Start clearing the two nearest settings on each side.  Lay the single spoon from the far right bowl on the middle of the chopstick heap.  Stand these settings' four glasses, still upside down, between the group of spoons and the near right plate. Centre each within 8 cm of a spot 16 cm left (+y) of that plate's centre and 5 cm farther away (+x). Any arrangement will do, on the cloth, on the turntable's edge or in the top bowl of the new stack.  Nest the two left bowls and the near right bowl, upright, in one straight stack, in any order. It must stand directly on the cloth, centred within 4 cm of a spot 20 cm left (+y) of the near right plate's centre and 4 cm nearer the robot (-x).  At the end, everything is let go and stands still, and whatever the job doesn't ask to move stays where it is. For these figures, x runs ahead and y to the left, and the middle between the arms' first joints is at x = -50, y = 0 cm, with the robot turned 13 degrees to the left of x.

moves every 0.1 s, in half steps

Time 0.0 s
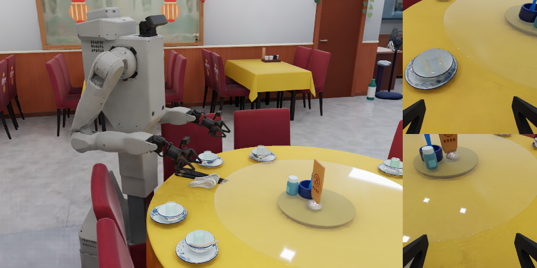C520 R496686643587536466464499407089e349675704 L538688758586539466463500407089e389675809

R487502488502500506482 L491500499503506503483
R473508478507498512482 L479498495505510509483
R440508448509496524491 L457500499513522517490
R415510427511494534500 L442498498517532522500
R397512413512492543500 L432500500523538526500
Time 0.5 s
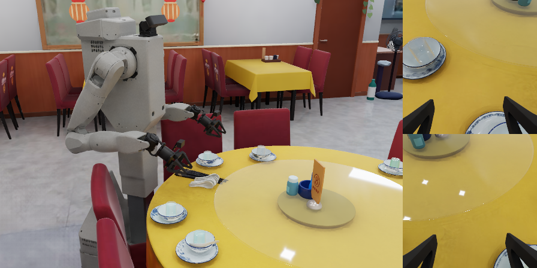C520 R485687632581550469465498406071e346674698 L531689757576550459451502413071e389673818

R397510413514492544500 L429500503524538525500
R397510413514492542500 L428498502524538525500
R398510412514492542500e376356233 L424498503525540527500
R406530422516490543500e381330224 L423500501524542529500e582446638
R396544405516490549500e395308217 L419500505527544531500e690368736
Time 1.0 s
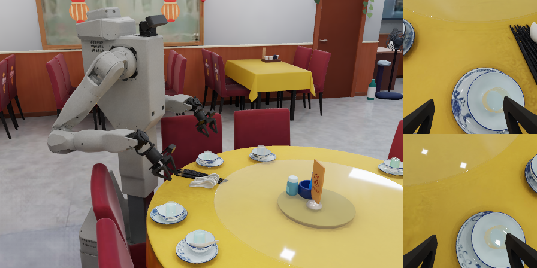C520 R468687617568570478470499405071e333665670 L516689759549572451427504432071e400665845

R409538411512492544500e413318242 L439500502521534522500e675376703
R431562419511494541500e443336263 L434514501524536525500e697366695
R457584431511494534500e470358285 L426528498528542528500e723354683
R473584440509496529500e488376310 L441554490525536527500e714378648
R485582448507498523500e502394335 L458576484524532523500e701402612
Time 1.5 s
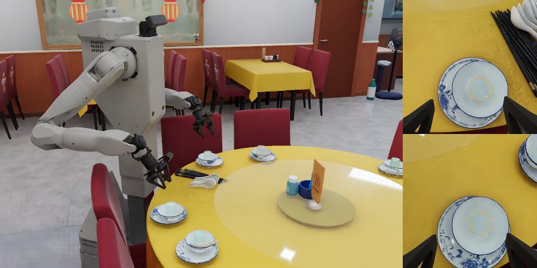C520 R462694609560578482472499404071e326651647 L509691755537577449419501442071e417655863

R488568462505498519500e506406363 L470582490522526519500e680416586
R489550470504500516500e505420389 L484582497520518514500e654432564
R490532478502500510500e504442426 L496560506516512509500e615446544
R491520488500498506500e502466459 L504536509512508504500e577462529
R492512497 L512510508506504500500e537480514
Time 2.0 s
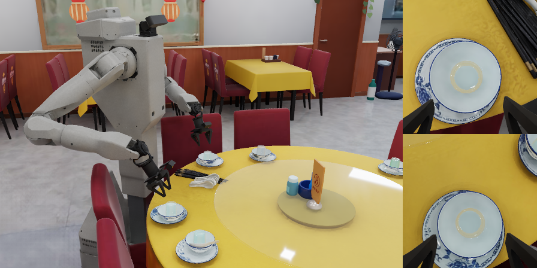C520 R462699604555582483474497404071e327639630 L506703755525585454414498450071e438646873

R491512504 L511494502
R493512503 L500494494
R493510503 L496496495
R494510502 L496496495
R494510502 L496496495
R494510502 L496496495
R494510502 L496496495
R494510502 L499498496
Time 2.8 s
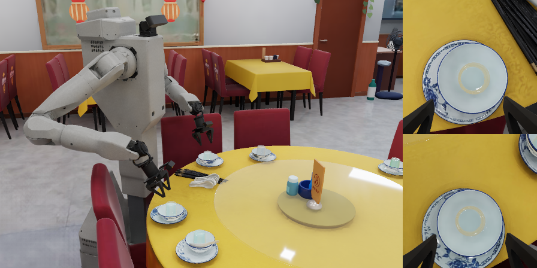C520 R461700604555582483474497404071e327639630 L507702755526585454414500450071e439645873

R496506501
R496504501
hold
hold
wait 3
R504516499
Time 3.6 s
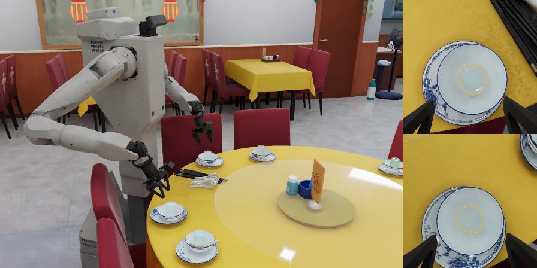C520 R461701605554582483474498404071e327639630 L507702755527585454414500450071e439645873

R507530495
R514556491
R525564480e535498461
R528558479e539496457
R527540475
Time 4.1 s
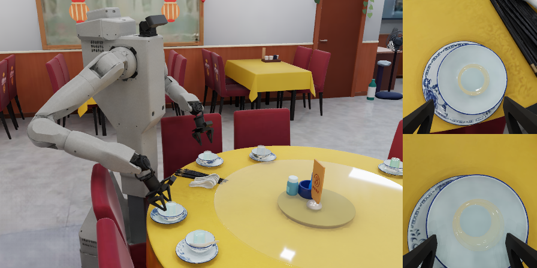C520 R462717606553584486474501403071e331640627 L507702755527585454414500450071e439645873

R525518476
R520512486
R511506496500502500463e513494484
R504502499500502500463e507490485
R502496495498500501476
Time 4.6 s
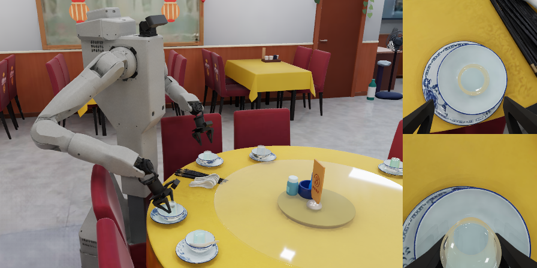C520 R466720603554583485473500404047e335641624 L507702755527585454414500450071e439645873

R502496495498498501488
R502496495498500501488
R502496495498500501488
R501496497
R501496497
R501492497
R503486497
R503468497
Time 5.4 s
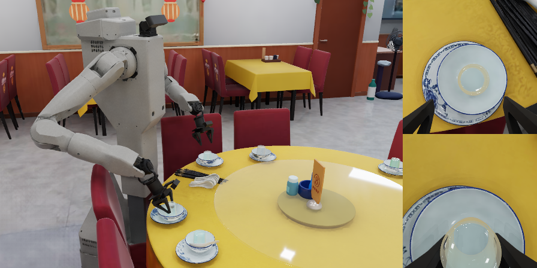C520 R466720602553583484473499404047e335640623 L507702755527585454414500450071e439645873

R504450499
R506430500e491456469
R504424500e491448465
R502436499
R502454499
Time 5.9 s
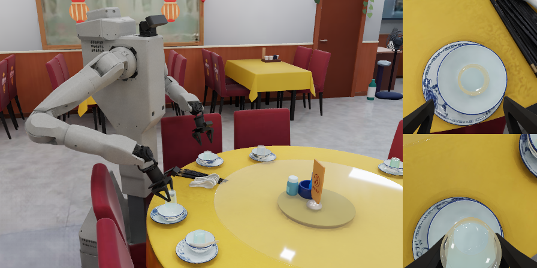C520 R466705601553583483472498404047e333632618 L507702755527585454414500450071e439645873

R498484505
R498496507e500484487
Re502486489
R502496499
R504494499
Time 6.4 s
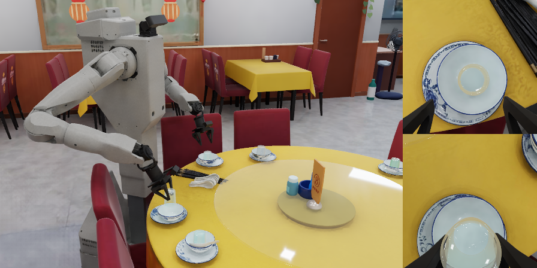C520 R465704602553584484473499404047e333630617 L507702755527585454414500450071e439645873

R504494499
R506492498
R506492498
R506492498
R504494499
R504494499
R504494499
R504494499
R517494504499494498490 L502512495
R528496513499488498490 L507526489
R559496525499472498490e559466435 L513548478
R585492528497462499490e587460418 L524558472e534522477
R605484524495456498490e604472420 L522552474e539516479
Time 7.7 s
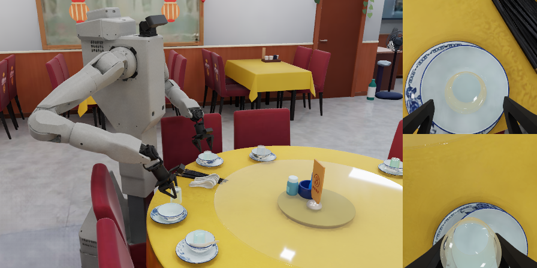C520 R472705609554584493486501401047e340627610 L507711751525585453413498450071e441649869

R621480527495454498490e613498438 L527540481
R624488534497460497490e612524458 L529524491
R624496541497464499490e613542472 L518518491
R617512537497470499490e609550482 L504510494499498498463e524492502
R613522532497476499490e603556491 L500502496499498498463e529484508
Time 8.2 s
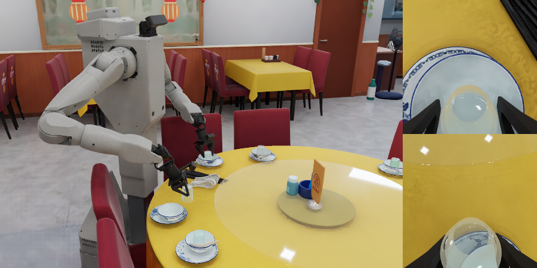C520 R484705612555583500501500400047e351628605 L510719747526584453414499449058e445652866

R595544524497482499490e591556498 L506496504500500500476
R581562521499486498490e579556506 L514496510501500497488
R562576517499490498490e566554511 L508492505501500497488
R547582510499494498490e552550514 L501490502502500499488e521484509
R534566504e537540514 L501470502e529476515
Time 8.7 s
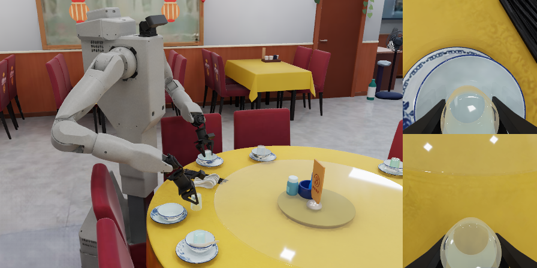C520 R494719615555584504508499400047e362637606 L509718747525585453414498449047e450649868

R519540499 L508450503
R514512497 L515430505
R504512499 L507424502
R501506497 L499442503e531464520
R503502503 L497460503e537460520
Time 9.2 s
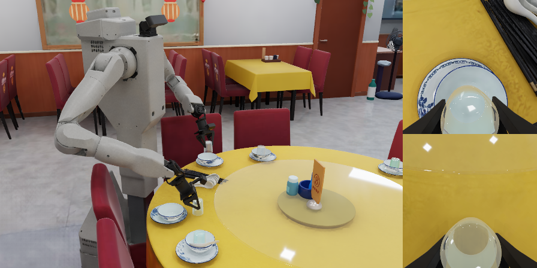C520 R495723615555583503508499400047e364640607 L511703747527584453414499449047e454644871

R501502504 L502480506
R501502504 L517486504
R503502503 L509494501
R501502504 L503498501
L503498501
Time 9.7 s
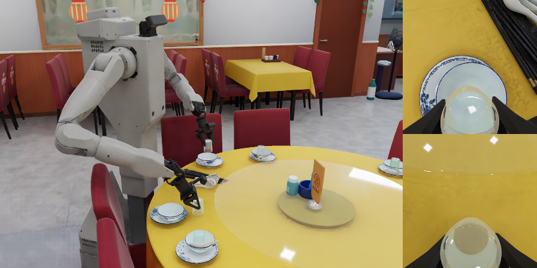C520 R495723615555583504508499400047e364640607 L510702748526585454414499449047e458641872

L503498501
hold
R501502502500498500515 L500498483500504500490
R501500502500498500515 L497498465500506500490
R502498499500500500512 L497496418497512499490
L492496381496518500490e559562418
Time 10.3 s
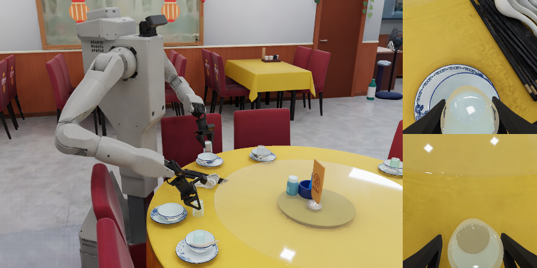C520 R496722615556583504509499400060e364639607 L509702740524585453411500454047e460646867

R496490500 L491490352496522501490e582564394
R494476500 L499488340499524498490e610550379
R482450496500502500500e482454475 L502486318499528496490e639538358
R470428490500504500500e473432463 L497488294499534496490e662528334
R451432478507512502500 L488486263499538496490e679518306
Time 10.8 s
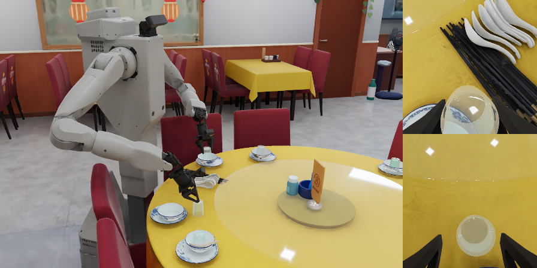C520 R494711615557582504506501400060e361632603 L508703720518585450407498463047e472654852

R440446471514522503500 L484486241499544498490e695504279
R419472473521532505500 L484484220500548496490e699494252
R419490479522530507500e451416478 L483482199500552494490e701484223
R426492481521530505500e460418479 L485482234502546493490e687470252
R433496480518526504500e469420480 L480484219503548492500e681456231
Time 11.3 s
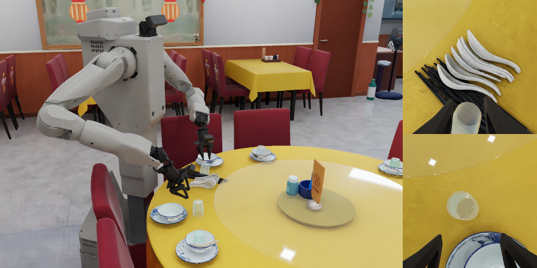C520 R483704609558581504487514402060e353618599 L506703697511584446403497475033e487656835

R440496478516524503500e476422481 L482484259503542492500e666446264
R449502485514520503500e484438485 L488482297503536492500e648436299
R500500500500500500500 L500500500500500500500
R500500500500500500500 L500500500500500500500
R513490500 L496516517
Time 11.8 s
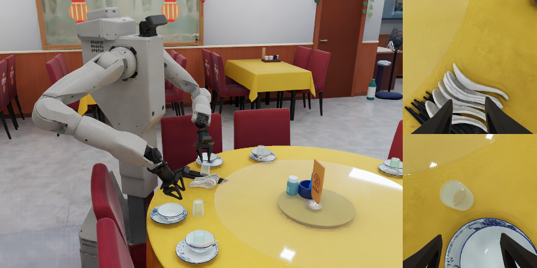C520 R479703607559581504480519404060e350611597 L505701685508583445402497481033e497654823

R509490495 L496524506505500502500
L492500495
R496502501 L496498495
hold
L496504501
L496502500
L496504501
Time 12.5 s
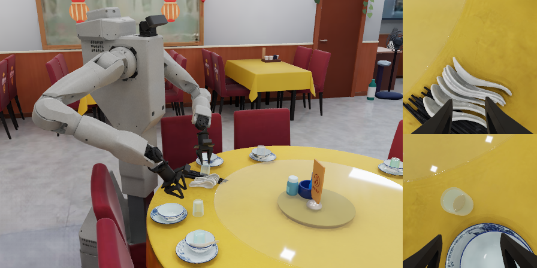C520 R480702607560580503480519404060e351611597 L505703685507584446402497482033e496655823

R483504496503506503500 L496498518501500502539
R469504492508510503500 L496498518501500502539
R444512487513518506500 L494494530500498500526
R426518479519528506468 L499486577504492499507e513450570
R408522471529540504468e407526559 L494476620504490500500e511428609
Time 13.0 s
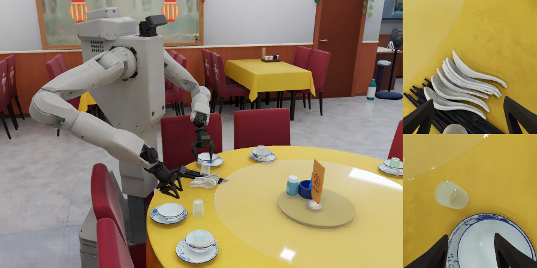C520 R476702605559581503473524407047e349605596 L503700689508583445402497480072e496653828

R390526463537552503481e369570601 L501464649506488498500e500408637
R371528452544564503500e344600636 L516450663502484495500e483400652
R352536449546568504500e338612659 L509470648503486497500e476406635
R345536441548572503500e345614674 L500488635504488499500e472414619
R360526442541564502500e367610670 L503524588504490499500e482448571
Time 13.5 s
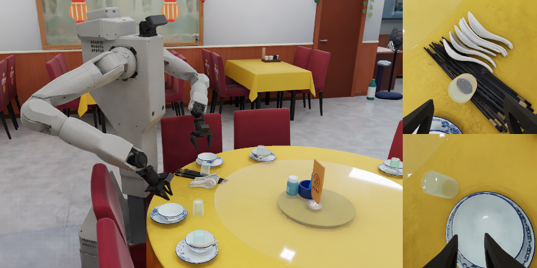C520 R464704601559580504452539421027e334616609 L502695717513584447404498473072e495637851

R376520442537558501500e387606665 L510552539504492499500e493484522
R395518454530548501500e413600648 L514552503
R416516465522536500500e435590629 L507532478
R436516477517526500500e454568599 L503512484
R455512487511518500500e470546569 L500504494
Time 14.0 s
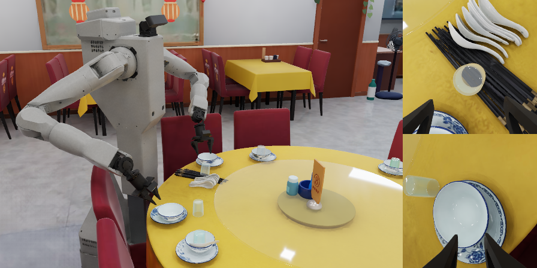C520 R451705595560580502438548438027e322629626 L504703719515585449405499470072e494636853

R476510494506510500500e486524537
R494504500
hold
R500498496
R500498496
L501512497493500505500
L504522494488500507500
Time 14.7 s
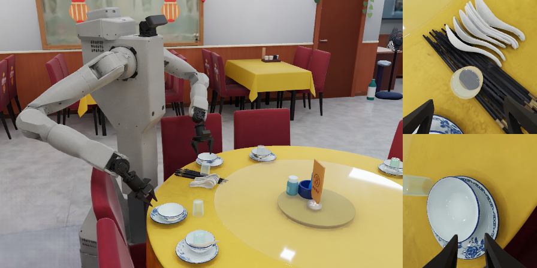C520 R449707595559580502436549441027e320631630 L504704718513583446405496470072e494636853

L512542491480500510500
L510558488473500512500
L508562488480498510500
L504556488491498505500
L499540481
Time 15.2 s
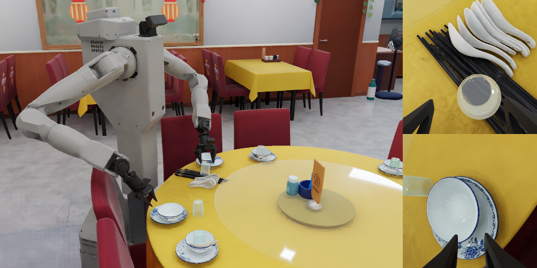C520 R449707595559581502436549441027e320631630 L508716715509575434406486470072e492638853

L492530469
L495522476
L494520485
L495510493499500503462
L496506500501500502462
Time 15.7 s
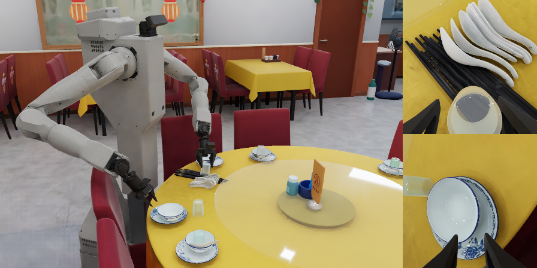C520 R449707595559581502436549441027e320631630 L507719711508574433405485471053e493642848

L496502500500500500476
L496502501500500500488
L496498500501500502488
L496492501501500502488
L498474501
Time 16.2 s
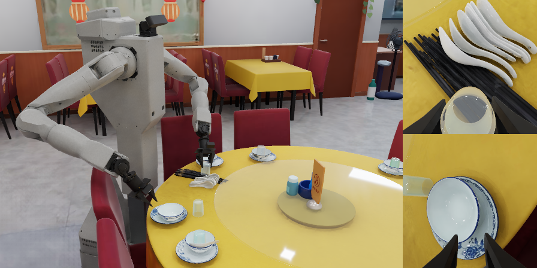C520 R449707595559581502436549441027e320631630 L506719711507574433405484472047e493642849

L498456501
L499434498
L509424501
L509436501e496488517
L505454502e494494513
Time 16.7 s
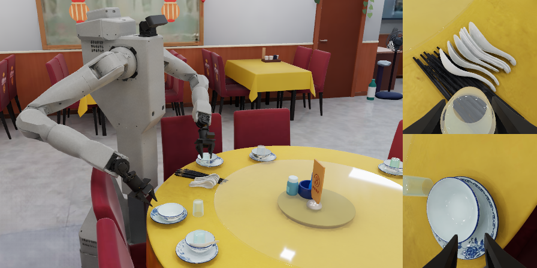C520 R449707595559581502436549441027e320631630 L507703709508573432405484472047e494639851

L497482503
L488504509
L495504504
hold
hold
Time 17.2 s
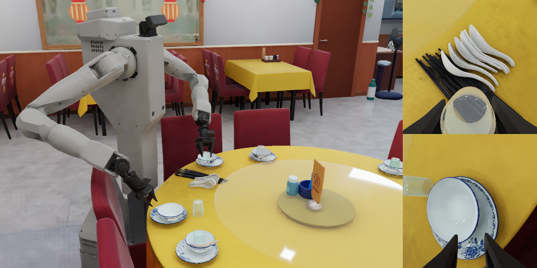C520 R449707595559581502436549441027e320631630 L507703710508574433405484472047e493639851

hold
L498500484502504499490
L495500465503506497490
L492496417506512493490
L488486372508518493490
L484480339509524490490e560546343
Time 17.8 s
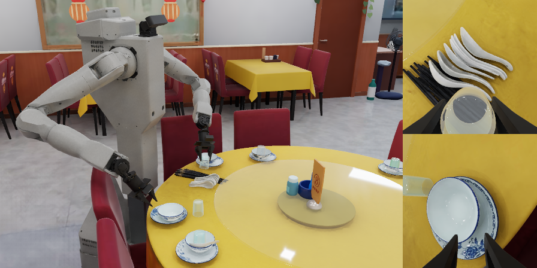C520 R449707595559581502436549441027e320631630 L505705699504578438403487478047e498643839

L487476323508528488490e567534321
L490478314512530487490e571518302
L487480302514530486490e574500282
L486480298514530486490e570486277
L483480297512528487490e563472271
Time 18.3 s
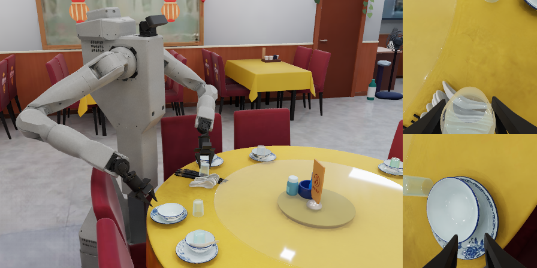C520 R449707595559581502436549441027e320631630 L504704672500582443401494491047e508647811

L486490315508522488490e551466295
L487498336507516489490e538466317
L489522374503512492490e524474359
L492540411502508495490e509486398
L495554453e495502442
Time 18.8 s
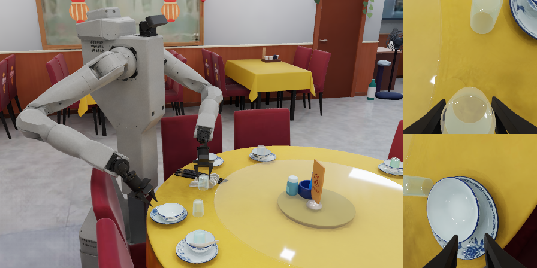C520 R449707595559581502436549441027e320631630 L501709648499584446400499500047e513644784

L498558484
L503558501
L501552502
L497528497
L495510493
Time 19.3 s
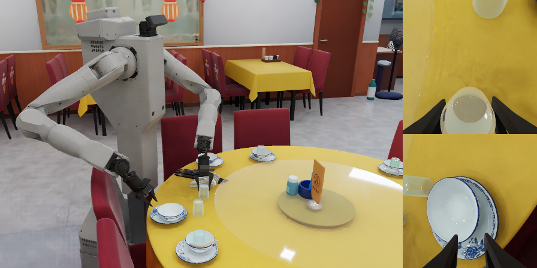C520 R449707595559581502436549441027e320631630 L502721650499585448400499499047e511646782

L495500491e491510499
L495498493e491510499
L497500497
L496502500
hold
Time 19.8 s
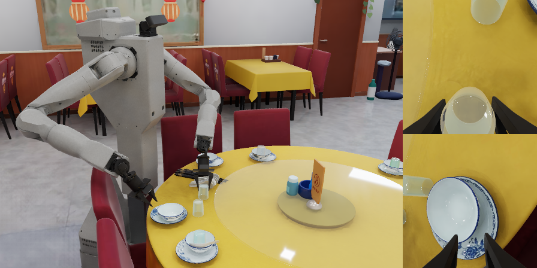C520 R449707595559581502436549441027e321631630 L502721648499584446400499499047e510647782

hold
hold
R507514497 L497500499500500500515
R514526492 L497500499500500500515
R525544488 L499500498500500500513
R535554485e542542493
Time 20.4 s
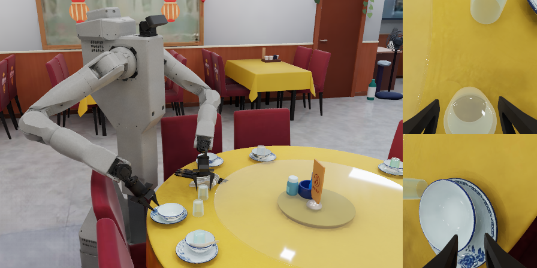C520 R451713594559581503435549441027e324634629 L502721648499584446400498499060e510647782

R535550491e538542499 L499486503
R532538499 L498474505
R521526505 L501444521
R511520507 L506424534499496503500
R505510502 L522430575498486507500
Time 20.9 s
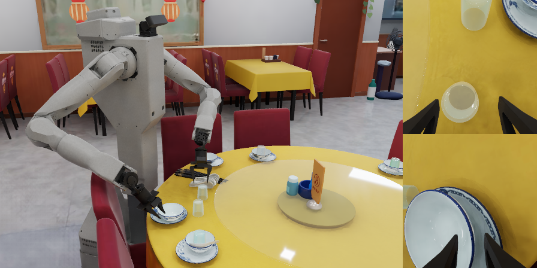C520 R457721594559581502436549441027e330640628 L499709651498583445400496499061e511646788

R501506502 L529446606497478510500
R502500499500500500472 L526478642500470517500
R500500500500500500472 L517502665502466523500e486484661
R500500500498500501486 L517508675501464525468e481470670
L526502683498462524468e472460680
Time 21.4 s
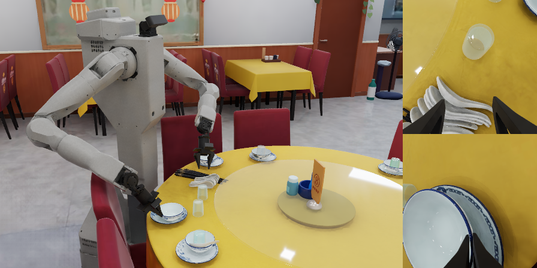C520 R457722594559581502436549441003e330640628 L503704678498583444404484479039e509644815

L535496690498456522480e458454689
Re499492492 L536498704497452525500e443444699
R500498500e499490492 L530506722498450529500e426434707
R499490498 L529508737499448532500e413420712
R500472500 L529506737499448530500e407412706
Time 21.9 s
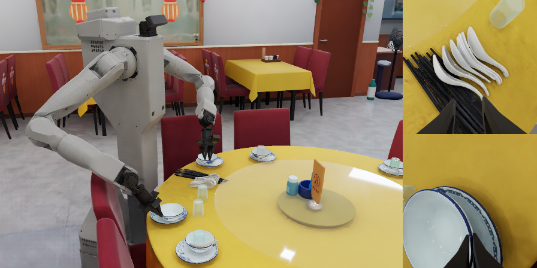C520 R456721593558581501435548441003e330639628 L508703704500581442413471459028e502637841

R503474501 L529502703499454526500e417416672
R506464504 L526500704499454526500e413408665
R501476504 L518502673500462522500e425418635
R506452504 L520506676500462522500e422410628
R503466503 L516506639500470517500e439426598
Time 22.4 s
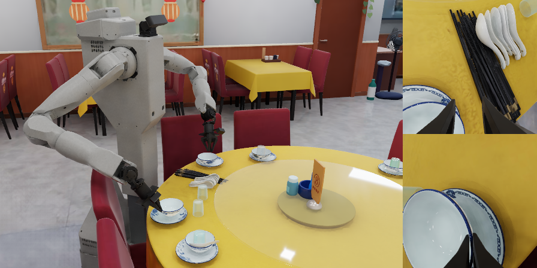C520 R456715593558581501435547441003e328637628 L512703729502580441427461444028e492627863

R504452505 L518510645500468517500e438420592
R502468506 L512510606500478513500e456440564
R507464506 L514518612500478513500e455438557
R504472505 L518522621499474515500
R504478505 L512522605501476515500
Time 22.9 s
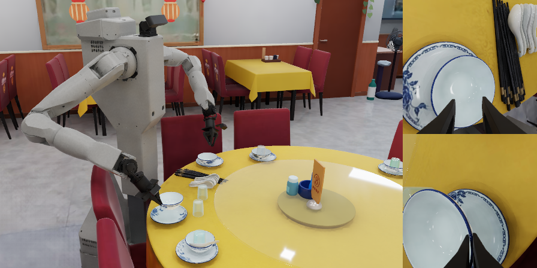C520 R456707593558581501435547441003e326635627 L515704754504578438446450433028e481612878

R504488505 L514520587505482509500
R501498504 L508508538501492504500
R501498504 L500500506
R503496503
R503496503
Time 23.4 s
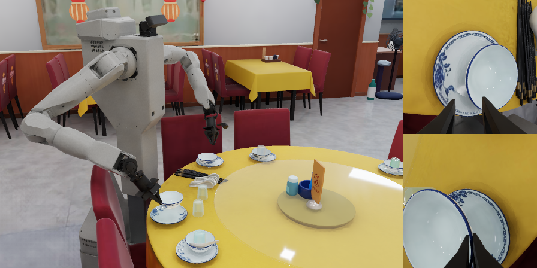C520 R456706593558581501435548441003e326635627 L517707767506581441453450427028e477605882

R503496503
R501496504
R503496503
R503496503
R503496503
R503496503
R503496503
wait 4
R504500516502498499497 L501512491
R508498533502494499497 L504524483
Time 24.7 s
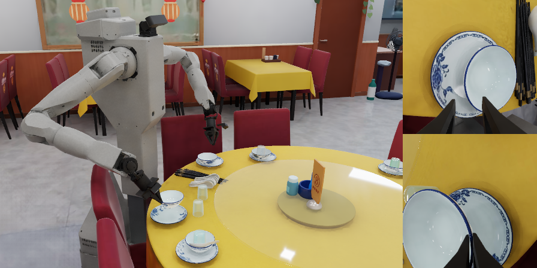C520 R457705595559581502436548440003e326635627 L517708765506580441454449427028e478607881

R518498577500488500497 L505546468
R523500607498484501497 L505560462
R528498631500480500497 L495560465
R530496625500478500497 L489548470
R539490616498478501497 L489534483
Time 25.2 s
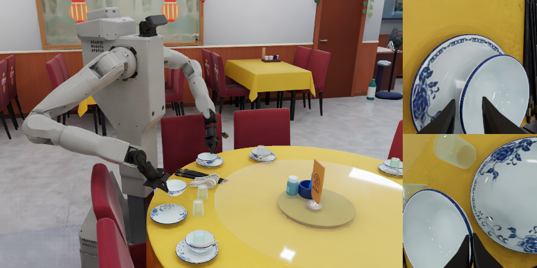C520 R461707621557582511444548433003e326636628 L517719758505580440454448428028e481618875

R548484610498476501497 L492524490
R547482591497480499497 L499514498
R545484575497484497497 L501506502
R532504550497492497497 L501504504501500497473
R524518536e524516495 L502502506501500497473
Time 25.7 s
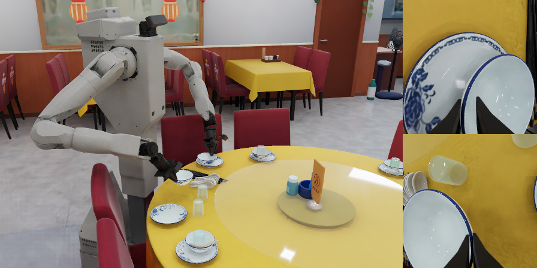C520 R470706644554582519455547424003e335642625 L516722756506580440454449428010e481620874

R512540519e517514500 L500502504502500499486
R504556505 L500500504
R503562490
R505560492
R504550499 L500494500
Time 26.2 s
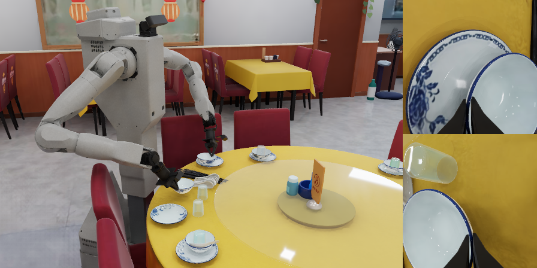C520 R471719645554582519455547424003e337645627 L516723757506580441454450427005e481620874

R503540501 L500490500
R504526499 L502470499
R505514496 L503454501
R506506498 L507432502
R503504501 L511422502
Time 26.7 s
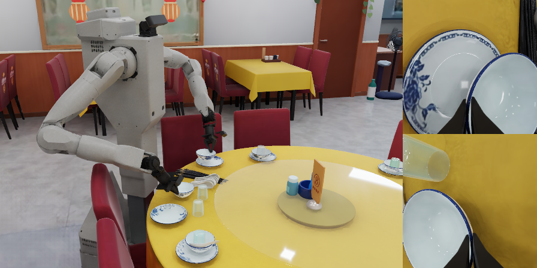C520 R471723645554582519455547424003e338647628 L515714757505581441454449427005e480616876

L511434500
L509452501
L506478504
L503488501
L506492500
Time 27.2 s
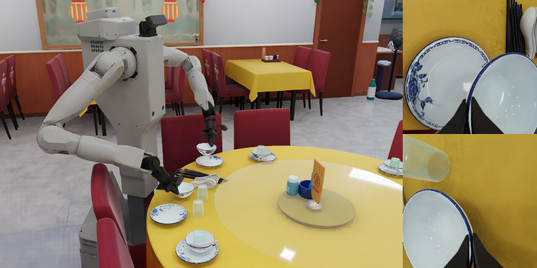C520 R471723645554582519455547424003e338647628 L515707757506581441454450427005e480612878

L504494499
L506494500
L506494500
L506494500
L506494500
L506494500
L504494499
L502496499
hold
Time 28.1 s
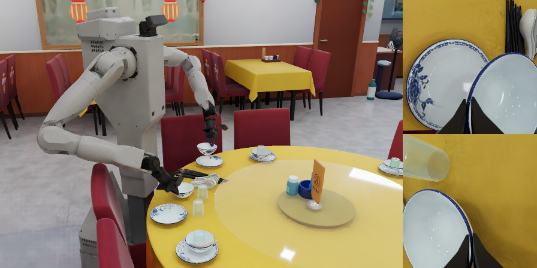C520 R471724646554582519455547424003e338648628 L516706757506580441454450427005e480612878

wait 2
R500500500500500500519 L493498481500502500496
R499500498500500500519 L488498464500506500496
R499500498500500500515 L475498422500512500496
L462496382497518499496
R496494495 L454492361496520500496
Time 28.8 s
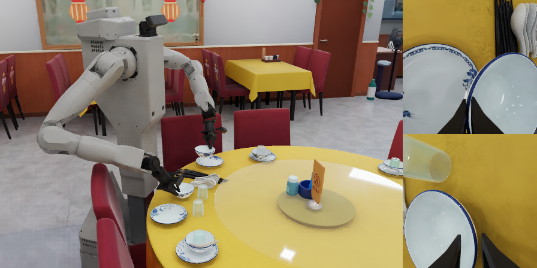C520 R471723646555581519455548425021e338647628 L512707744502582442448451429005e484620872

R494494496 L464492400496514500496
R493488494 L471494411497512499496e516564445
R493492498 L481500443500510500496e507548461
R488474485 L474504424500510500496
R490478485 L467506435499510503496
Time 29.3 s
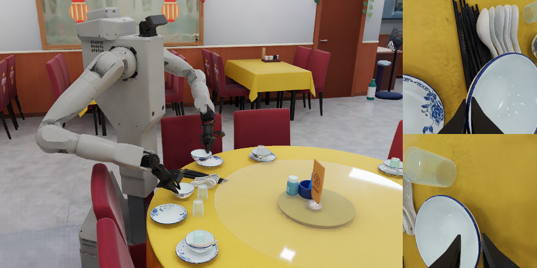C520 R472718643556580519455549425021e338646627 L507706725498581442441452435005e489633859

R488464475 L461500414499514503496
R489480487 L475496433498510501496
R499462458498496501500 L479494410499512496496
R509446428495494498500 L464494383497516499496
R524436388492492495500 L452492356497522499496e525576369
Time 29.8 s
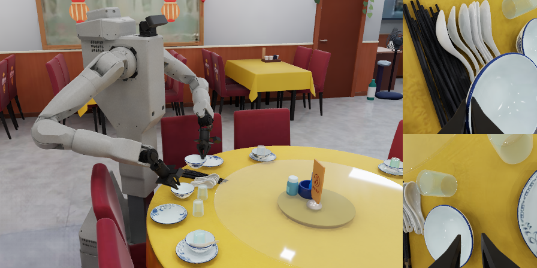C520 R473707633558579519458549423021e338638620 L501706707491582443435452441005e494644844

R529448378492490495500e531430422 L445486337496526500496e527572351
R529474367492490497509e540434425 L444486333497528499496e533560338
R534484357490490495509 L450484327499530498496e541542326
R538488347487492494505 L456484333499528498496e540528329
R540486352489492493500 L456484339499524498496e538516334
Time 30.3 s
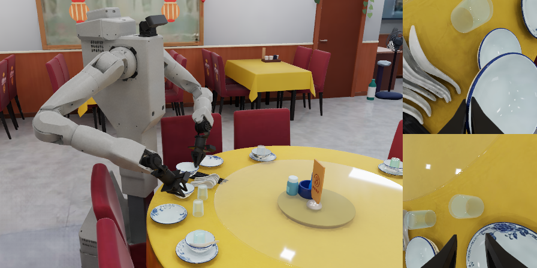C520 R482700601561576520469547417029e347627606 L492706679482581445427451452005e500653818

R538488357491492493500e560462450 L462498365497518499496e529508363
R540486350489494493500e564468454 L466512393497510499496e519504390
R546478337488492492500e571482462 L480532437
R553472324488492490500e583502471 L493548475
R558476309489490487500e602518476 L500554500
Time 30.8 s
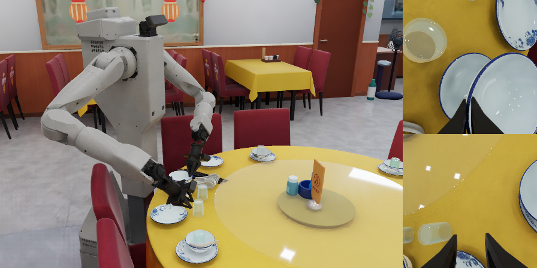C520 R489699577564574520476545414029e358624599 L486711662478580445424450459005e503655799

R558488292487488488500e624530479 L503552503e503498492
R564496273487488488500e654540483 L496530500e510492492
R571502257488486485500e690548488 L499514498
R568506271489486487500e693544491 L507496491
R564508285489486489500e698540494 L503496492
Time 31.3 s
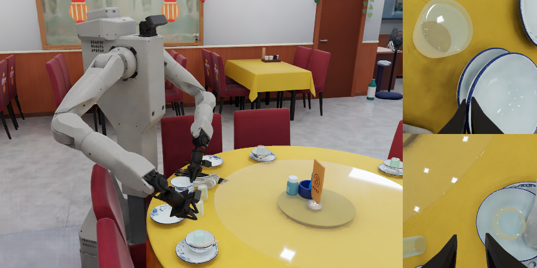C520 R494700557567572519481542411029e369627598 L487718664478581446424451457005e503654800

R556504314492488490500e680532494 L498498494e510490492
R548500345493488492500e660522493 L498498494e511492494
R542498373494490496500e639516495 L502494493
R535494399495492498500e616510495 L502494493
R529492423497494497500e592504495 L499498496
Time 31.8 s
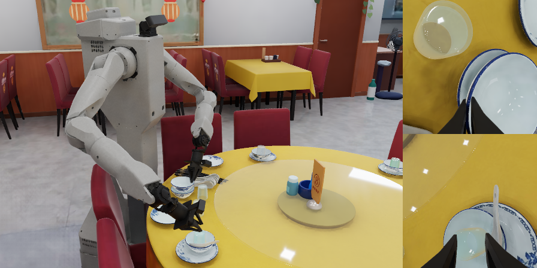C520 R498702541568570520485540409029e382631598 L488718664479581446424451457005e505653799

R522490445e568502498 L497498497
R514492465e542500499 L497498497
R509494484 L497500497
R502500499 L497500497
R496504500 L497500497
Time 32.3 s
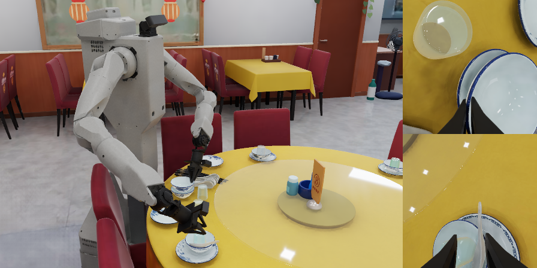C520 R501699535569569520487539409029e390631597 L487718664479581446424451457005e505653799

R496504501 L497498497
R498504501 L497498497
hold
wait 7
R502514499 L501514497
R506528500500498500500 L501526497
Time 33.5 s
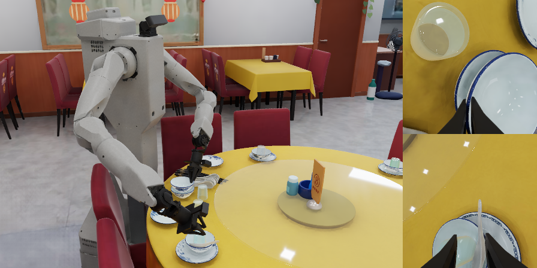C520 R500702535569570520487539409029e392632598 L487718663478581445424451458005e505653799

R518552504 L497524497
R531562510 L498516501
R542552514 L497510503500500500514
R543540518 L501506504500502500513
R532522511 L502508506500500500511
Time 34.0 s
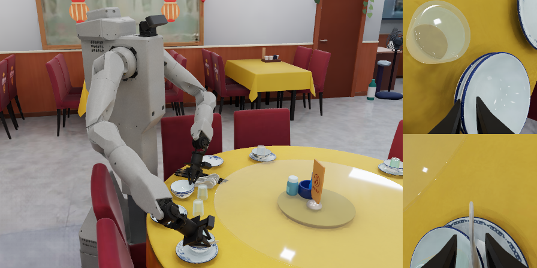C520 R505714537568570521487539409029e403637602 L487720662478580444424449458015e504654798

R524510506 L505510507
R511504500500498500471 L508500510e510490503
R501502497498498501471 L512492510e513486506
R501496497498500501485 L527470522
R501498497500500500495 L536450527504500499500
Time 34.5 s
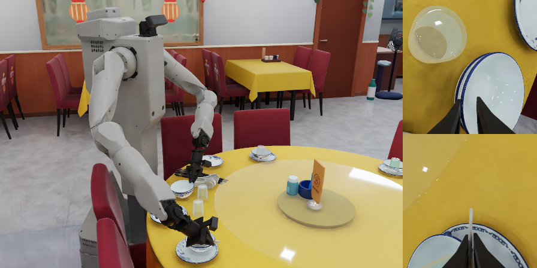C520 R508716538568570521488539409005e407638603 L487717662478580444424450458016e506652798

R503498501500498500495 L562440556504496494500
R503498501499498498495 L581440574504492488500
R502492499 L594456601508490486500
R500486500 L601472616510490486500
R500466500 L608488622509488484540
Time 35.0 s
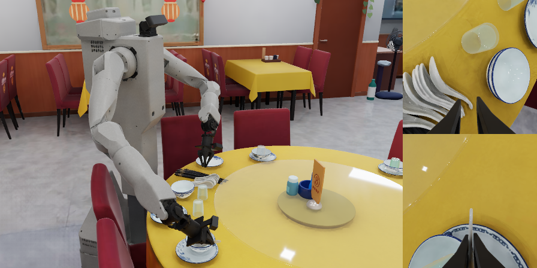C520 R509715538568570521488539408005e406637602 L505702680488583445423457453023e511641817

R501444497 L610496623509488484540
R498424494 L609502624509488484540
R495416491 L606500622509488484527
R495430493 L606498622509486484515
R493452494 L606498622507486485505
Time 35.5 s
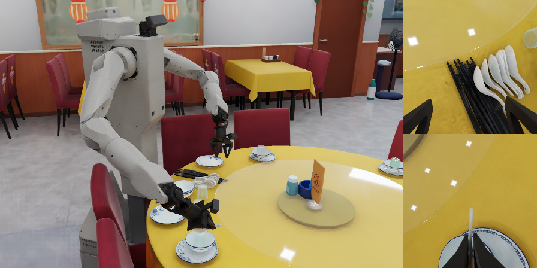C520 R509699538569569522489539409005e397632598 L527701705502586449423469444075e510631837

R495480498 L608498622507488485500
R498496501 L609498624509486484500
R499504503 L608496622509486484500
L606496622508486482500
L607498624509486484500e467470560
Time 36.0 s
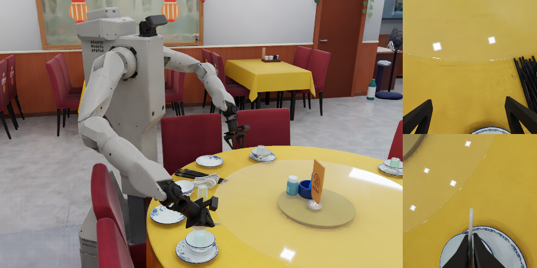C520 R508696537569570521489539408005e396631597 L553699733520586454426482436075e505620854

L605498625507486485500e467474553
L601508626508486486500
L590522631510486488500
L590526624510486488500
L589524616508488486500
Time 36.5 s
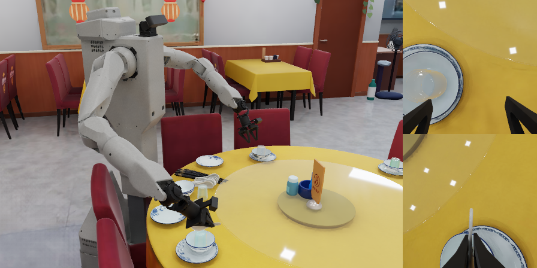C520 R508696537568570521489539408005e396631597 L577699759535584460431494428075e499614862

L566522590507492491500
L544518567506494493500e486506509
L519510533e489510506
L501514519
L490520512
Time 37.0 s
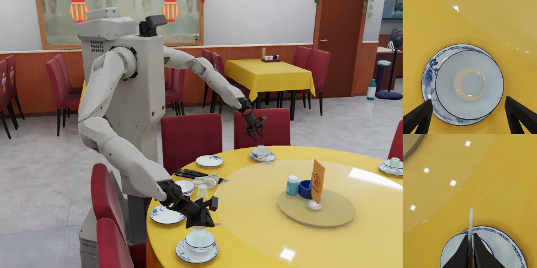C520 R508696537568570521489539408005e396631597 L586700770541583463434500425075e497614865

L493512511
L497508510
L497508510
L497508510
L497508510
L497508510
L498506507
L498504505
hold
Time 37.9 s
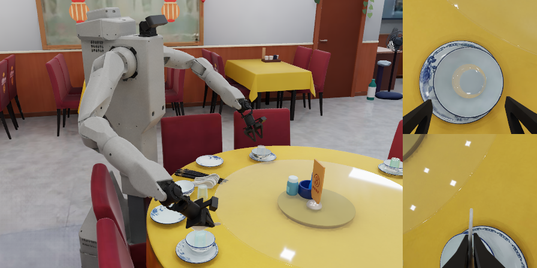C520 R508696537568570521489539408005e395631597 L586701770541584463434500425075e497615864

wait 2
R502498516 L506516500
R502498533501500502495 L513528495
R497498578505496507495 L521552488
R492498603504496509495 L523568476
R492496631504494509495 L520564473
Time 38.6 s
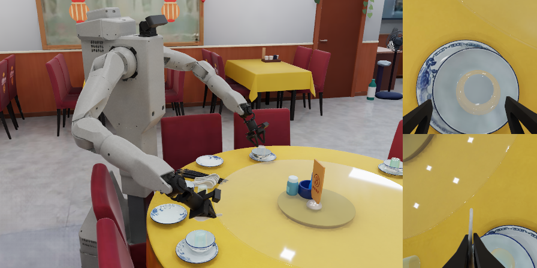C520 R510695550567571523488540409005e388632598 L590710770541584464434500425075e499619860

R490500645502494510495 L514554475
R490504662504492511495 L512534481
R493504667504490511495e452496503 L510522486
R494506665504490511495e467496502 L506508493500500500460
R493506650502492512495 L503502497500500500460
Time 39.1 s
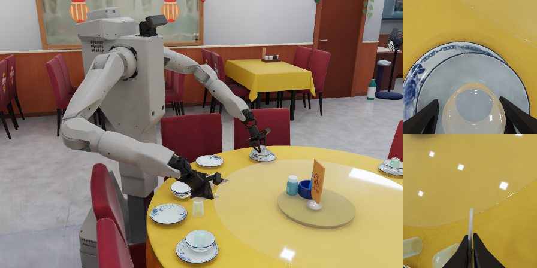C520 R509697590558577528488541410005e376633600 L592718766540584464434499425056e502624854

R500496641503494507495 L501500497500500500473
R502500647505494507495e497516510 L502500499500500500485
R503508661507492508495e506518511 L502494499500500500485
R500506654505492509495 L502488499500500500485
R509496644505494507495 L502470499e493498509
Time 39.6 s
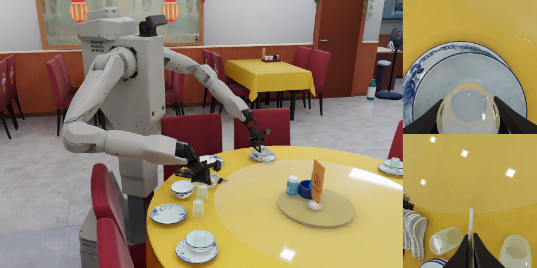C520 R509698625550581531488542410005e375639603 L591718766539585464434499425050e502623855

R510496652506494504495 L502454499e491492516
R508500657507492506495e536534521 L503434497
R505502661507492508495e542528516 L504426509
R511494648505492507495 L506434511
R524480636503496501495 L514442503
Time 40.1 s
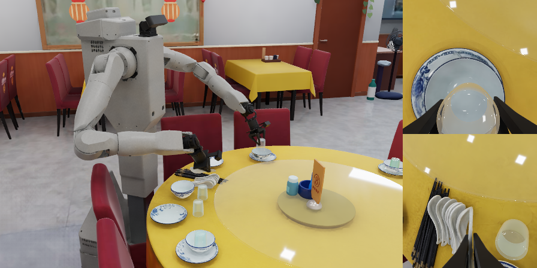C520 R509699660542583536488544411005e383649611 L591705766539585464433499426050e500620858

R517492652505494502495e561544537 L511466500
R508502662507494506495e565538535 L504486499
R509518642504494505495 L503494501
R521526624 L503494503
R517550613e548538548 L503494503
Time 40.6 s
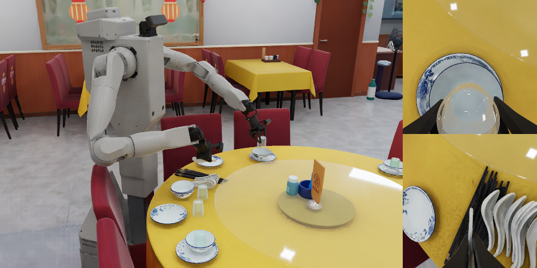C520 R511704696538583540490547412005e395660622 L591703765539585464433499426050e501619859

R506576600e541528540 L503494503
R506576555 L503496501
R517566517 L504496499
R508552505 L504496499
R503544501e510498498
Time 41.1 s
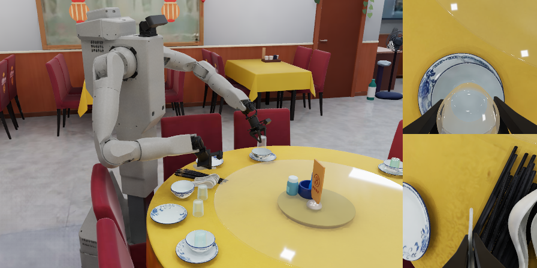C520 R511721707538583540490547412005e400665628 L591702766540584464433500426050e501619859

R502526499e512492491
R501516497
R510502488
R510500488
R503500492
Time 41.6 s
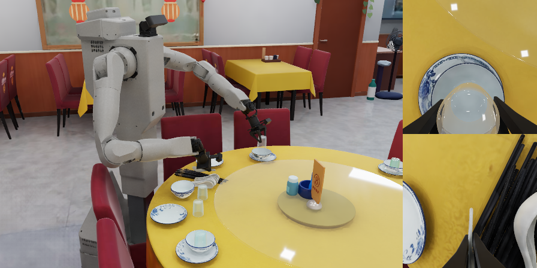C520 R511724709537583541490547412005e401665628 L592702766540584464433500426050e501619859

R502500493
R502500495
R503502492
R503502492
R502500493
R502500493
R503502492
R503502492
R502502495
R502500495
R502500495500500500527
R504500494500500500527
R503500492500500500521 L490500485500502500490
R503502492 L478500470500506500490
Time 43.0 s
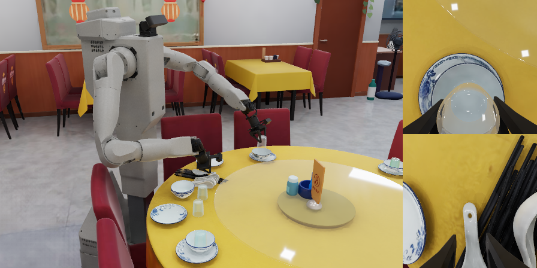C520 R511724709537583541490547412030e401664627 L591702765540584464433500426050e501619859

R500490489 L453498432498512501490
R498478488e506482476 L432498406498518501490
R492450473e498470460 L417498377498522501490
R491424460 L410500369498524501490
R489412431492504497500 L415496372498524501490
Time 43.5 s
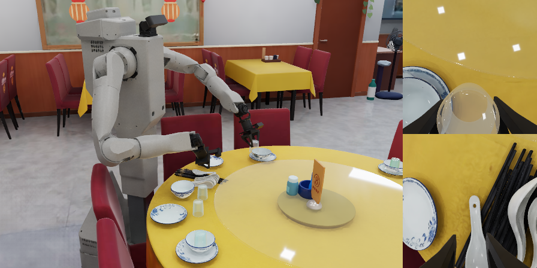C520 R509713705537583541490548413030e400659621 L575702742533585458423499436050e503623853

R488414411490504497500 L417496375498524501490
R484428384488504496500 L421492376500524500490
R484442367484506497500e462414416 L419492375500524500490
R481468353482508498540e455408421 L417492371497524499490e521540430
R484482344482508496540 L415492372497524499490
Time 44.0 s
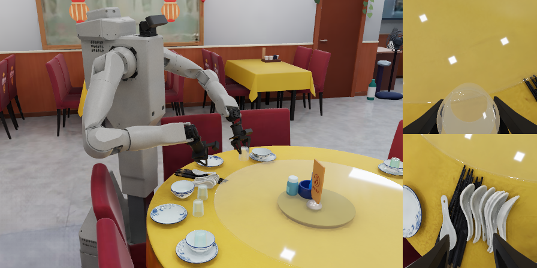C520 R506698678541586531487539409054e392643605 L557700714525584453412500453050e509630839

R482496340483508496527 L412498375498522501490
R477504338482508496507 L410498376499522503490
R476506345482508498500 L410500376499524503490
R474508341482508498500 L416492374497524499490
R477504342482508498500 L418488373497524499490e531504396
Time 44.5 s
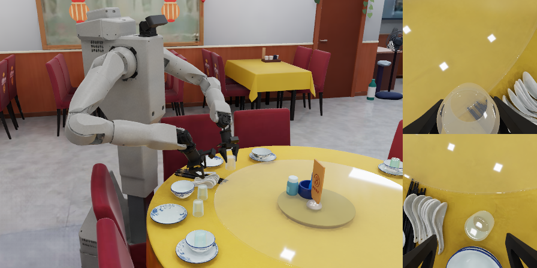C520 R502697643546587518484529406070e379625595 L536701685515585449405499470050e513638819

R475504338482510498500 L418488373500524500490e532496392
R479502341482510496500 L422484373499522498490
R479502341482508496500 L423480369495522498490
R477502342484508497500 L416490374497524499490e515492381
R477500342484508497500 L410496376499524503490e511486376
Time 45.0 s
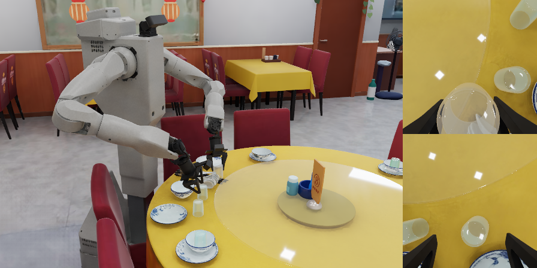C520 R497698608549587505479517404070e371612591 L517700657505585448401499489050e517638793

R478498339482510498500 L420490378498520501490
R477498344482510498500 L430482381496518500490
R480502345483508496500 L435498407497512499490
R478506346483508496500 L447510428500506500490
R480512350484508497500e495508504 L466530455e485506450
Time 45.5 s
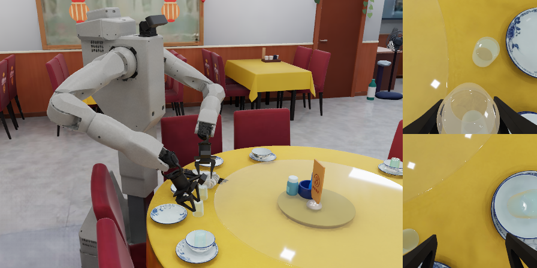C520 R493699572552585490473505404070e368606589 L502698634499584445400499500050e516637770

R481518358484508497500e500520506 L476550475e485508467
R481524394489506498500 L492566495
R477534434494504502500 L497566497
R489522483 L496568500
R502504495 L491568499
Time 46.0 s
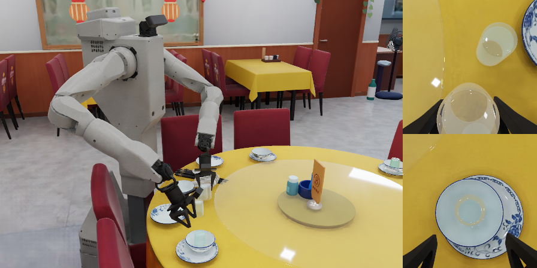C520 R489703553552584482469499405070e369609590 L504714633501585447400500498050e512640767

L484558497e466540496
R500496496 L486546497e467542497
R501496497 L487532499
L485524501
L492508497
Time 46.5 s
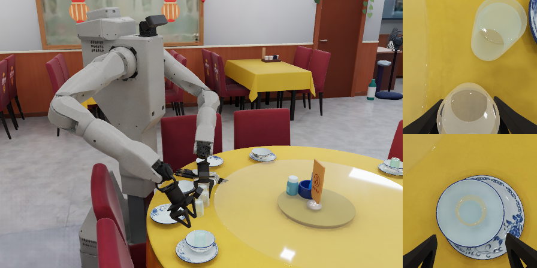C520 R489703553552584482469499405070e369609590 L502722633500585447400499499050e508646766

R500498496 L494504496
R499498496 L493502498
L493502498
L494502500
L493502498
L494504500
L496504500
L494502500
L493502498
L496504500
L496504500
L493502498
R507512495 L493502498498502501516
R515526490 L494502500498502501516
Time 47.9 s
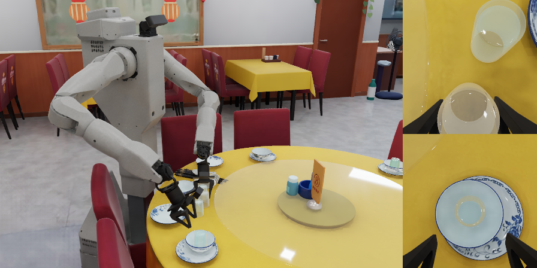C520 R490703552552583482470498405070e370610591 L502722633499584446400499499057e508646766

R528550483 L496502500500500500513
R538568488 L498504501
R536568493 L498490505e493512511
R530560501 L497474508e497508516
R522538500 L498448522
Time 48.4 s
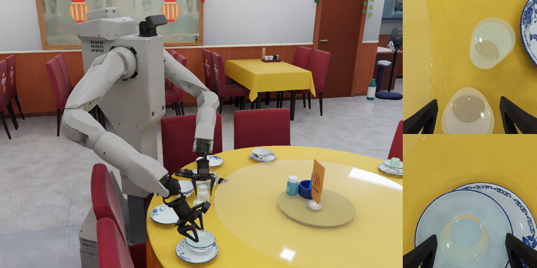C520 R497717549552583482470499405070e378623594 L500717632499584445400499500064e508647768

R516522498 L504434539501498502500
R507508497499500498463 L536436574500488506500
R503502497499500498463 L564440596497478508500
R499502498500500500476 L579470624497472510500
R497502497501502502488 L580496643500470513500e518484643
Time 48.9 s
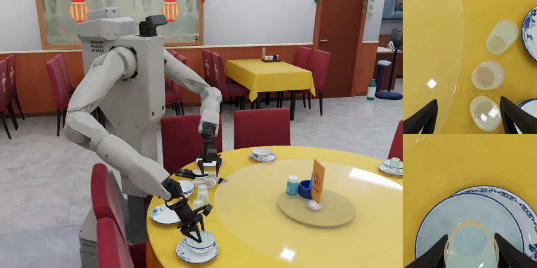C520 R498719549553583483470499405047e380625594 L511701648502582443401494487064e512645787

R499496496500502500488 L575514653500470517464e512480645
R499492498500500500488 L584510654497468516464e503476649
R497474499 L597502656497464514477e493476652
R496454495 L601504665497462516500e483474654
R499430492 L597514673498462518500e472474654
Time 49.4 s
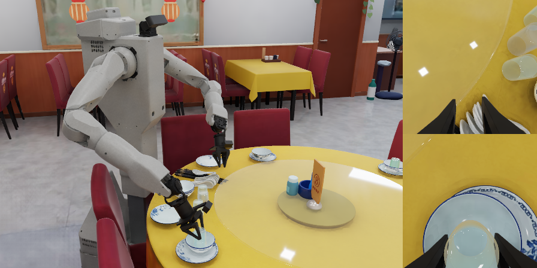C520 R498716550552584484471500404047e379623594 L525701673505581442407483469027e513641812

R498418490 L597516677498462518500e465472650
R497434493 L597514677496460518500e461468645
R500452494e485482495 L596512675496460517500e457464636
R499478496e494496500 L594512676497462516500e456462626
R499494503 L591512673497464516500e455460613
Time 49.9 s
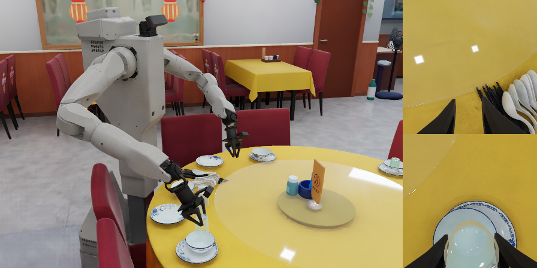C520 R500699547554582482469499405047e375616591 L545702706511580441421471446027e506635838

R492512507 L587512668497464516500e456460600
R495510504 L581514658499466515500
L577516646499468515500
L573512637499470513500
L575508636499470513500
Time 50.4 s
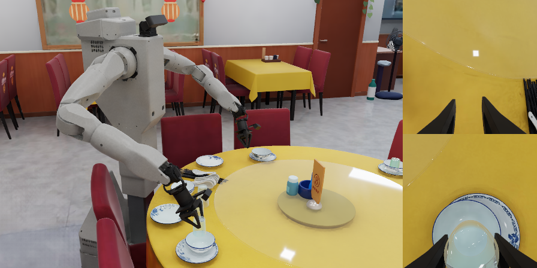C520 R497702548552583483470499405047e375616592 L567702744518580442445459427027e497625858

L573508637497470514500
L575512636497470514500e469486537
L575518643499468513500e471490530
L564532636499470515500
L553542630500474517500
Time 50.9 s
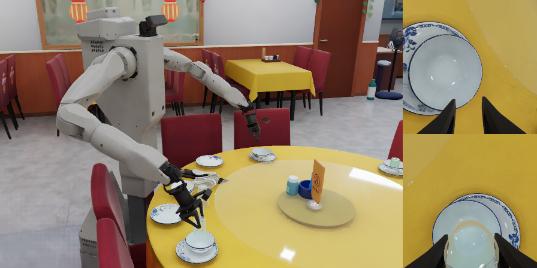C520 R498702548552583482470499405047e375616592 L586704774524579444470451418027e493621865

L542530595500480511500
L530518562500486506500
L509508524499494503500
L502504510
L495504504
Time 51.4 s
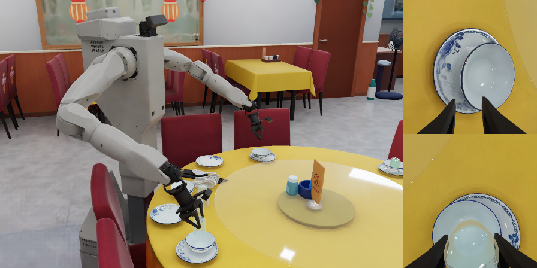C520 R498702548552583482470499405047e375616592 L591706786526580446479450416027e492620866

L494504502
L494506500
L494506500
L494504502
L494504502
L496504501
L496506501
L496504501
L496504501
L497504503
R496498518500496500490 L504516499
R493498537500492500490 L511528494
R485496585500480500490 L522548483
R471498611501474502490 L525562469
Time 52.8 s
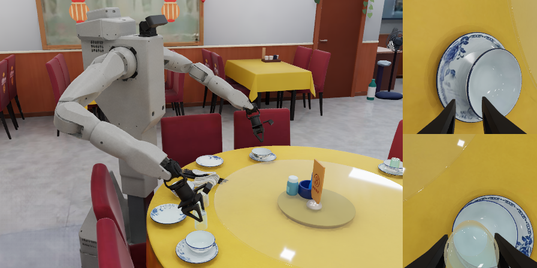C520 R498700559555582487478499402047e372613591 L595712785526580446480450416027e494623863

R467496632501468502490 L512562463
R466498637499468503490 L499550464
R467496639499468503490 L495534474
R467496641501466502490 L494524485
R469494640500466500490 L497514497
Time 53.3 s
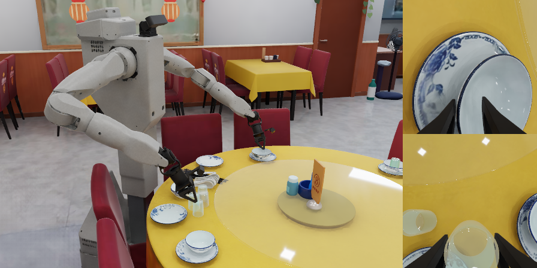C520 R492699593556583502506499400047e365605590 L595720777525579445479449417027e497630855

R469494640500468500490 L497510503
R471496637501470502490 L497508503501500502473
R473498632501472502490 L495506504501502502473
R476504607500480500490 L495506504501502502486
R481510591500488500490 L496504501
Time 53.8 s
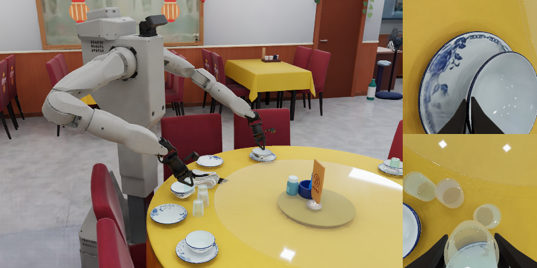C520 R487698622555583513527498404047e364605590 L596721778525580445479449417005e497630855

R485530561e496538512 L496504501e505490502
R489544545e497546516 L497504503e505488502
R487568528 L497498503
R487580516 L498494505
R491578505 L498476505
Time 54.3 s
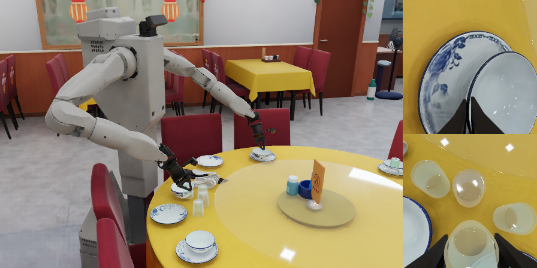C520 R485710629554583514529498404047e364614593 L595721778524580446478450416005e498628855

R497570503 L496460501
R498556507 L499436503
R498548507 L508418505
R498530505 L512426504
R497520503 L508446505
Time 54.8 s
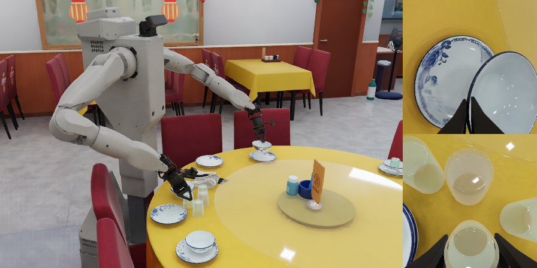C520 R485720630554583514528498404047e365622596 L595708778524581446479450416005e497623860

R495510504 L501476502
R496506501 L496492500
R495504504
R497504503
R495504504
R495504504
R495504504
R495504504
R495504504
R497504503
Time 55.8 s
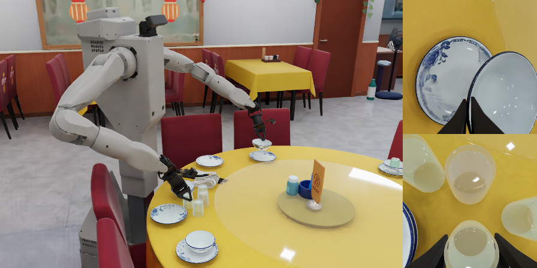C520 R485721630554583514528498404047e365622596 L595706779524581446479450416005e497622861

hold
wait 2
R500500500502500499515 L491500488
R500500500500500500515 L481500479500504500496
R497500499500500500512 L452500452500510500496
L430502432500514500496
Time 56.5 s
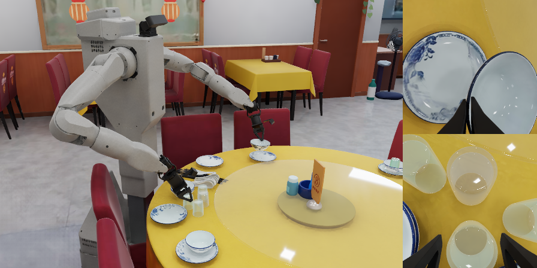C520 R485721630554583515529499404060e365622596 L592705775523580445476450417005e496622861

R495490498 L404502410500520500496
R492480497 L392506400500522500496
R482454492 L386506396500522500496
R475432486 L388506397498522501496
R457426476 L391502393497522499496
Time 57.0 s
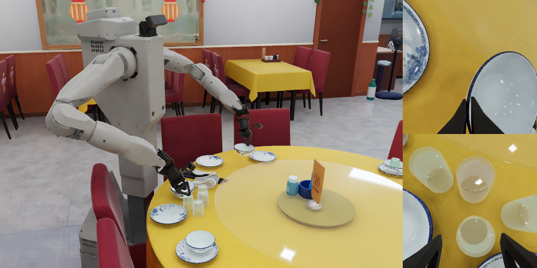C520 R482712630555582516529500404060e363614594 L566704751512580442461450423005e495624861

R459452475 L430504428497514499496
R450460474 L429502426498514501496e497534480
R459470483 L459504460502508499496e497524486
R448468481 L431504436500514500496
R446472476 L445510457501510502496
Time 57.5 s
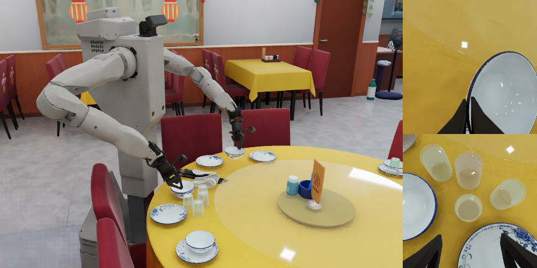C520 R473702625555582516529499404060e359595590 L552704736508580440453450427005e495629857

R433470470 L426502428498514501496
R440470471 L449500449498510501496
R437468468 L431502430498514501496
R448474477 L454502453500510500496
R441470475 L432502434499514498496
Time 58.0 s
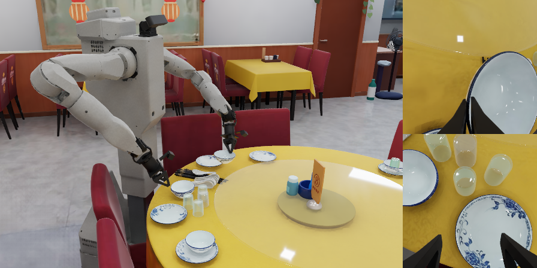C520 R460695619555582515529498404060e356574589 L539704723501580440447449432005e497634852

R454474479 L449500451497510499496
R458478484 L430498428498514501496
R465482481 L412498409500518500496
R480488493 L393496386499524498496
R489496498 L380488368494528502496
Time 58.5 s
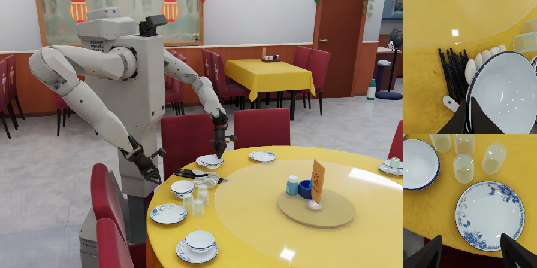C520 R452691616554583515529498404060e356563591 L520704704493580440437450440005e499642840

Re508490499 L395486369496528500496
Re508492499 L411484371497526497496
R494502502 L415482372497524497496
R491502499 L414484374496524500496
L418492390497520499496
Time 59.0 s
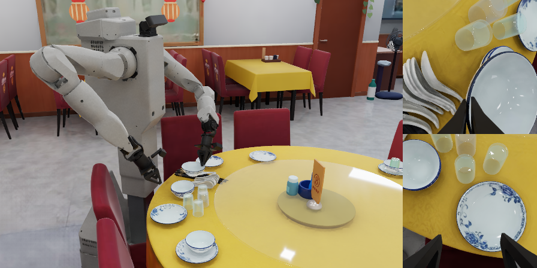C520 R452691617554583515529499404060e357562590 L499702676481579441427449455005e503651816

L427496403497516499496
L447514432499508498496e510506430
L463528452e511498449
L485540471
L499548485
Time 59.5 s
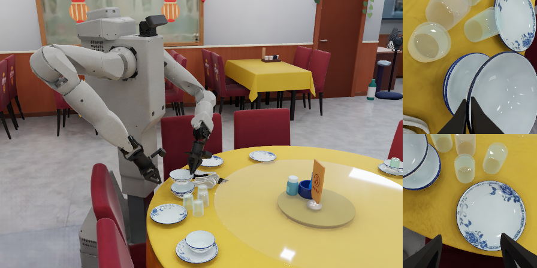C520 R452691617554583515529499404060e357561590 L487706663477578442424448460005e504654802

L500546494
L493540498
L490528497e506494493
L487514494e512490491
L496502495
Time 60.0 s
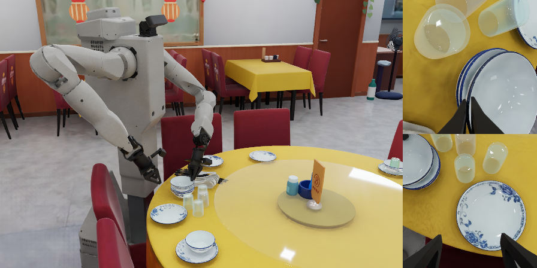C520 R452691617554583515529499404060e357561590 L488716664478579443424449459005e504654802

L505494492
L502498495
hold
L497500497
L497500497
L497500497
L497500497
L497500497
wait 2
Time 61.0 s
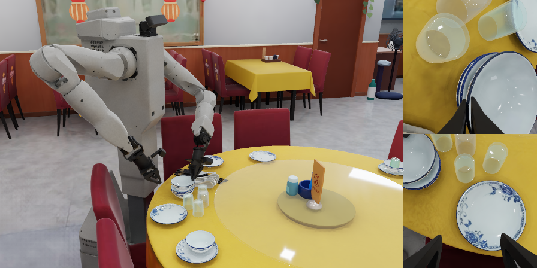C520 R452691617554583515529499404060e357561590 L489715663479579442424450459005e504653801

hold
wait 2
L496514500
L491526499
L493520498
L494514502
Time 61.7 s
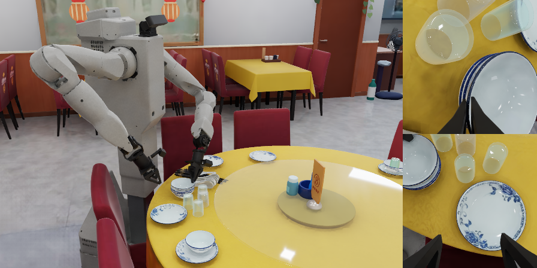C520 R452691617554583515529499404060e357561590 L488718663479579442424450459005e504654800

L500508504499502503517
L506508504499500503517
L509510507501500502514e511488502
L515512511e511488502
L519504512
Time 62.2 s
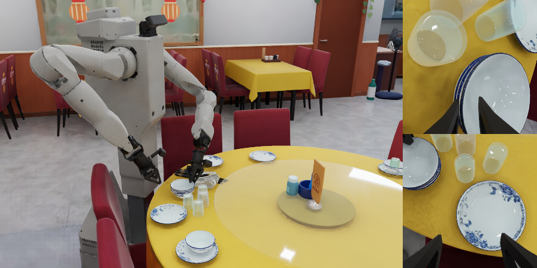C520 R452691617554583515529499404060e357561590 L488717662477577440424447461020e505653801

L518494513
L520476518
L529460525
L550444547
L560440567
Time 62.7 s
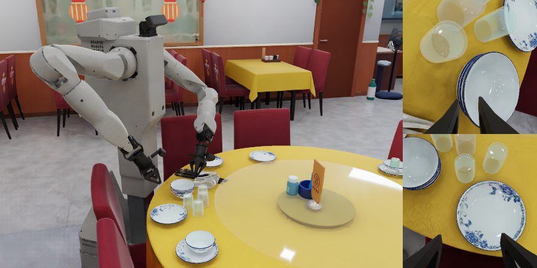C520 R452691617554583515529499404060e357561590 L491710665476577440425447462020e507650804

L566440595
L570442611
L568446611
L566448606e515426597
L549462578e515436569
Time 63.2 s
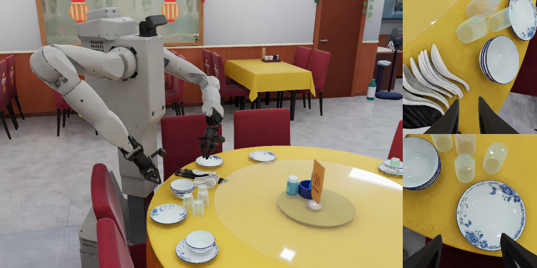C520 R452691617554583515529499404060e357561590 L506694689477577441425447461020e511636827

L539472552
L521488526
L500498511
L496504506
L500506506
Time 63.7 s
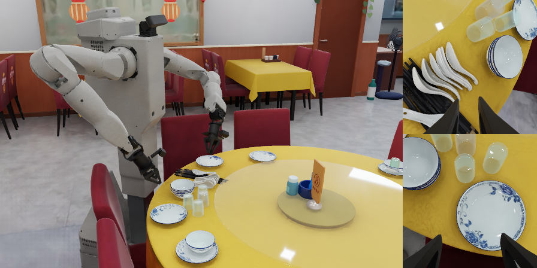C520 R452691617554583515529499404060e357561590 L510691693479578440424449460020e513631832

L500506506
L500506506
L500506506
L500504506
L498504507
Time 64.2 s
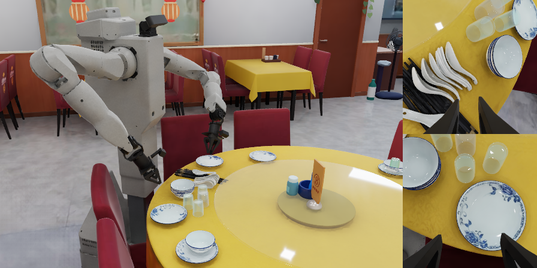C520 R452691617554583515529499404060e357561590 L510691693479577440424449460020e513631832

L498506507
L500506506
L500506506
L502506506
L500506506
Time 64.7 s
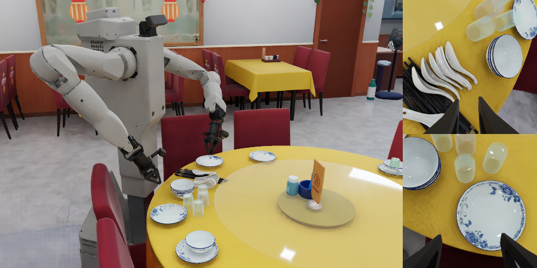C520 R452691617554583515529499404060e357561590 L510691693479578441424449460020e513631832

L500504504
L500504504
L500504504
L502504506
L501502504
done
